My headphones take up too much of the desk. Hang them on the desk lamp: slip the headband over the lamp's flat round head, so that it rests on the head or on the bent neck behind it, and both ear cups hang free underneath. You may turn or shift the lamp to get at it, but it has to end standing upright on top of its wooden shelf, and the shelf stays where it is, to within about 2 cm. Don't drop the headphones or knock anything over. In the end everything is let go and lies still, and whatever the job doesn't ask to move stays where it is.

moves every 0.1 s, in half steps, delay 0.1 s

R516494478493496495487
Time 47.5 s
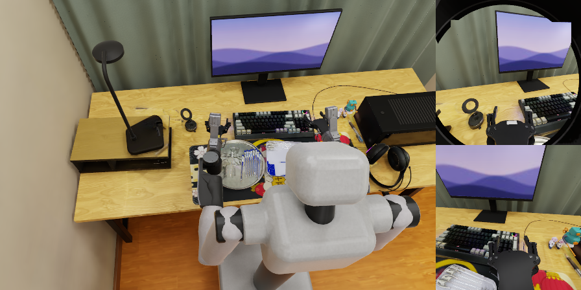C558 R610780467480528594598500521071e633772326 L503777458510526596599498490070e496771314

R534488456486492491487
R547480447487492489492
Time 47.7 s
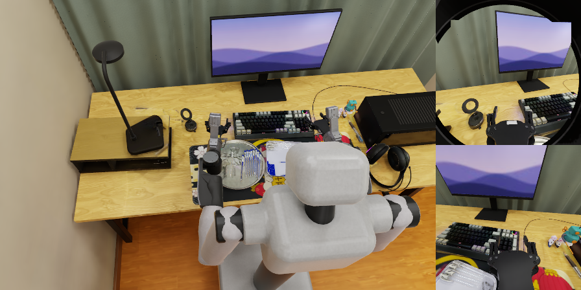C558 R611779464478532592597499523063e635771324 L503777458510526596599498490070e496771314

R548482444486492487500
R547482442484492486500
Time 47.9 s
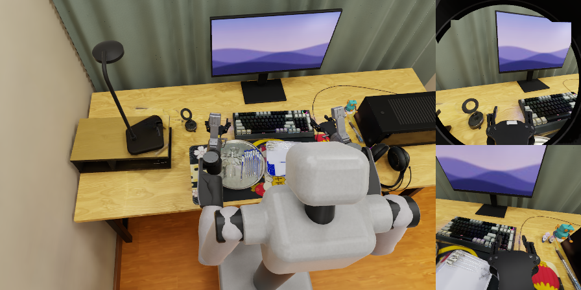C558 R616777458477538590596497526058e640770321 L503777458510526596599498490070e496771314

R533486463491496491500
R531486464491494491500
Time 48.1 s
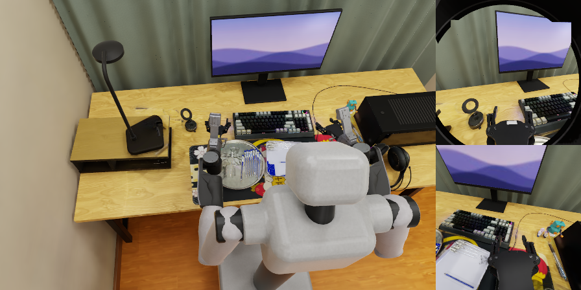C558 R620775453476543587596494529058e645768319 L503777458510526596599498490070e496771314

R537490450486492489500
R549482446486492485500
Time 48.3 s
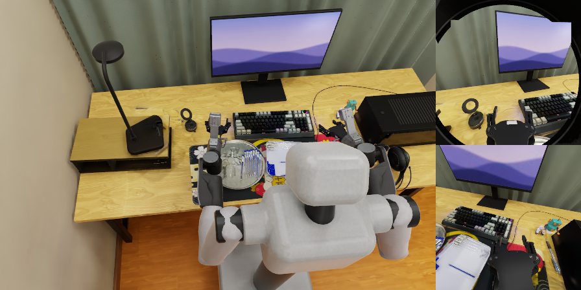C558 R623775449475548584595493532058e649766317 L503777458510526596599498490070e496771314

R530490462491494491500
R533492463491494491500
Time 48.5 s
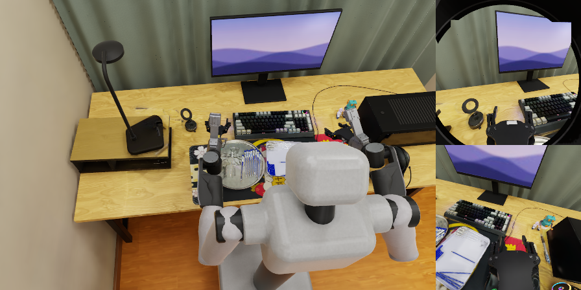C558 R627773444475552582593490535058e654763315 L503777458510526596599498490070e496771314

R541496448486492489500
R552492444484492486500
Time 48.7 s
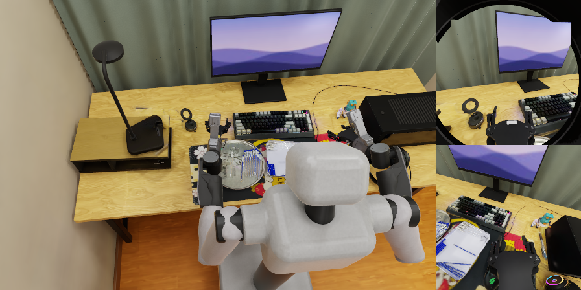C558 R630772440474556579592490537058e658760313 L503777458510526596599498490070e496771314

R533498463488494490500
R535502464490494489500
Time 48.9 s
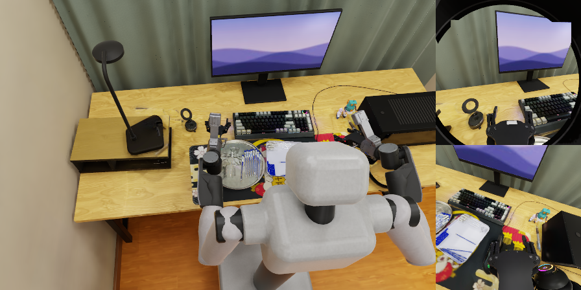C558 R634772435475561575591488541058e663756311 L503777458510526596599498490070e496771314

R542506449486492489500
R551506442484492486500
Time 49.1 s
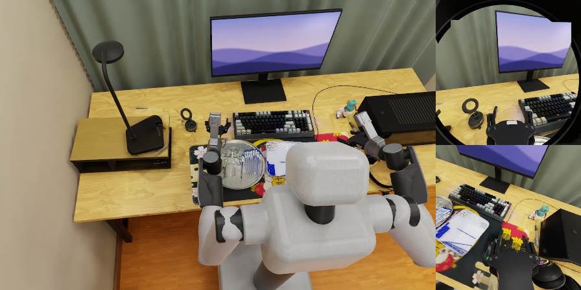C558 R637772431475565572589487544058e667753308 L503777458510526596599498490070e496771314

R534506462488496490500e537452476
R534510462488496490500e533450476
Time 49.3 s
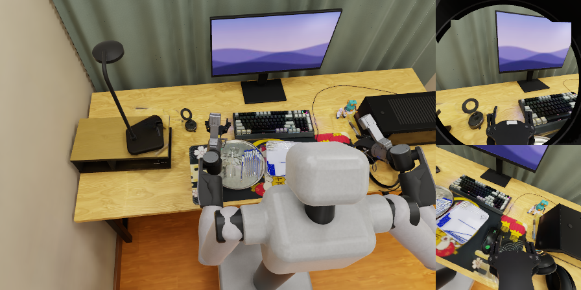C558 R642772426475569568587486546058e671748305 L503777458510526596599498490070e496771314

R544516450485492488500
R550516445484492486500
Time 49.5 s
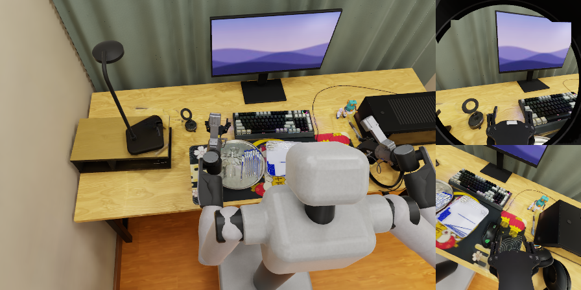C558 R645773422476573564586485549058e674743303 L503777458510526596599498490070e496771314

R535512464489496492500
R534516462489494492500
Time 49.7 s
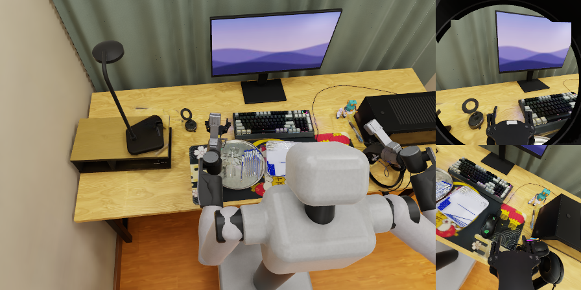C558 R650774417478577560584484552058e676738300 L503777458510526596599498490070e496771314

R543522453486492489500
R551528447485494488500
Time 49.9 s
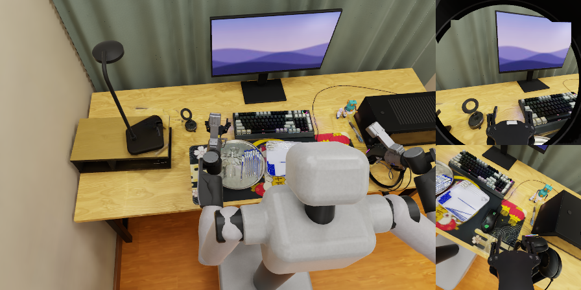C558 R653775414478580557582484555058e677735298 L503777458510526596599498490070e496771314

R534520465489496492500
R533520463489496492500
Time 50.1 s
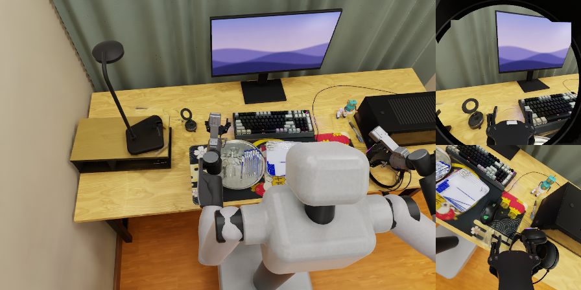C558 R657778409480583552580483557058e678732295 L503777458510526596599498490070e496771314

R542522456486492491500
R549526450486494489500
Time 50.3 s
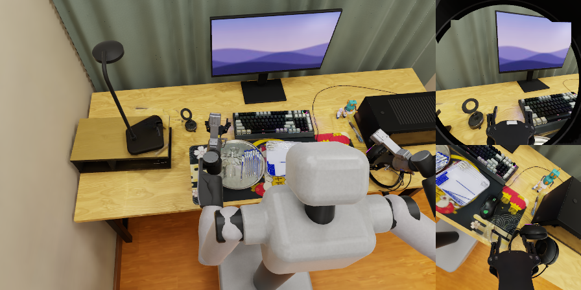C558 R660779405481585549578483560058e678729293 L503777458510526596599498490070e496771314

R535518464489496492500
R527516468490496494500
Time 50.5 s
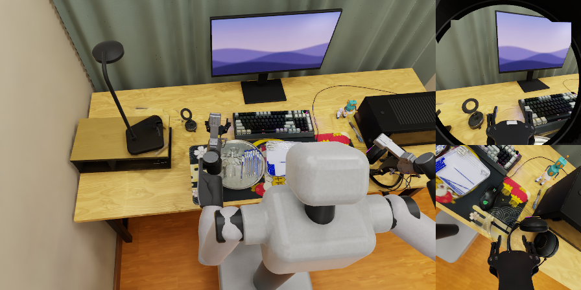C558 R665782401483588545577483562058e679726291 L503777458510526596599498490070e496771314

R528514472492496493500
R525512474493496495500
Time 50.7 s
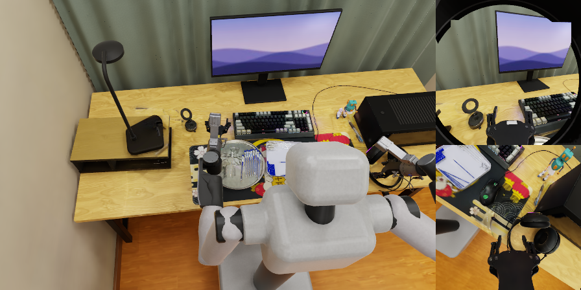C558 R667783398485590542575483564058e679724290 L503777458510526596599498490070e496771314

R520510478494498496500
R518510482494498496500
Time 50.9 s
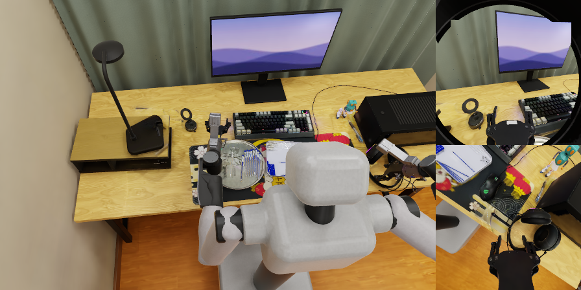C558 R669784396486591539574483565058e679723289 L503777458510526596599498490070e496771314

R512508485
R511506487496498497500
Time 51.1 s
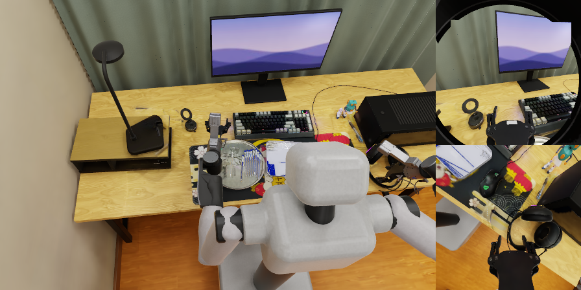C558 R671785394486592538573484566058e679722289 L503777458510526596599498490070e496771314

R511506487
R511506487496500497500
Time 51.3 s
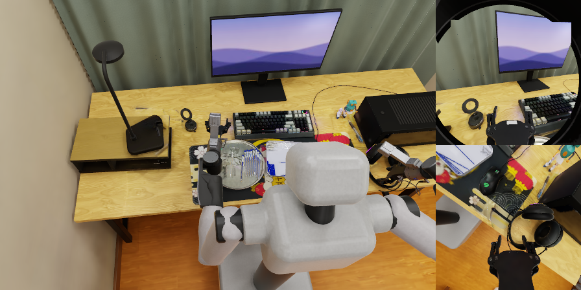C558 R672785393487592537573484567058e679721289 L503777458510526596599498490070e496771314

R511506487e504486498
R507504492497500499500
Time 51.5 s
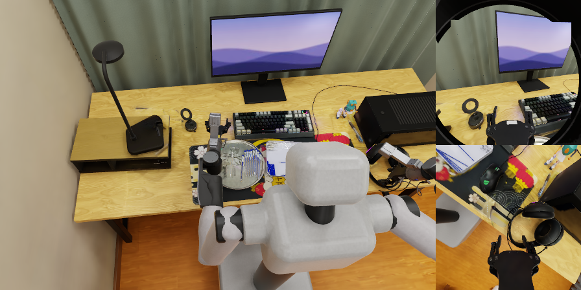C558 R673786392487592536572484567058e679721288 L503777458510526596599498490070e496771314

R504502495
hold
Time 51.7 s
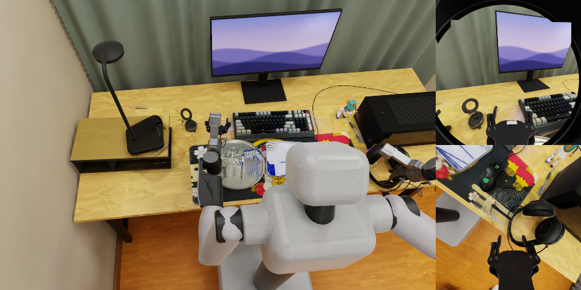C558 R673786392488593535572484567058e679719288 L503777458510526596599498490070e496771314

hold
hold
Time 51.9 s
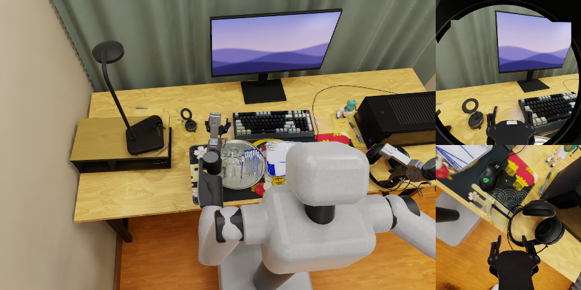C558 R674786392488593535572484567058e680719289 L503777458510526596599498490070e496771314

R504520503486500498500
R505538506472502499500
R502552513470502498500
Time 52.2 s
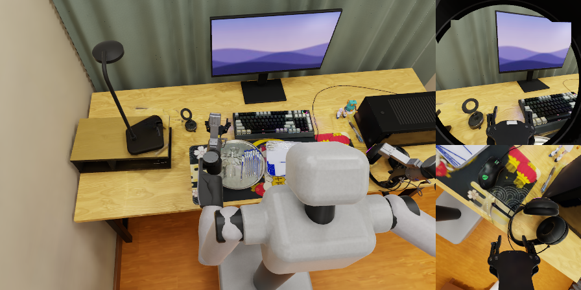C558 R674789391488595529573489567058e682718293 L503777458510526596599498490070e496771314

R500554513476500497500
R501536511487500497500
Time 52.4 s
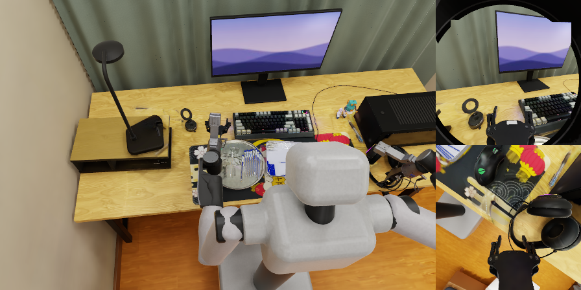C558 R674795393489598519574495568058e686716301 L503777458510526596599498490070e496771314

R500530509
R498532505
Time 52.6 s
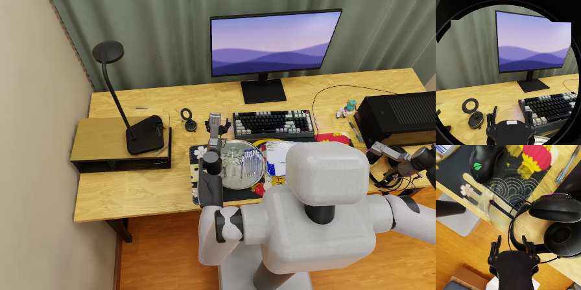C558 R674798394490598515574497568058e687715305 L503777458510526596599498490070e496771314

R496530505
R496522506
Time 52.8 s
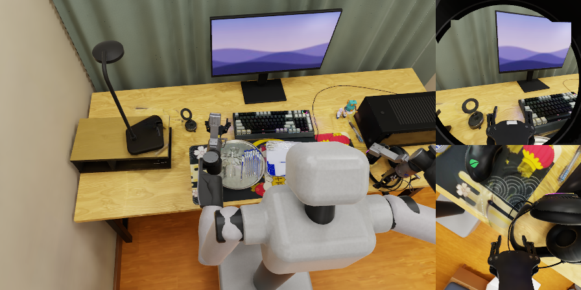C558 R674801394490598515574497568058e688715307 L503777458510526596599498490070e496771314

R498516505
R499514503
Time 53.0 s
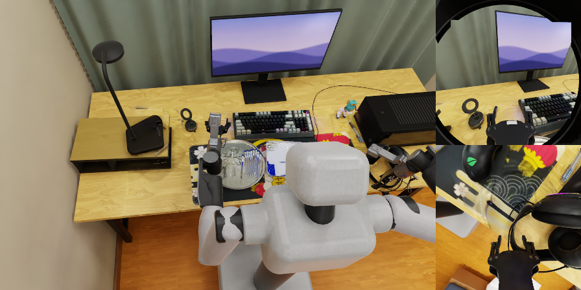C558 R674804394490598515574497568058e688715308 L503777458510526596599498490070e496771314

R499514503
R500514504
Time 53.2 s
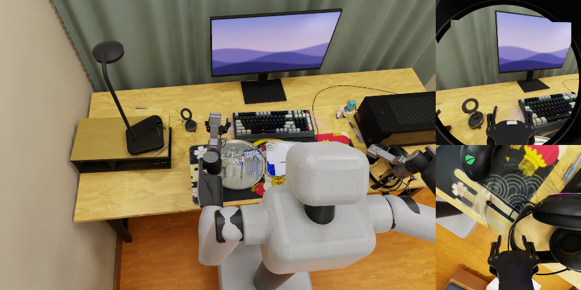C558 R673805394490598515574497568058e688715308 L503777458510526596599498490070e496771314

R498514505
R499512503
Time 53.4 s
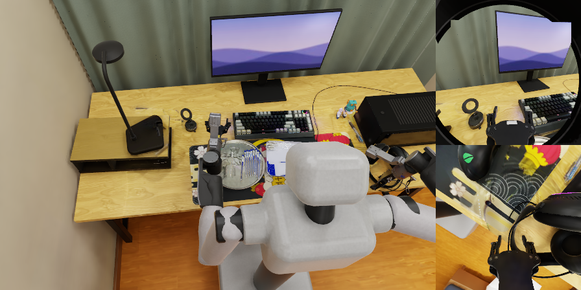C558 R673807395490598515574497568058e688716309 L503777458510526596599498490070e496771314

R499506503500498500460
R501500502500500500460
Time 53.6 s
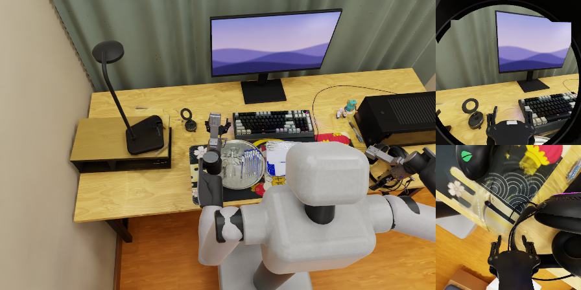C558 R673808395490598515573497568052e688716310 L503777458510526596599498490070e496771314

R501498502500500500460
R500500500500500500473
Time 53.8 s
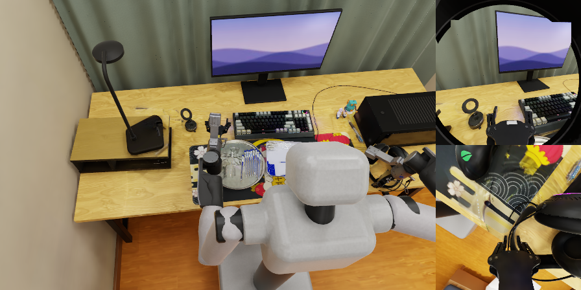C558 R673808395490598515573497568020e688716310 L503777458510526596599498490070e496771314

R500500500500500500487
R500500500500500500488
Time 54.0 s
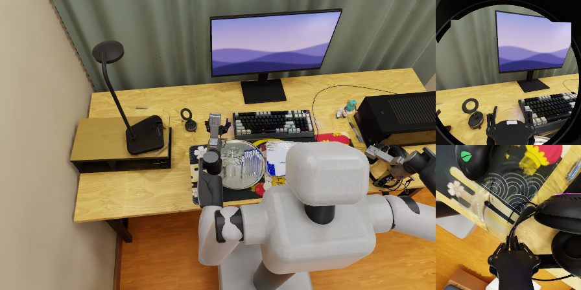C558 R673808395490598515573497568013e688716310 L503777458510526596599498490070e496771314

R500500500500500500488
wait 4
R496476497503498501490
R495452496504494503490
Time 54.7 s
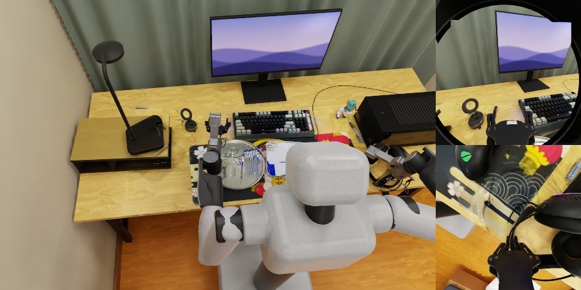C558 R674807395490598515573497568012e688715309 L503777458510526596599498490070e496771314

R483428489508488507489
R474414484513484507491
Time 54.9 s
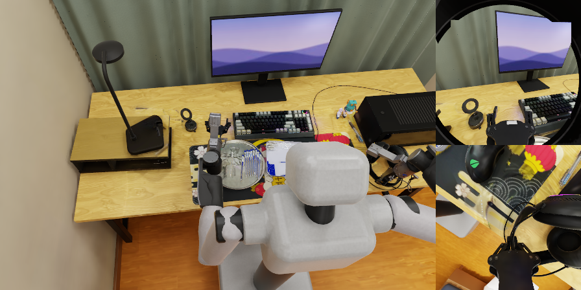C558 R673800395488598517571496571009e687715306 L503777458510526596599498490070e496771314

R463414481516482510493
R459418485521478510493
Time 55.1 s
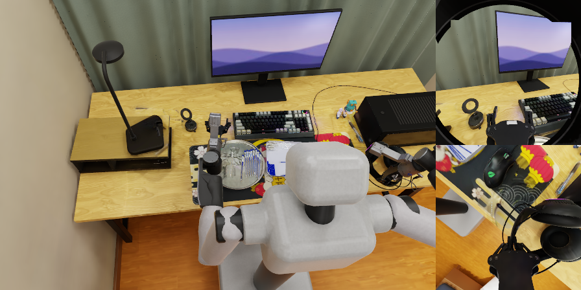C558 R669792393483597520566496575007e686716300 L503777458510526596599498490070e496771314

R455424483521476510493
R453426483521478510494
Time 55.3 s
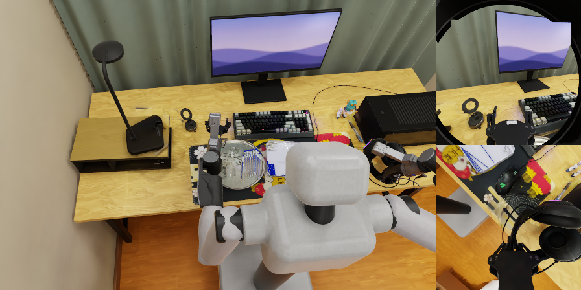C558 R664784391477594525559493580007e683716294 L503777458510526596599498490070e496771314

R475456490513488504494
R495484498505498502494e496490488
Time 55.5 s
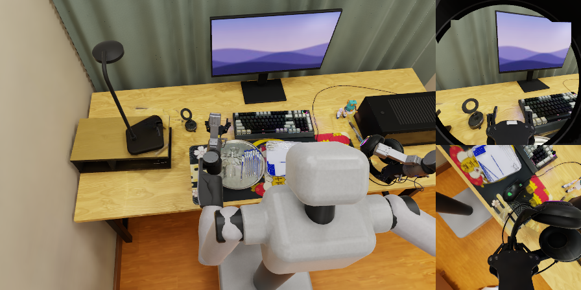C558 R660777389473592528554490584007e681717290 L503777458510526596599498490070e496771314

Re501488497
hold
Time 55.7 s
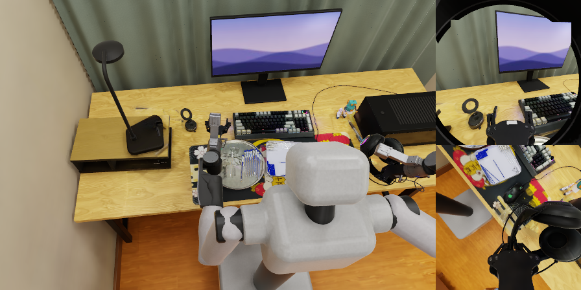C558 R659776389472591529554490584007e680717289 L503777458510526596599498490070e496771314

R502498504
R503498505
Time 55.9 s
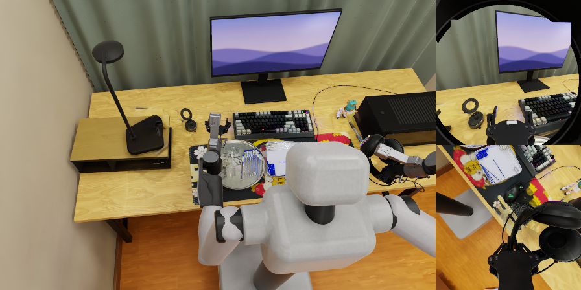C558 R659777389472591529554490584007e680716289 L503777458510526596599498490070e496771314

R503498505
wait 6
R484492504499500503494 L502494499
R469484505497500508494 L504490498502502499500
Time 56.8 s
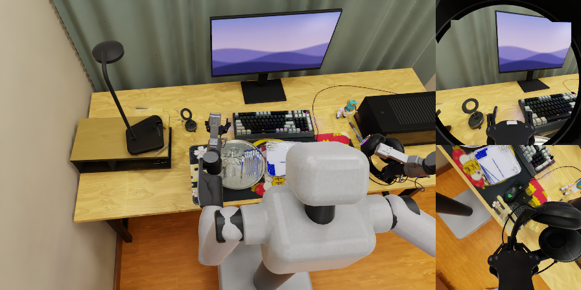C558 R659776389472591529554490584007e681716289 L503777458510526596599498490070e496771314

R444470509496502518494 L508480498502506499500
R429462514494504523494 L511476495502508499500
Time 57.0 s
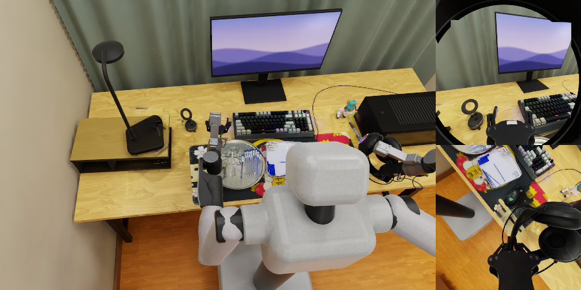C558 R655774390468590528555493583007e681716291 L503776458511525596599497489070e496771314

R411454519492502529494e520490539 L511466495504508500500
R399450523491504531494e521488545 L513464495504510500500
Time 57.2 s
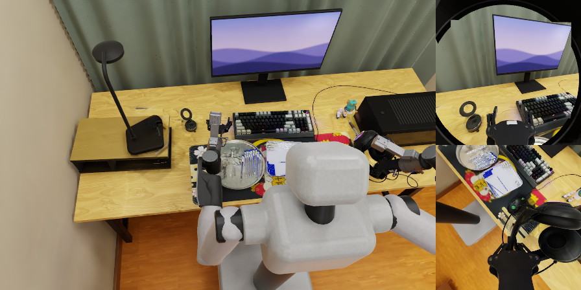C558 R647770392459587527557501582007e683717294 L505773457514524596599497486070e495771314

R400450524490506532494 L512464494504510498500
R398450525491506534494 L511462495504508498500
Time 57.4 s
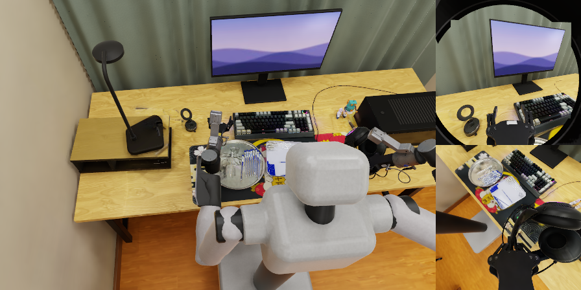C558 R637765394450583525558511580007e685716299 L506770456518523596598497482070e494771314

R401448531491508534494 L513462495504508500500
R403448534488510533494 L513462495504510500500
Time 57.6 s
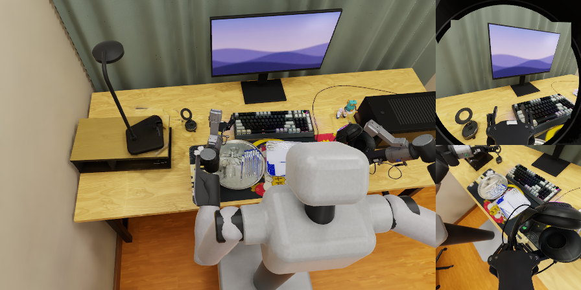C558 R626760397440576524559522578007e686717304 L508767456521522595598497479070e493770314

R409452538488510533494 L513462495504510500500
R414454538490510532494 L511460495504510500500
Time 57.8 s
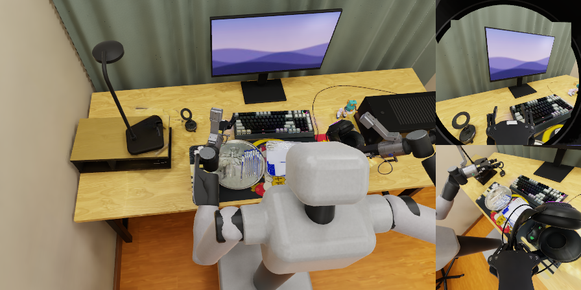C558 R616754400431569523559534574007e688718310 L509763455525521595597497475070e491770315

R420460541489514531494e510474551 L513460495504510498500
R425462543489516531494e513458552 L512460496504510500500
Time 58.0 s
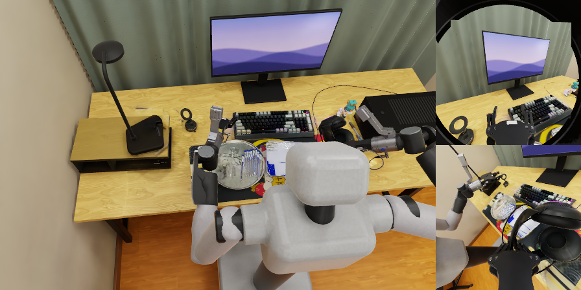C558 R607750405424561524557544569007e689717316 L511760455528520594596496472070e490770315

R434472543486516530494 L513460495504510500500
R440478544486516530494 L512462494504508500500
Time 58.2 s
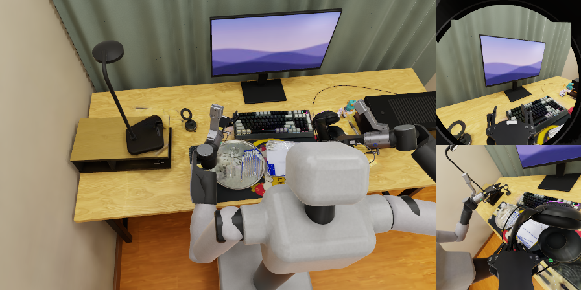C558 R599745409419552527556554563007e690713321 L512756454532518593595497468070e489769316

R447482550487520527494 L512460494504508500500
R452484551484520526494 L515462494504510498500
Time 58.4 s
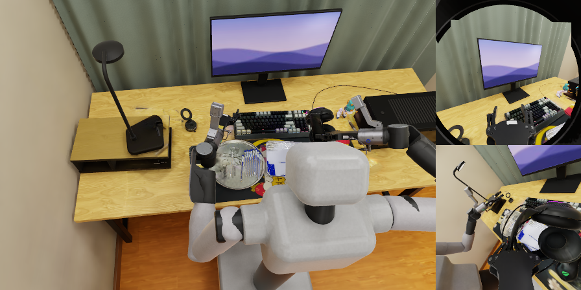C558 R593743415416544531554563556007e690707326 L514752454535517592594497465070e488769317

R461488551484520526494 L513460495504510498500
R467494555485522523494 L513460495504510500500
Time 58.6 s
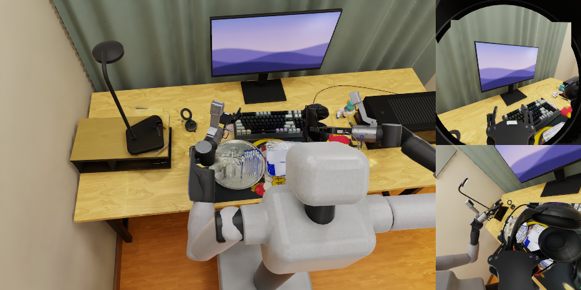C558 R589740421414536536550571549007e690701332 L516749453538516591592496462070e487769318

R473498557485524523494 L512460494506510499500
R474500558485524523494 L512462494504510500500
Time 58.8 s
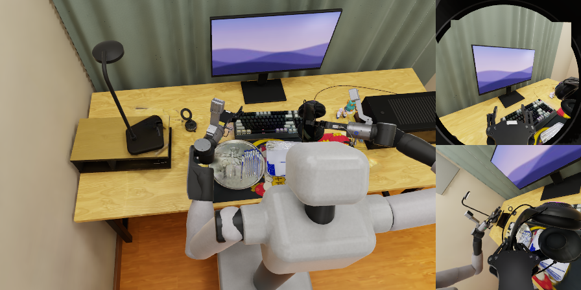C558 R586738427415530542548578540007e689696338 L517745452542514590591497458070e486768319

R476500559485524523494 L513462495504508500500
R477498561485524523494 L513460495504508500500
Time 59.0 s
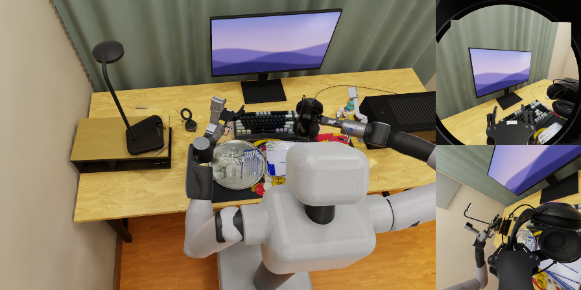C558 R584738434417525550544585531007e687692344 L519742452545513588589497455070e485768320

R477496564485522523494 L515462494504510498500
R478500563495520521494 L512460494504510498500
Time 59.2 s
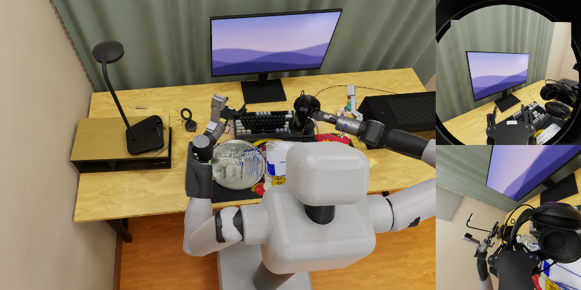C558 R581737441419521555539589524007e685693349 L520738451548512587588497452070e484767322

R491504543498516514494e494558519 L505474497504506500500
R499514516496508506494 L500488500
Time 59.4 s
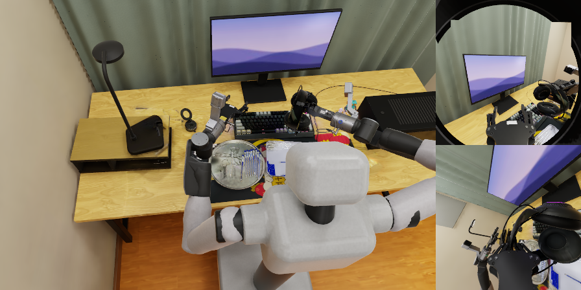C558 R580735446422517560536591522007e685699352 L521735451551511585586497449070e483767323

R498510496
hold
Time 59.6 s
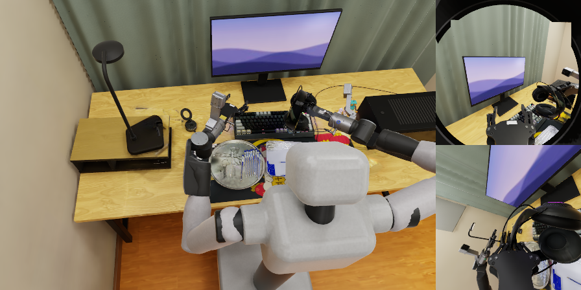C558 R579737447423516561535592520007e684701353 L522734451551510585586498449070e483767323

hold
hold
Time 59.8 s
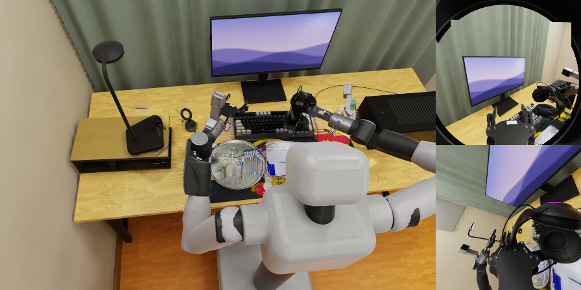C558 R579737447423517561535592519007e684701353 L522734451551510585586498449070e483767323

hold
hold
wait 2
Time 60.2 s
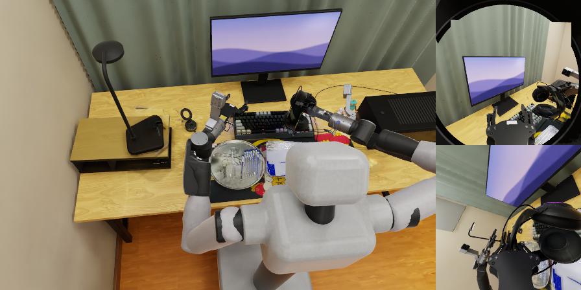C558 R579737447423516561535592520007e684701353 L521734451551510585586498449070e483767323

hold
R507498501e503498496
R523496502502502495494e508494485
R548494502502506490494e514490466
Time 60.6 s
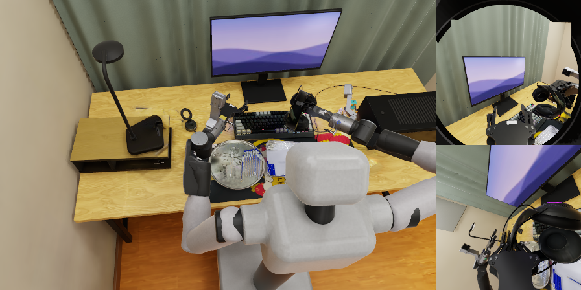C558 R580737447423516561535591520007e685701352 L521734451551510585586498449070e483767323

R572488504503510487494e518488448
R590484501503512485494e522492433
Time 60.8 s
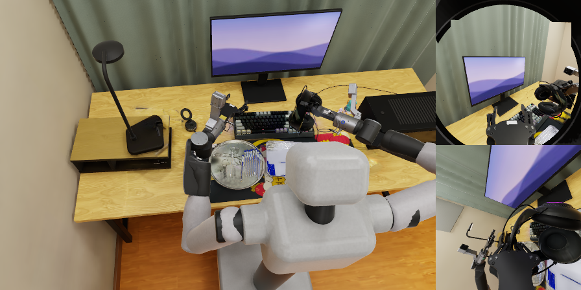C558 R586737447425519563539590519007e686700348 L521734451551510585586498449070e483767323

R599478496504516487494e522502419
R601476491503518489494e519518409
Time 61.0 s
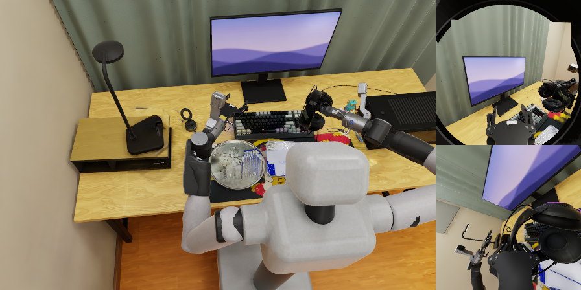C558 R595735447429523567545587518007e688700341 L521734451551510585586498449070e483767323

R594480481504516494494e513536408
R581486474501516497494e505556410
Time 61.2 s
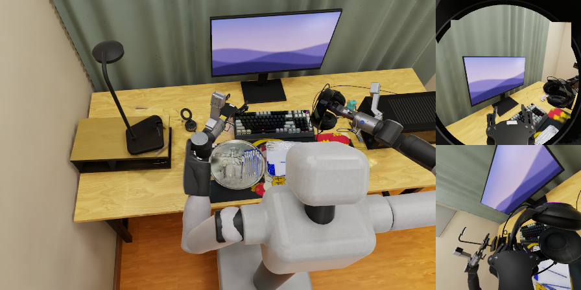C558 R605734445434525571550585516007e690702331 L521734451551510585586498449070e483767323

R555478472502512504494e495580420
R525462474507508510494e483596437
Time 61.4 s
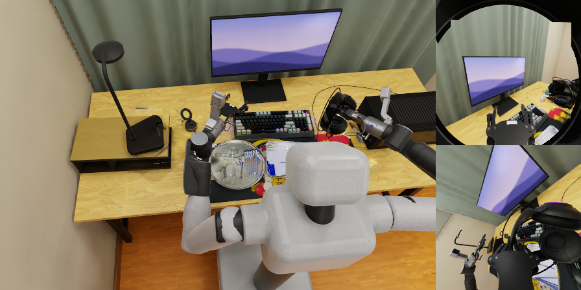C558 R613734442438527574552585513007e690708323 L521734451551510585586498449070e483767323

R498470474506504512494e473604456
R472470476508498516494e465608475
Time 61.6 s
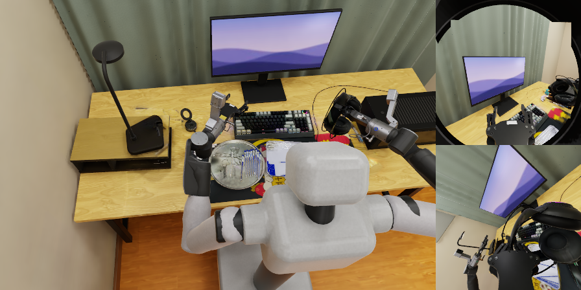C558 R615732439439524576549586513007e688718317 L521734451551510585586498449070e483767323

R452462477511492517494e459604494
R440458479510490515494e455596509
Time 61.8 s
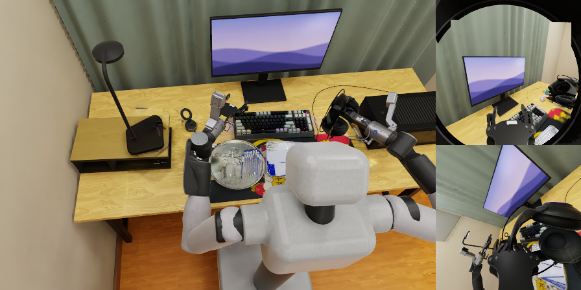C558 R611730436437519575545588515007e685728314 L521734451551510585586498449070e483767323

R435456482511488512494e455584521
R438458485512488510494e459566525
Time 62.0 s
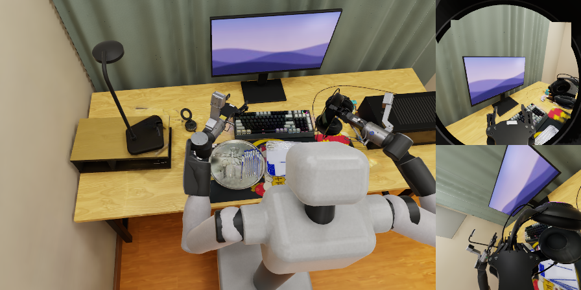C558 R605726434434514574540589520007e680737315 L521734451551510585586498449070e483767323

R451464487508490507494e470546524
R467476492505492504494e481526516
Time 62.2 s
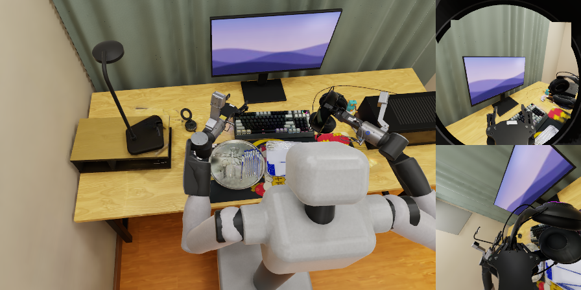C558 R600723433431509571537590524007e677743317 L521734451551510585586498449070e483767323

R485488497e491512509
R495498498
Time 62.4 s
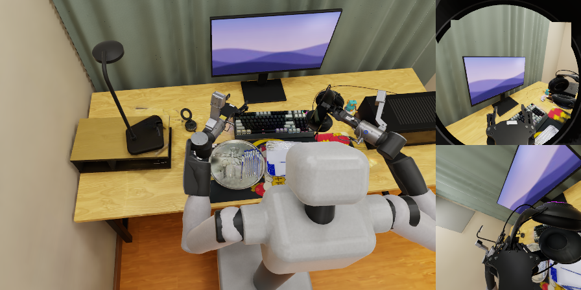C558 R597721432429507570535590526007e675746319 L521734451551510585586498449070e483767323

hold
hold
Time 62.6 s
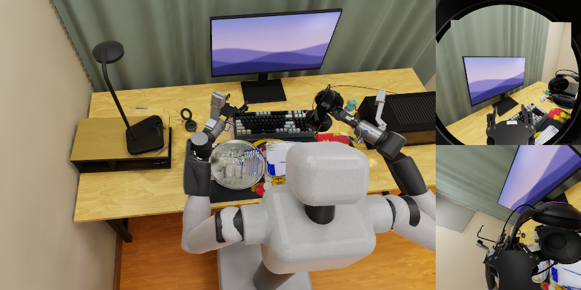C558 R597720432429507570535590527007e675746319 L521734451551510585586498449070e483767323

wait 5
R491500509497502504494 L504496498
R481498519492504506494 L507492496500504500500
R465494532486504512494 L514484493500506500500
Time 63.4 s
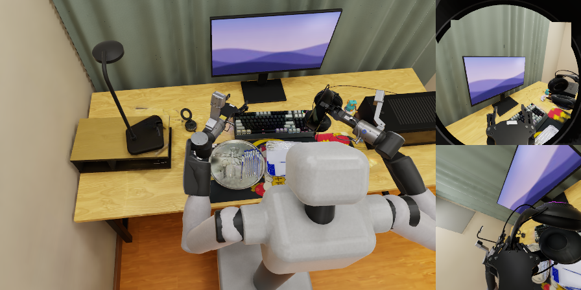C558 R596721433429507570534591524007e675746321 L522734450552510585586498448070e482767324

R455492543482506514494 L518478491502508499500
R442488554480506517494e461530590 L523472488504510498500
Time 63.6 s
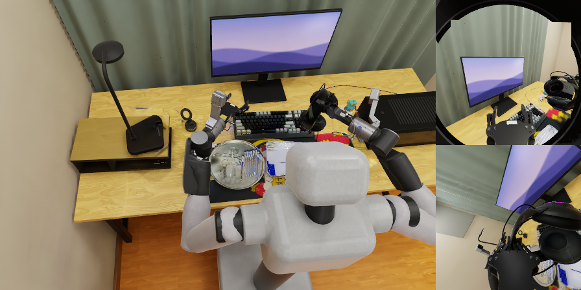C558 R592721437431509572530594517007e674747326 L523732450553510584584498447070e482766324

R434484559479508520494e435546601 L525470487502510499500
R426476562478508523494 L529468487502512499500
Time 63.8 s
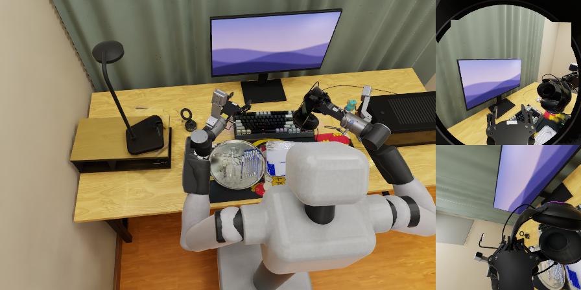C558 R586722443433512573525597508007e670750335 L525730449556509582583498444070e482766326

R425476561476506524494 L529468487504512498500
R428478562476508524494e398530591 L527470486504512498500
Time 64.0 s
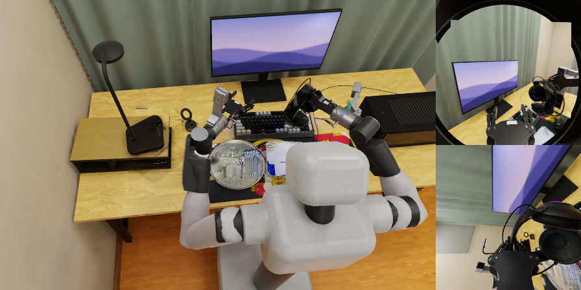C558 R579721449434513574517598498007e662754345 L528726448560508580580498440070e481765327

R426480562476508524494e387526583 L528470485502512499500
R430480556479506524494 L525472487503510501500
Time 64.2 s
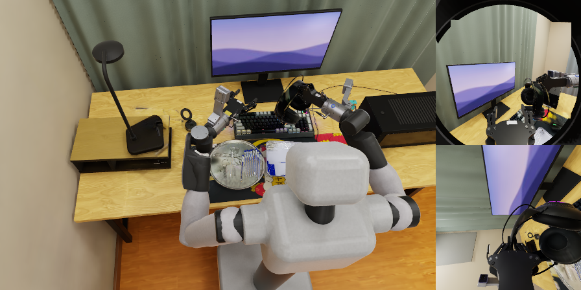C558 R573720456436516575510599488007e652756354 L530724446563507577578497437070e481765329

R439482552481506519494 L525472487504510500500
R452488543482506514494 L520478490502508499500
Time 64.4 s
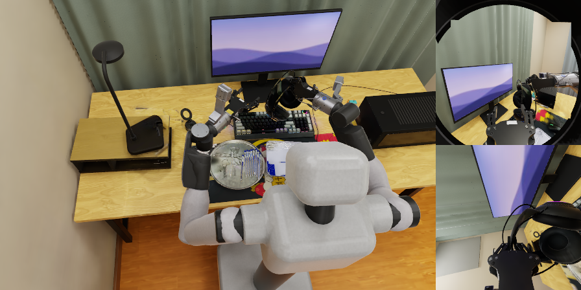C558 R566718461437517576501598480007e643757361 L532721445566506575575498434070e480764330

R457488535486504512494e427500533 L518482491502506499500
R470494524491502509494e437504517 L514488493
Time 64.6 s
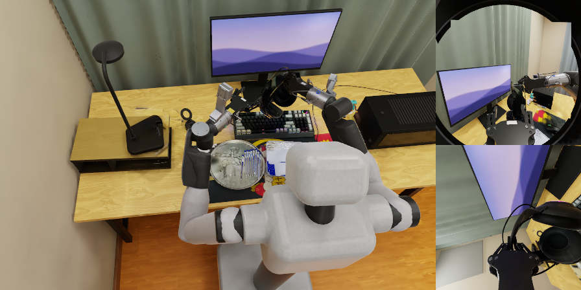C558 R562718466438519576497596474007e637756365 L534719445567506574574498433070e480764331

R478494514495502507494 L511492495500504500500
R493498508 L507494496
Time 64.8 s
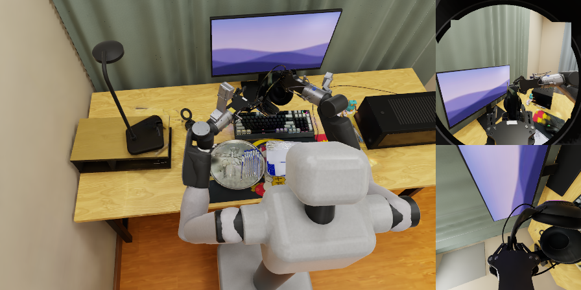C558 R559717468438519576494595471007e631757367 L535718444568505573573499432070e480764332

R496498502 L504498498
L504502498
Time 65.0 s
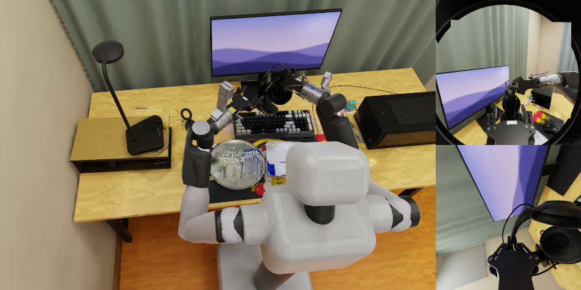C558 R558717468438519576493595471007e630756367 L535717444568505573573499431070e480763333

L504502498
L504502498
L504502498
L504502498
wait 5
L523506518504500495500
L540514534506500490500
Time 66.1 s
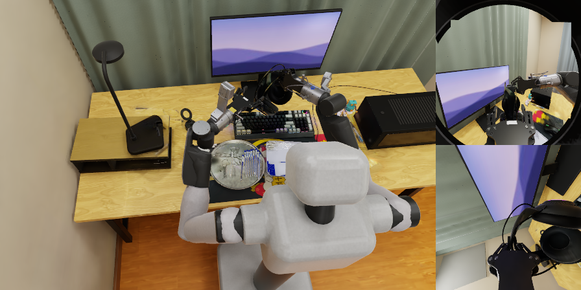C558 R558717468438519576493595470007e630756368 L536718444569504573573499431070e481764333

L535516529503500492500
L527508527
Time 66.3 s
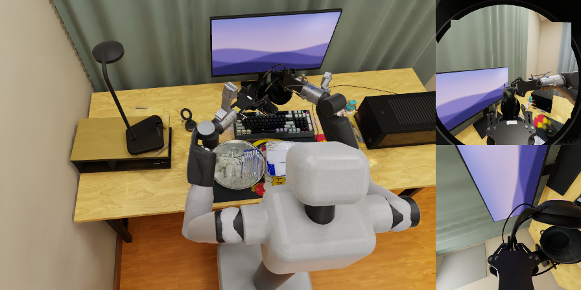C558 R558717468438519576493595470007e630756368 L540719447569501572572498431070e484765334

L523500527
L522498525
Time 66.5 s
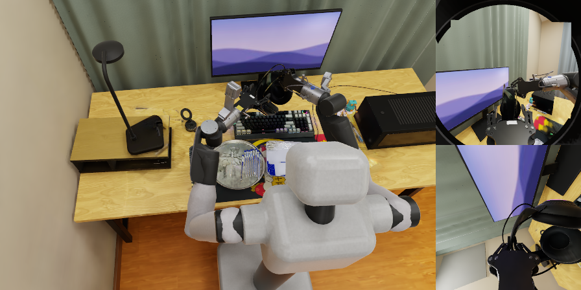C558 R558717468438519576493595470007e630756368 L543720450569500573573497431070e485765335

L510498515
L509498513
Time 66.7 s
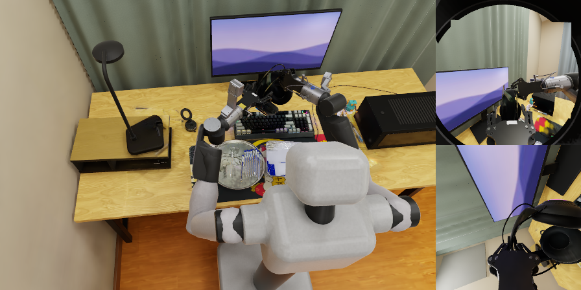C558 R558717468438519576493595470007e630756368 L545720452569500573572497431070e486765337

L510500515
L512498514
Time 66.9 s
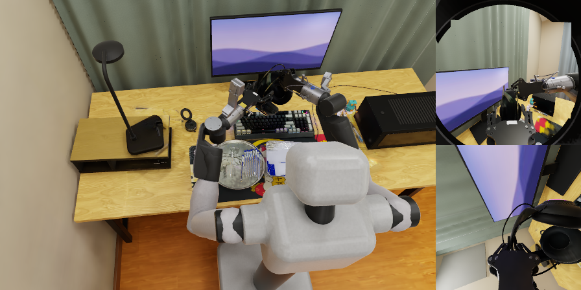C558 R558717468438519576493595470007e630756368 L546720453569500573573497431070e487764338

L509498513
L509498513
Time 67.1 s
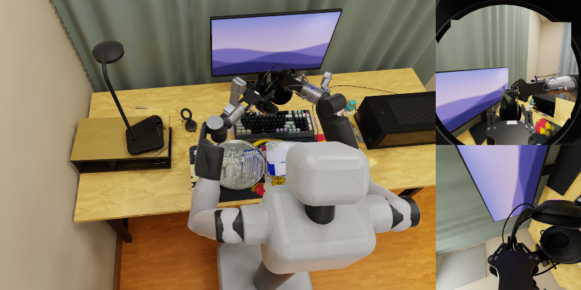C558 R558717468438519576493595470007e630756368 L547720454569500573572497431070e488764340

L509498513
L506498512
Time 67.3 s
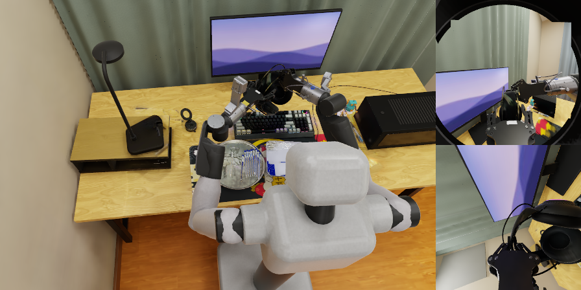C558 R558717468438519576493595470007e630756368 L548720455569500573572497431070e488764341

L502498508502500499460
L500500504502500499460
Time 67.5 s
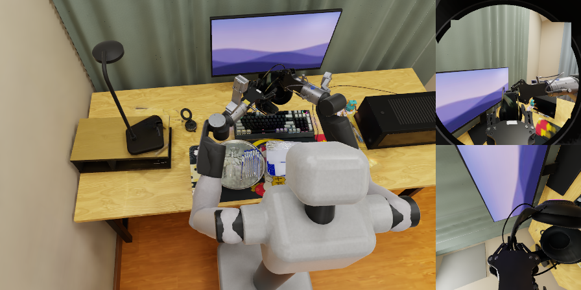C558 R558717468438519576493595470007e630756368 L549720456569500572572497431064e489764341

L499500503500500500460
L500502500500500500460
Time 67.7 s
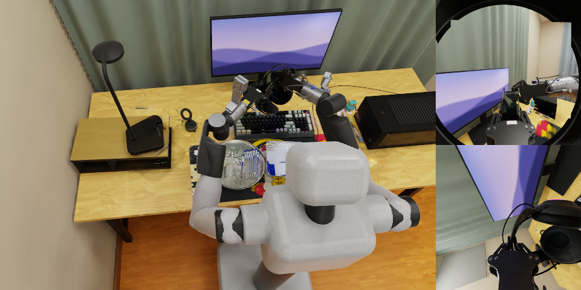C558 R558717468438519576493595470007e630756368 L549720456569499572572498431040e489764341

L500502500500500500461
L501500502500500500461
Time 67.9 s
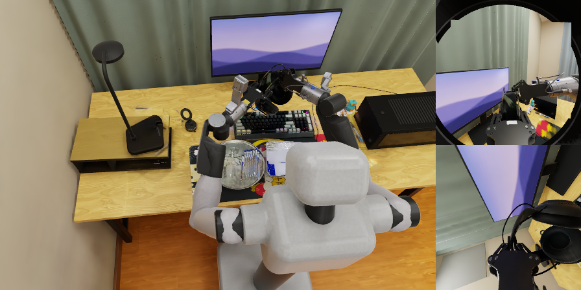C558 R558717468438519576493595470007e630756368 L549720456569499572572498431040e489764341

L501500502
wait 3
R500500500501500502532
R500500500501498502532
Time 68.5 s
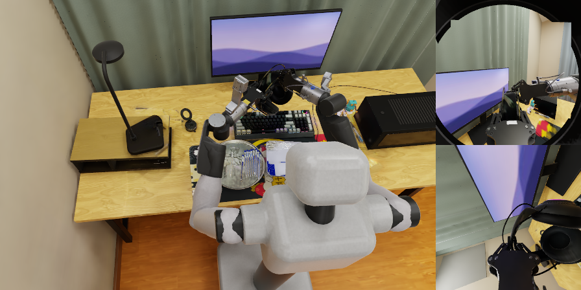C558 R558717468439519577493595471010e630756368 L549720456569500573573498431040e489764341

R500502500498498501524
R501506502497500499506 L497494499
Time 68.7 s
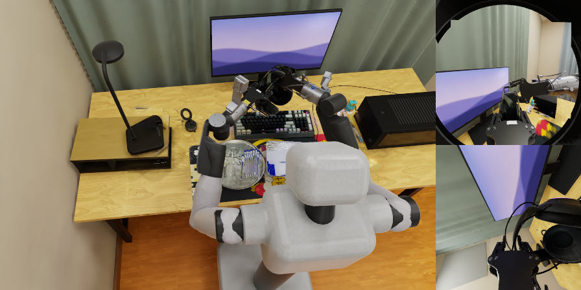C558 R558716468438518576492595471034e630756367 L549721456569500572572497431040e489764342

R501508502 L497494499
R500508500 L497494499
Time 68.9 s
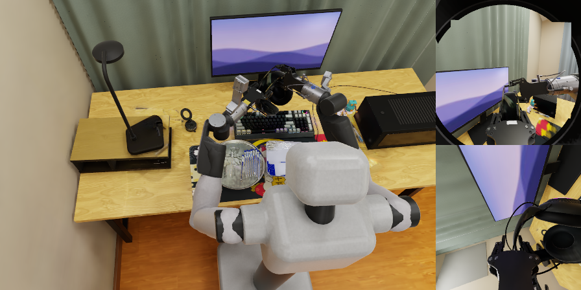C558 R558715468438518576492595471037e630756368 L549721456569500572572497431040e489764342

R500508500 L497496499
R508506489 L489494510502496499490
R519504479 L481496521500492500490
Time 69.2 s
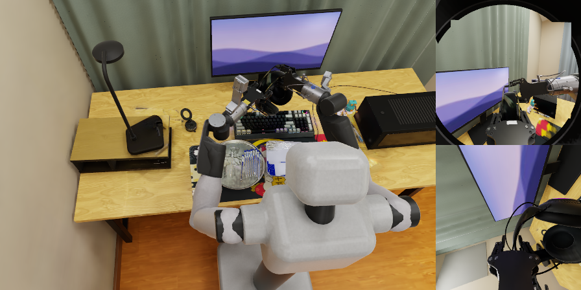C558 R558715468438518576492595471037e630756367 L549720457569500573573497431040e489764342

R534500465 L464494534500482500490
R546498454e516520469 L452490543500478500490
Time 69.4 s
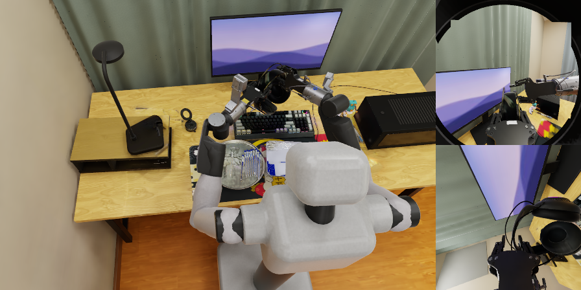C558 R560715465437518576492595471037e631757366 L546720459566500575575497434040e489764342

R550494448e516520465 L436480537500472500490
R550494445 L422470529500466500490
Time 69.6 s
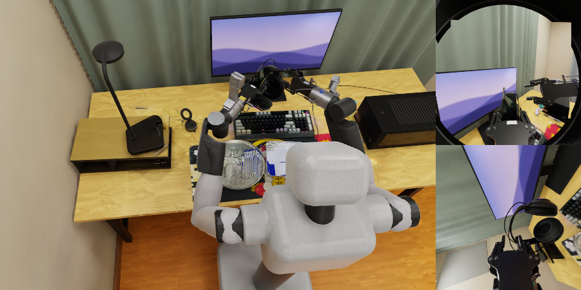C558 R564713460437518576492595471037e633759363 L541720463559501581581497441040e491764343

R543496453 L419458517500464500490
R537500463 L421456509500464500490
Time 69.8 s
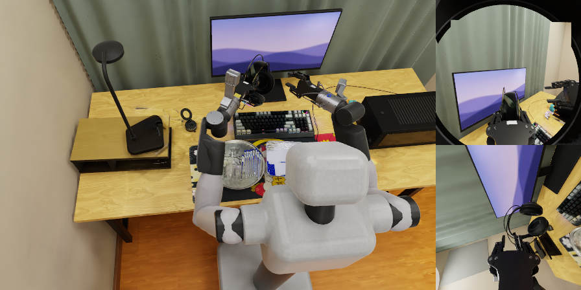C558 R569712455437518576492595471037e635760360 L532717466548502588588497452040e492764344

R525504474 L422454506502464499490
R519506484 L422454506502464499490
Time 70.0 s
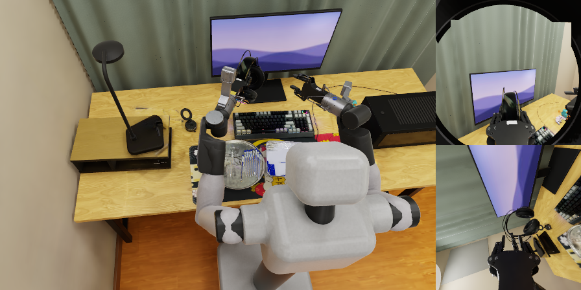C558 R572711451437518576492595471037e637761358 L524714467535503594594497465040e494764345

R512508492 L420454507500464500490
R505508497 L420454507500464500490
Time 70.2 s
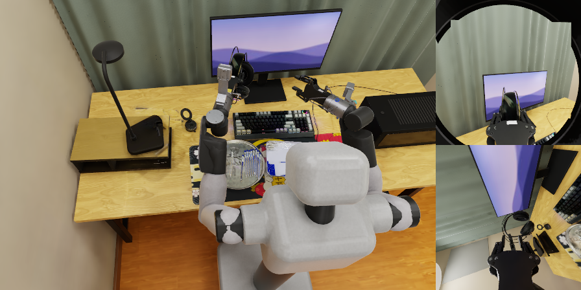C558 R573711450438518576492595471037e638761357 L516710468522503597597497478040e497764346

R502508499 L422454506503464501490e506484529
R502508499 L422454506503466501490e502482530
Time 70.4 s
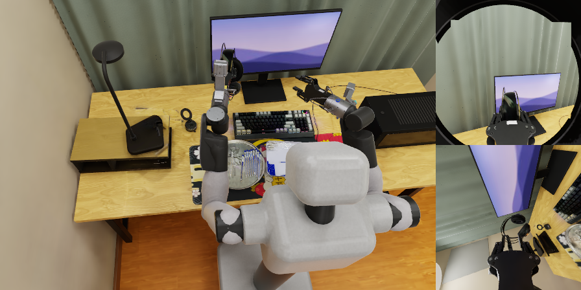C558 R573711450438518576492595471037e638761357 L507706469509504600600497491040e498762349

R502508499 L422456506501466502490
R503508501 L421458509500464500490
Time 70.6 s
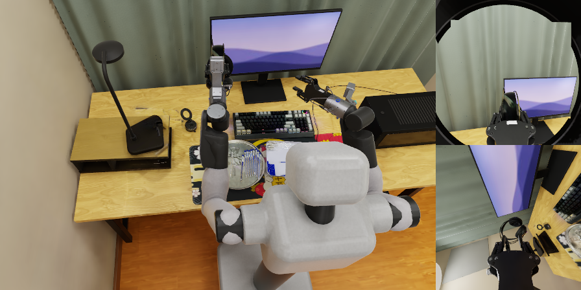C558 R573711449438518576492595471037e638761357 L499702470496504600600498504040e499761352

R501506502 L423458508500464500490
R500504500 L423458508500464500490e501466542
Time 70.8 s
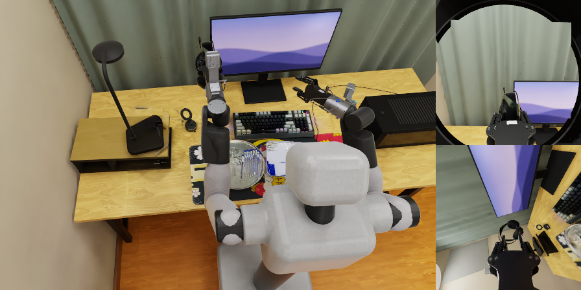C558 R574711449438518576492595471037e638761357 L490698470483504598598498517040e501758356

R500504500 L421458509500464500490e493462544
R500504500 L421458509499464503490
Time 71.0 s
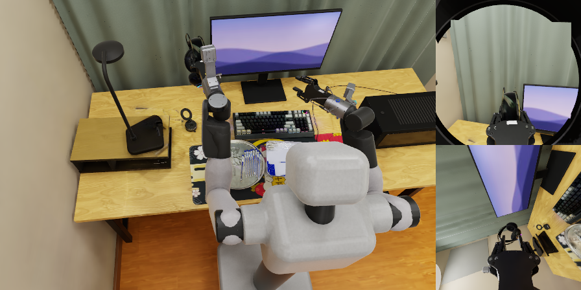C558 R574711449438518576492595471037e638761357 L482695471470505595595497531040e502755361

L421458509498464501490
L423458508500466500490
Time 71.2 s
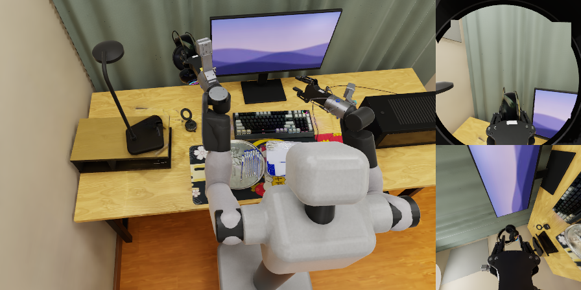C558 R574711449438518576492595471037e638761357 L474691472457505590590499543040e502751365

L422458506500464500490e492450542
L420460507498464501490e487444540
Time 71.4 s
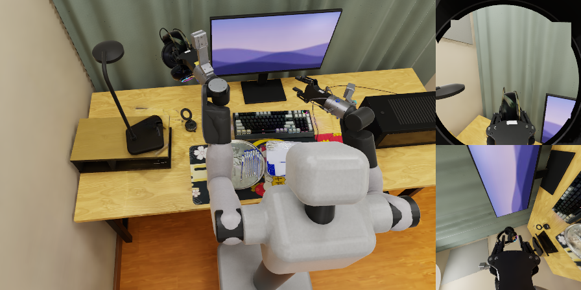C558 R573711449438518576492595470037e638761357 L466688473446506584584498554040e503746369

L420456507499464503490
L420456507501464502490
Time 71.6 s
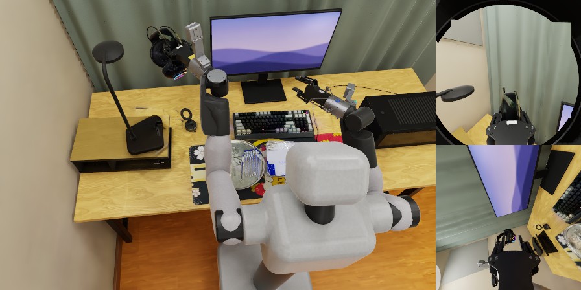C558 R573712449438519576492595470037e638761357 L457684473435506576576499565040e502741373

L420458507498464501490
L420460507498464501490
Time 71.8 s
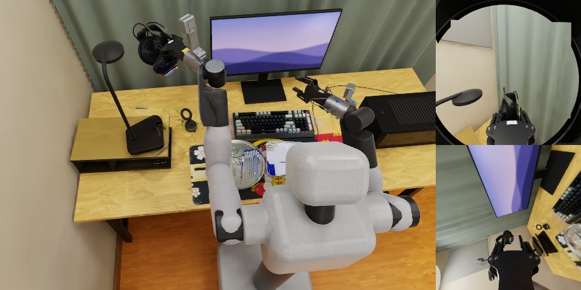C558 R573712449438519576492595470037e638761357 L449680474426506567567500574040e502735377

L427460506498466501490e480418531
L434464507498470501490e477416525
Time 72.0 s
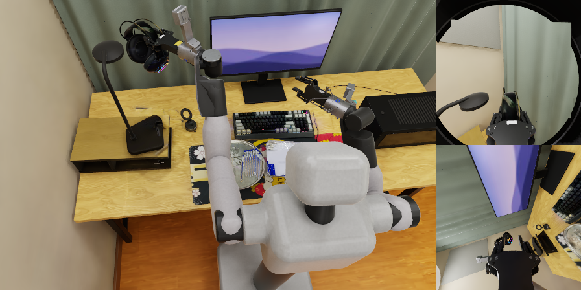C558 R573712449438519576492595470037e638761357 L441677475418506557557500582040e501727381

L443464502499474503490
L455472500499478503490
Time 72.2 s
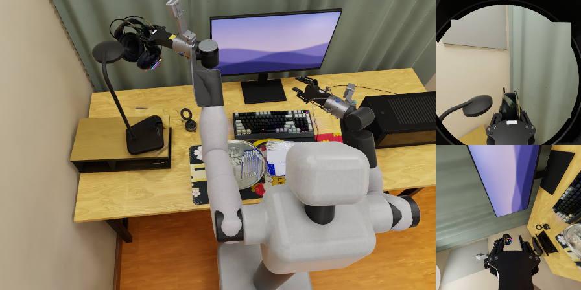C558 R573712449438519576492595470037e638761357 L435674476413506548548500588040e499719383

L469482500498486501490
L477486498498490501490
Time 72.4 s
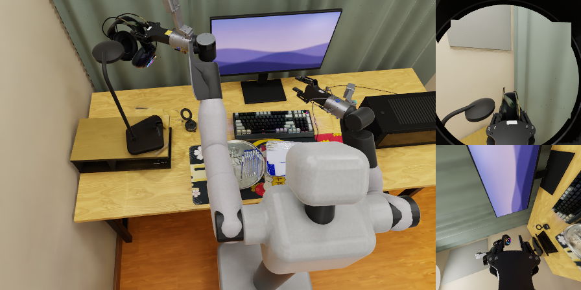C558 R573712449438519576492595470037e638761357 L431672476410506543543501590040e499713385

L487488496501494502490
L494492496
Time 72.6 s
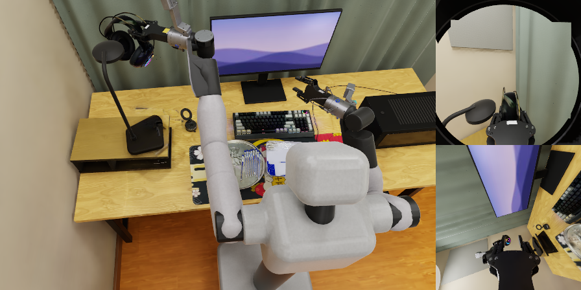C558 R573712449438519576492595470037e638761357 L430671476409506540540501591040e499710385

L495496496
L495496496
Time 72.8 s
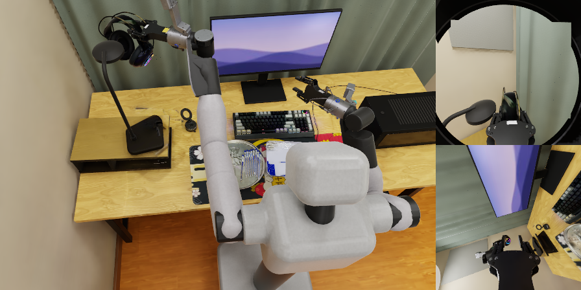C558 R573712449438519576492595470037e638761357 L429671476409506540540501592040e499710385

L495496496
L498496496
L498496496
L498496496
L498496496
L498496496
L498496496
hold
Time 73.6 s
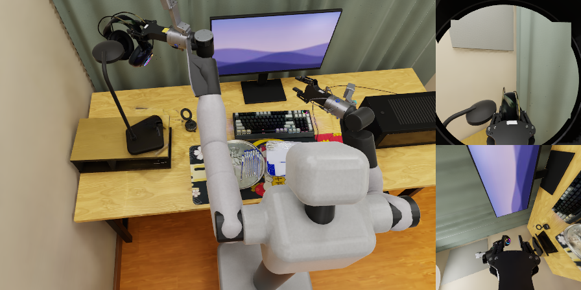C558 R573712449438519576492595470037e638761357 L429671476408506540540501592040e499710385

hold
hold
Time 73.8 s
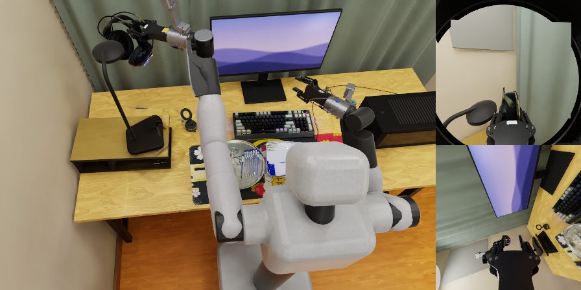C558 R574712449438519576492595470037e638761357 L429670476408506540540501592040e498710385

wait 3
L493498477
L486498451
L477500442
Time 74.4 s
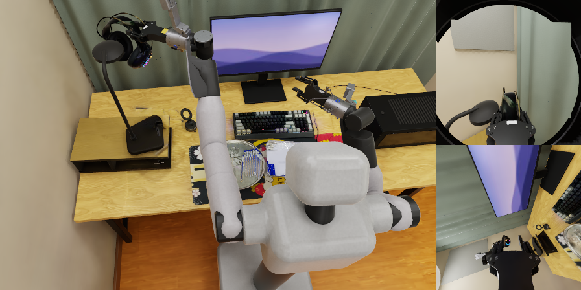C558 R574712449438519576492595470037e638761357 L428670472408506539539502592040e498713384

L475502443
L473502444
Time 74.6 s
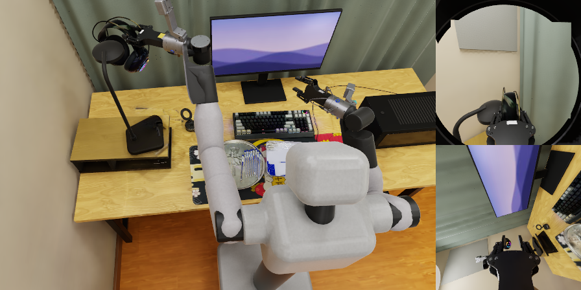C558 R574712449438519576492595470037e638761357 L426670466408506539539501592040e496718383

L474502446
L483502466
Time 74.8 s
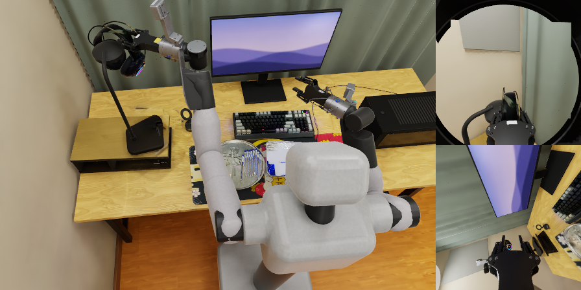C558 R574712449438519576492595470037e638761357 L423670461408505539539501592040e494722381

L486504473
L489506474
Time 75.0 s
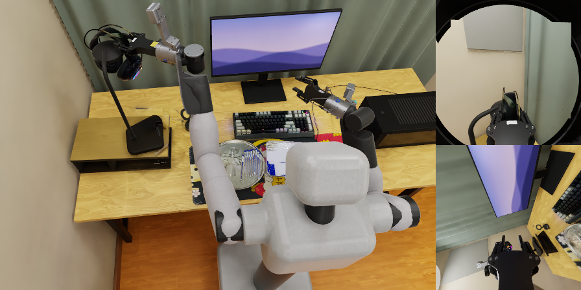C558 R574712449438519576492595470037e638761357 L422670457408505539539501592040e493725380

L485506472
L489506479
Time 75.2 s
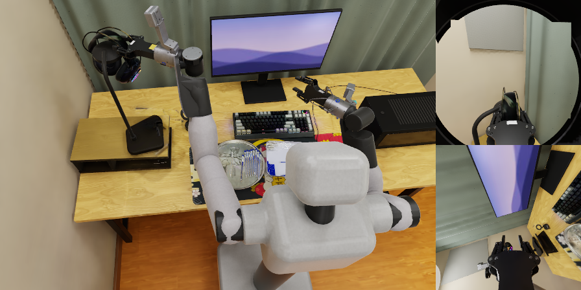C558 R574712449438519576492595470037e638761357 L421670454408505539539501592040e492727379

L494512488
L495516496
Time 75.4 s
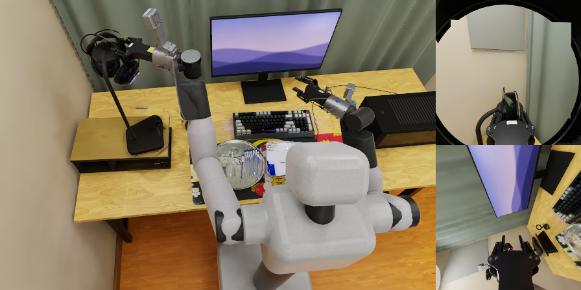C558 R574712449438519576492595470037e638761357 L420670452408505539539501592040e491728378

L498518501
L498516501
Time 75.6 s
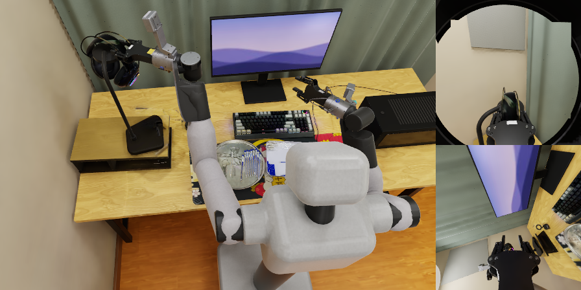C558 R574712449438519576492595470037e638761357 L420672452408505539539501592040e491729378

L498516501
L498516501
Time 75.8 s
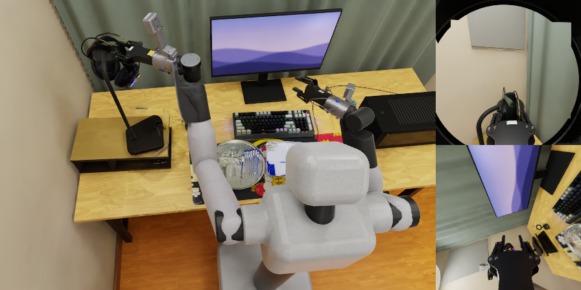C558 R574712449438519576492595470037e638761357 L420673452408505539539501592040e491731377

L499512503
L499506503
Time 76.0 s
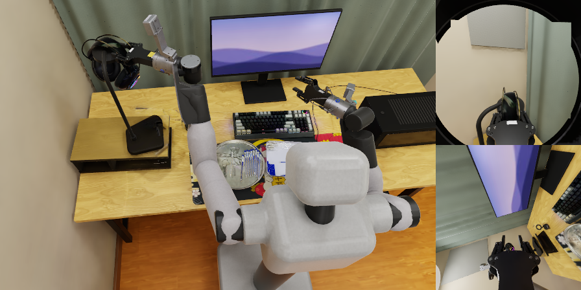C558 R574712449438519576492595470037e638761357 L419675452408505539539501592040e491731377

hold
hold
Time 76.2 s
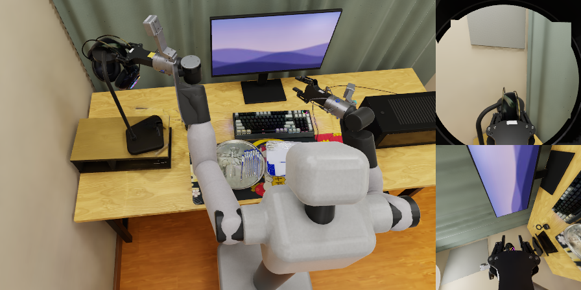C558 R574712449438519576492595470037e638761357 L419675452408505539539501592040e491732377

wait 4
L500500500499500498519
L500500500499500498519
L500500500500500500516
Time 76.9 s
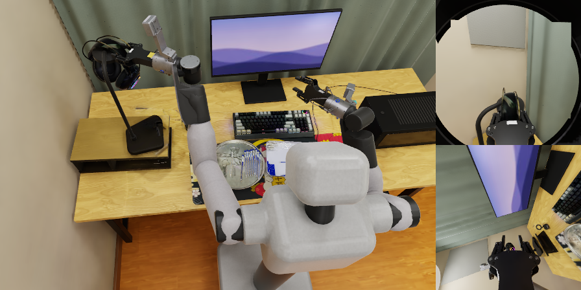C558 R574712449438519576492595470037e638761357 L419675452408506539539501592048e491731377

L501504502
L501504502
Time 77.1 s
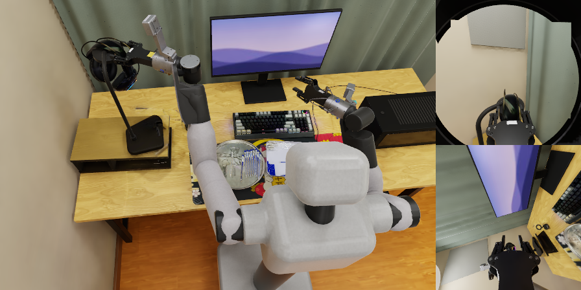C558 R574712449438519576492595470037e638761357 L419674452408506539539500592057e491731377

hold
hold
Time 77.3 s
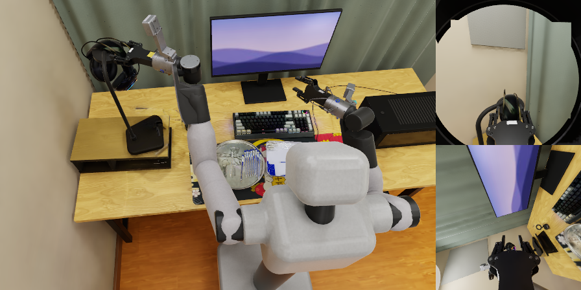C558 R574712449438519576492595470037e638761357 L419675452408506539539500592057e491731377

L519502493
L536502486
L557500484
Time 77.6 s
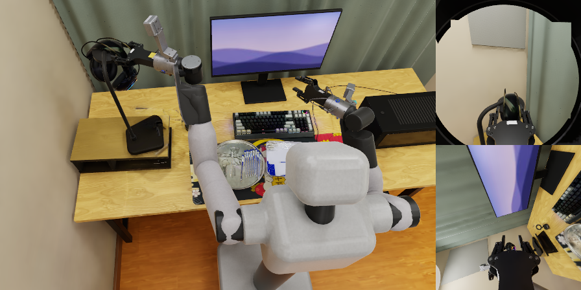C558 R574712449438519576492595470037e638761357 L421675451408506539539501592057e492732377

L562502484
L551502490
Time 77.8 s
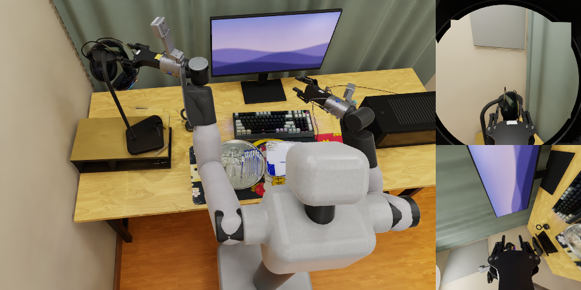C558 R574712449438519576492595470037e638761357 L427674449408506539539501592057e496734377

L540506495
L538508499
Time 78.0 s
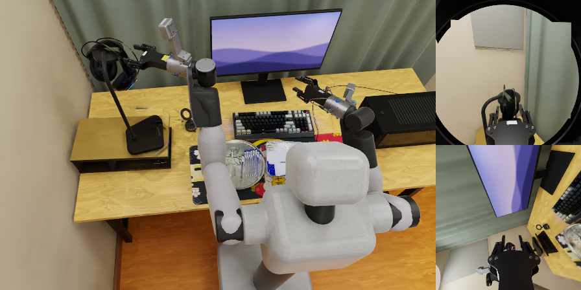C558 R574712449438519576492595470037e638761357 L432675448408506539539500592057e499735377

L534508501
L527506500
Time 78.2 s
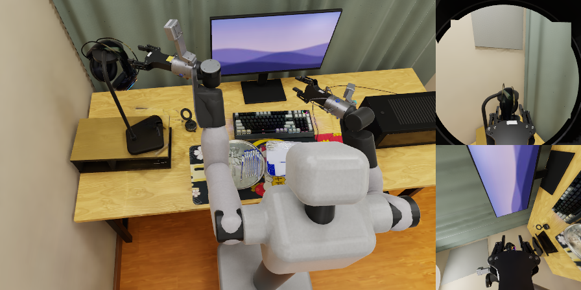C558 R574712449438519576492595470037e638761357 L435675447408506539539500592057e501736377

L522504500
L518504500
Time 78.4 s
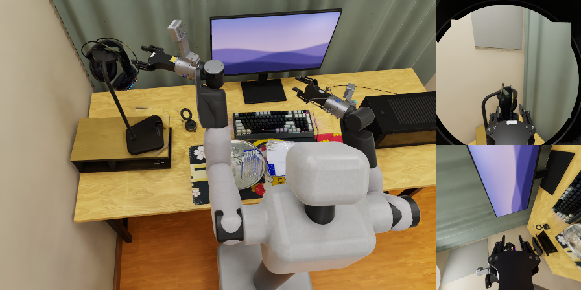C558 R574712449438519576492595470037e638761357 L437676447408506539539500592057e503736377

L516504501
L515504499
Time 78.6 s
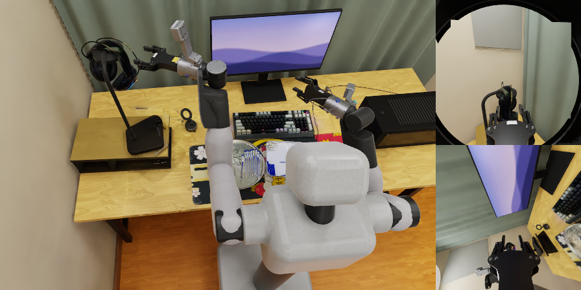C558 R574712449438519576492595470037e638761357 L439676447408506539539500592057e504736377

L518504500
L513504500
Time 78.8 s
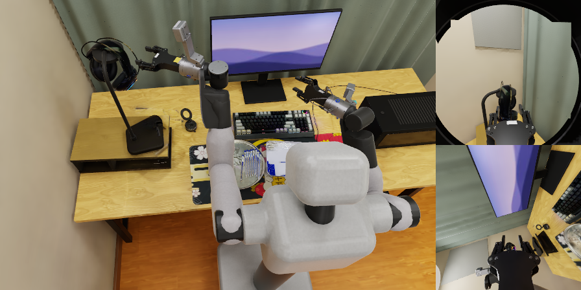C558 R574712449438519576492595470037e638761357 L440676447408506539539500592057e505737376

L507502501
Le512500501
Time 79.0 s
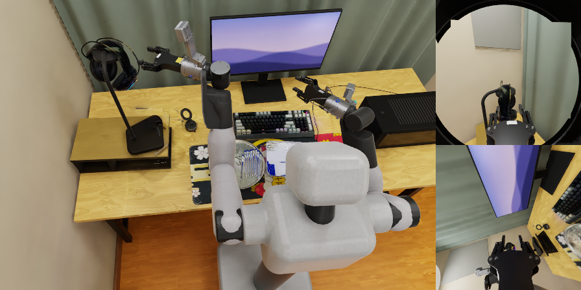C558 R574712449438519576492595470037e638761357 L442677447408506539539501592057e506737376

Le512500501
L503504501
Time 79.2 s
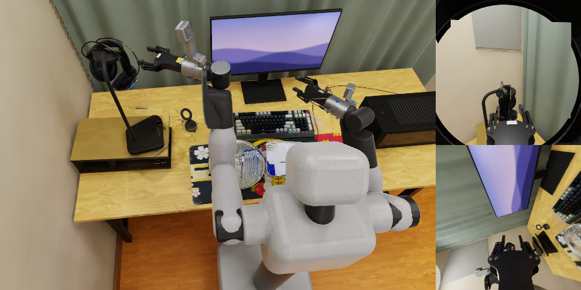C558 R574712449438519576492595470037e638761357 L442676447408505539539501592057e506737376

hold
hold
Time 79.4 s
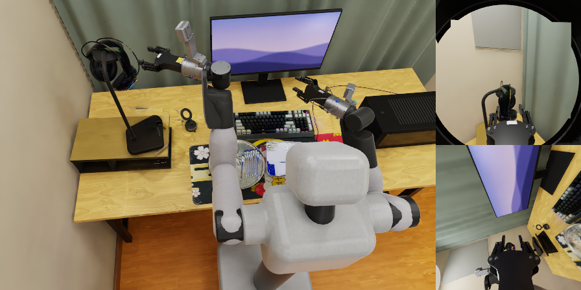C558 R574712449438519576492595470037e638761357 L442676447408505539539501592057e507737376

hold
hold
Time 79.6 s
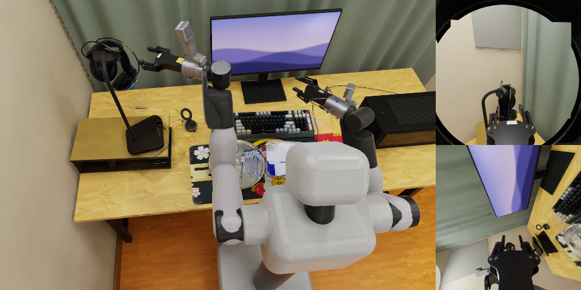C558 R574712449438519576492595470037e638761357 L442676447408506539539501592057e507737376

hold
hold
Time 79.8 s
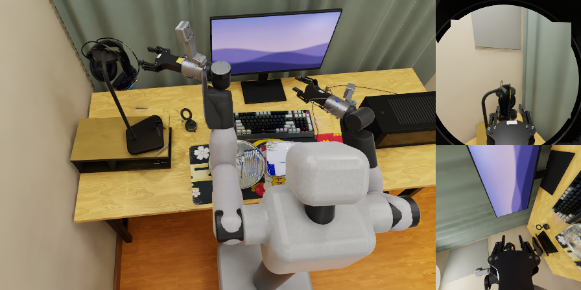C558 R574712449438519576492595470037e638761357 L442676447408506539539501592057e507737376

hold
hold
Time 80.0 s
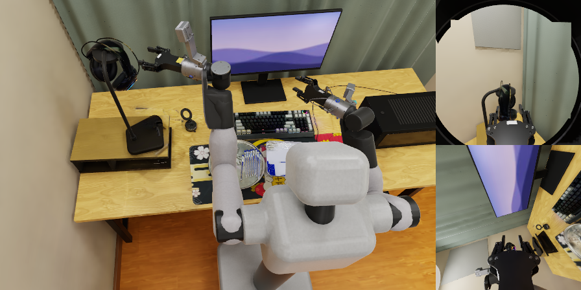C558 R574712449438519576492595470037e638761357 L442676447408506539539501592057e507737376

hold
hold
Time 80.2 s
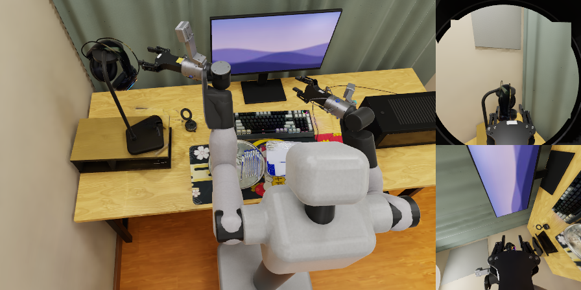C558 R574712449438519576492595470037e638761357 L442676447408506539539501592057e507737376

hold
hold
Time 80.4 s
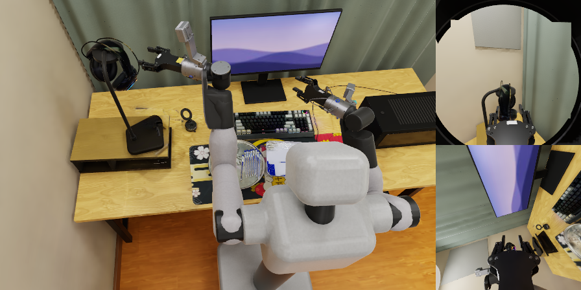C558 R574712449438519576492595470037e638761357 L442677447408506539539501592057e507737376

done
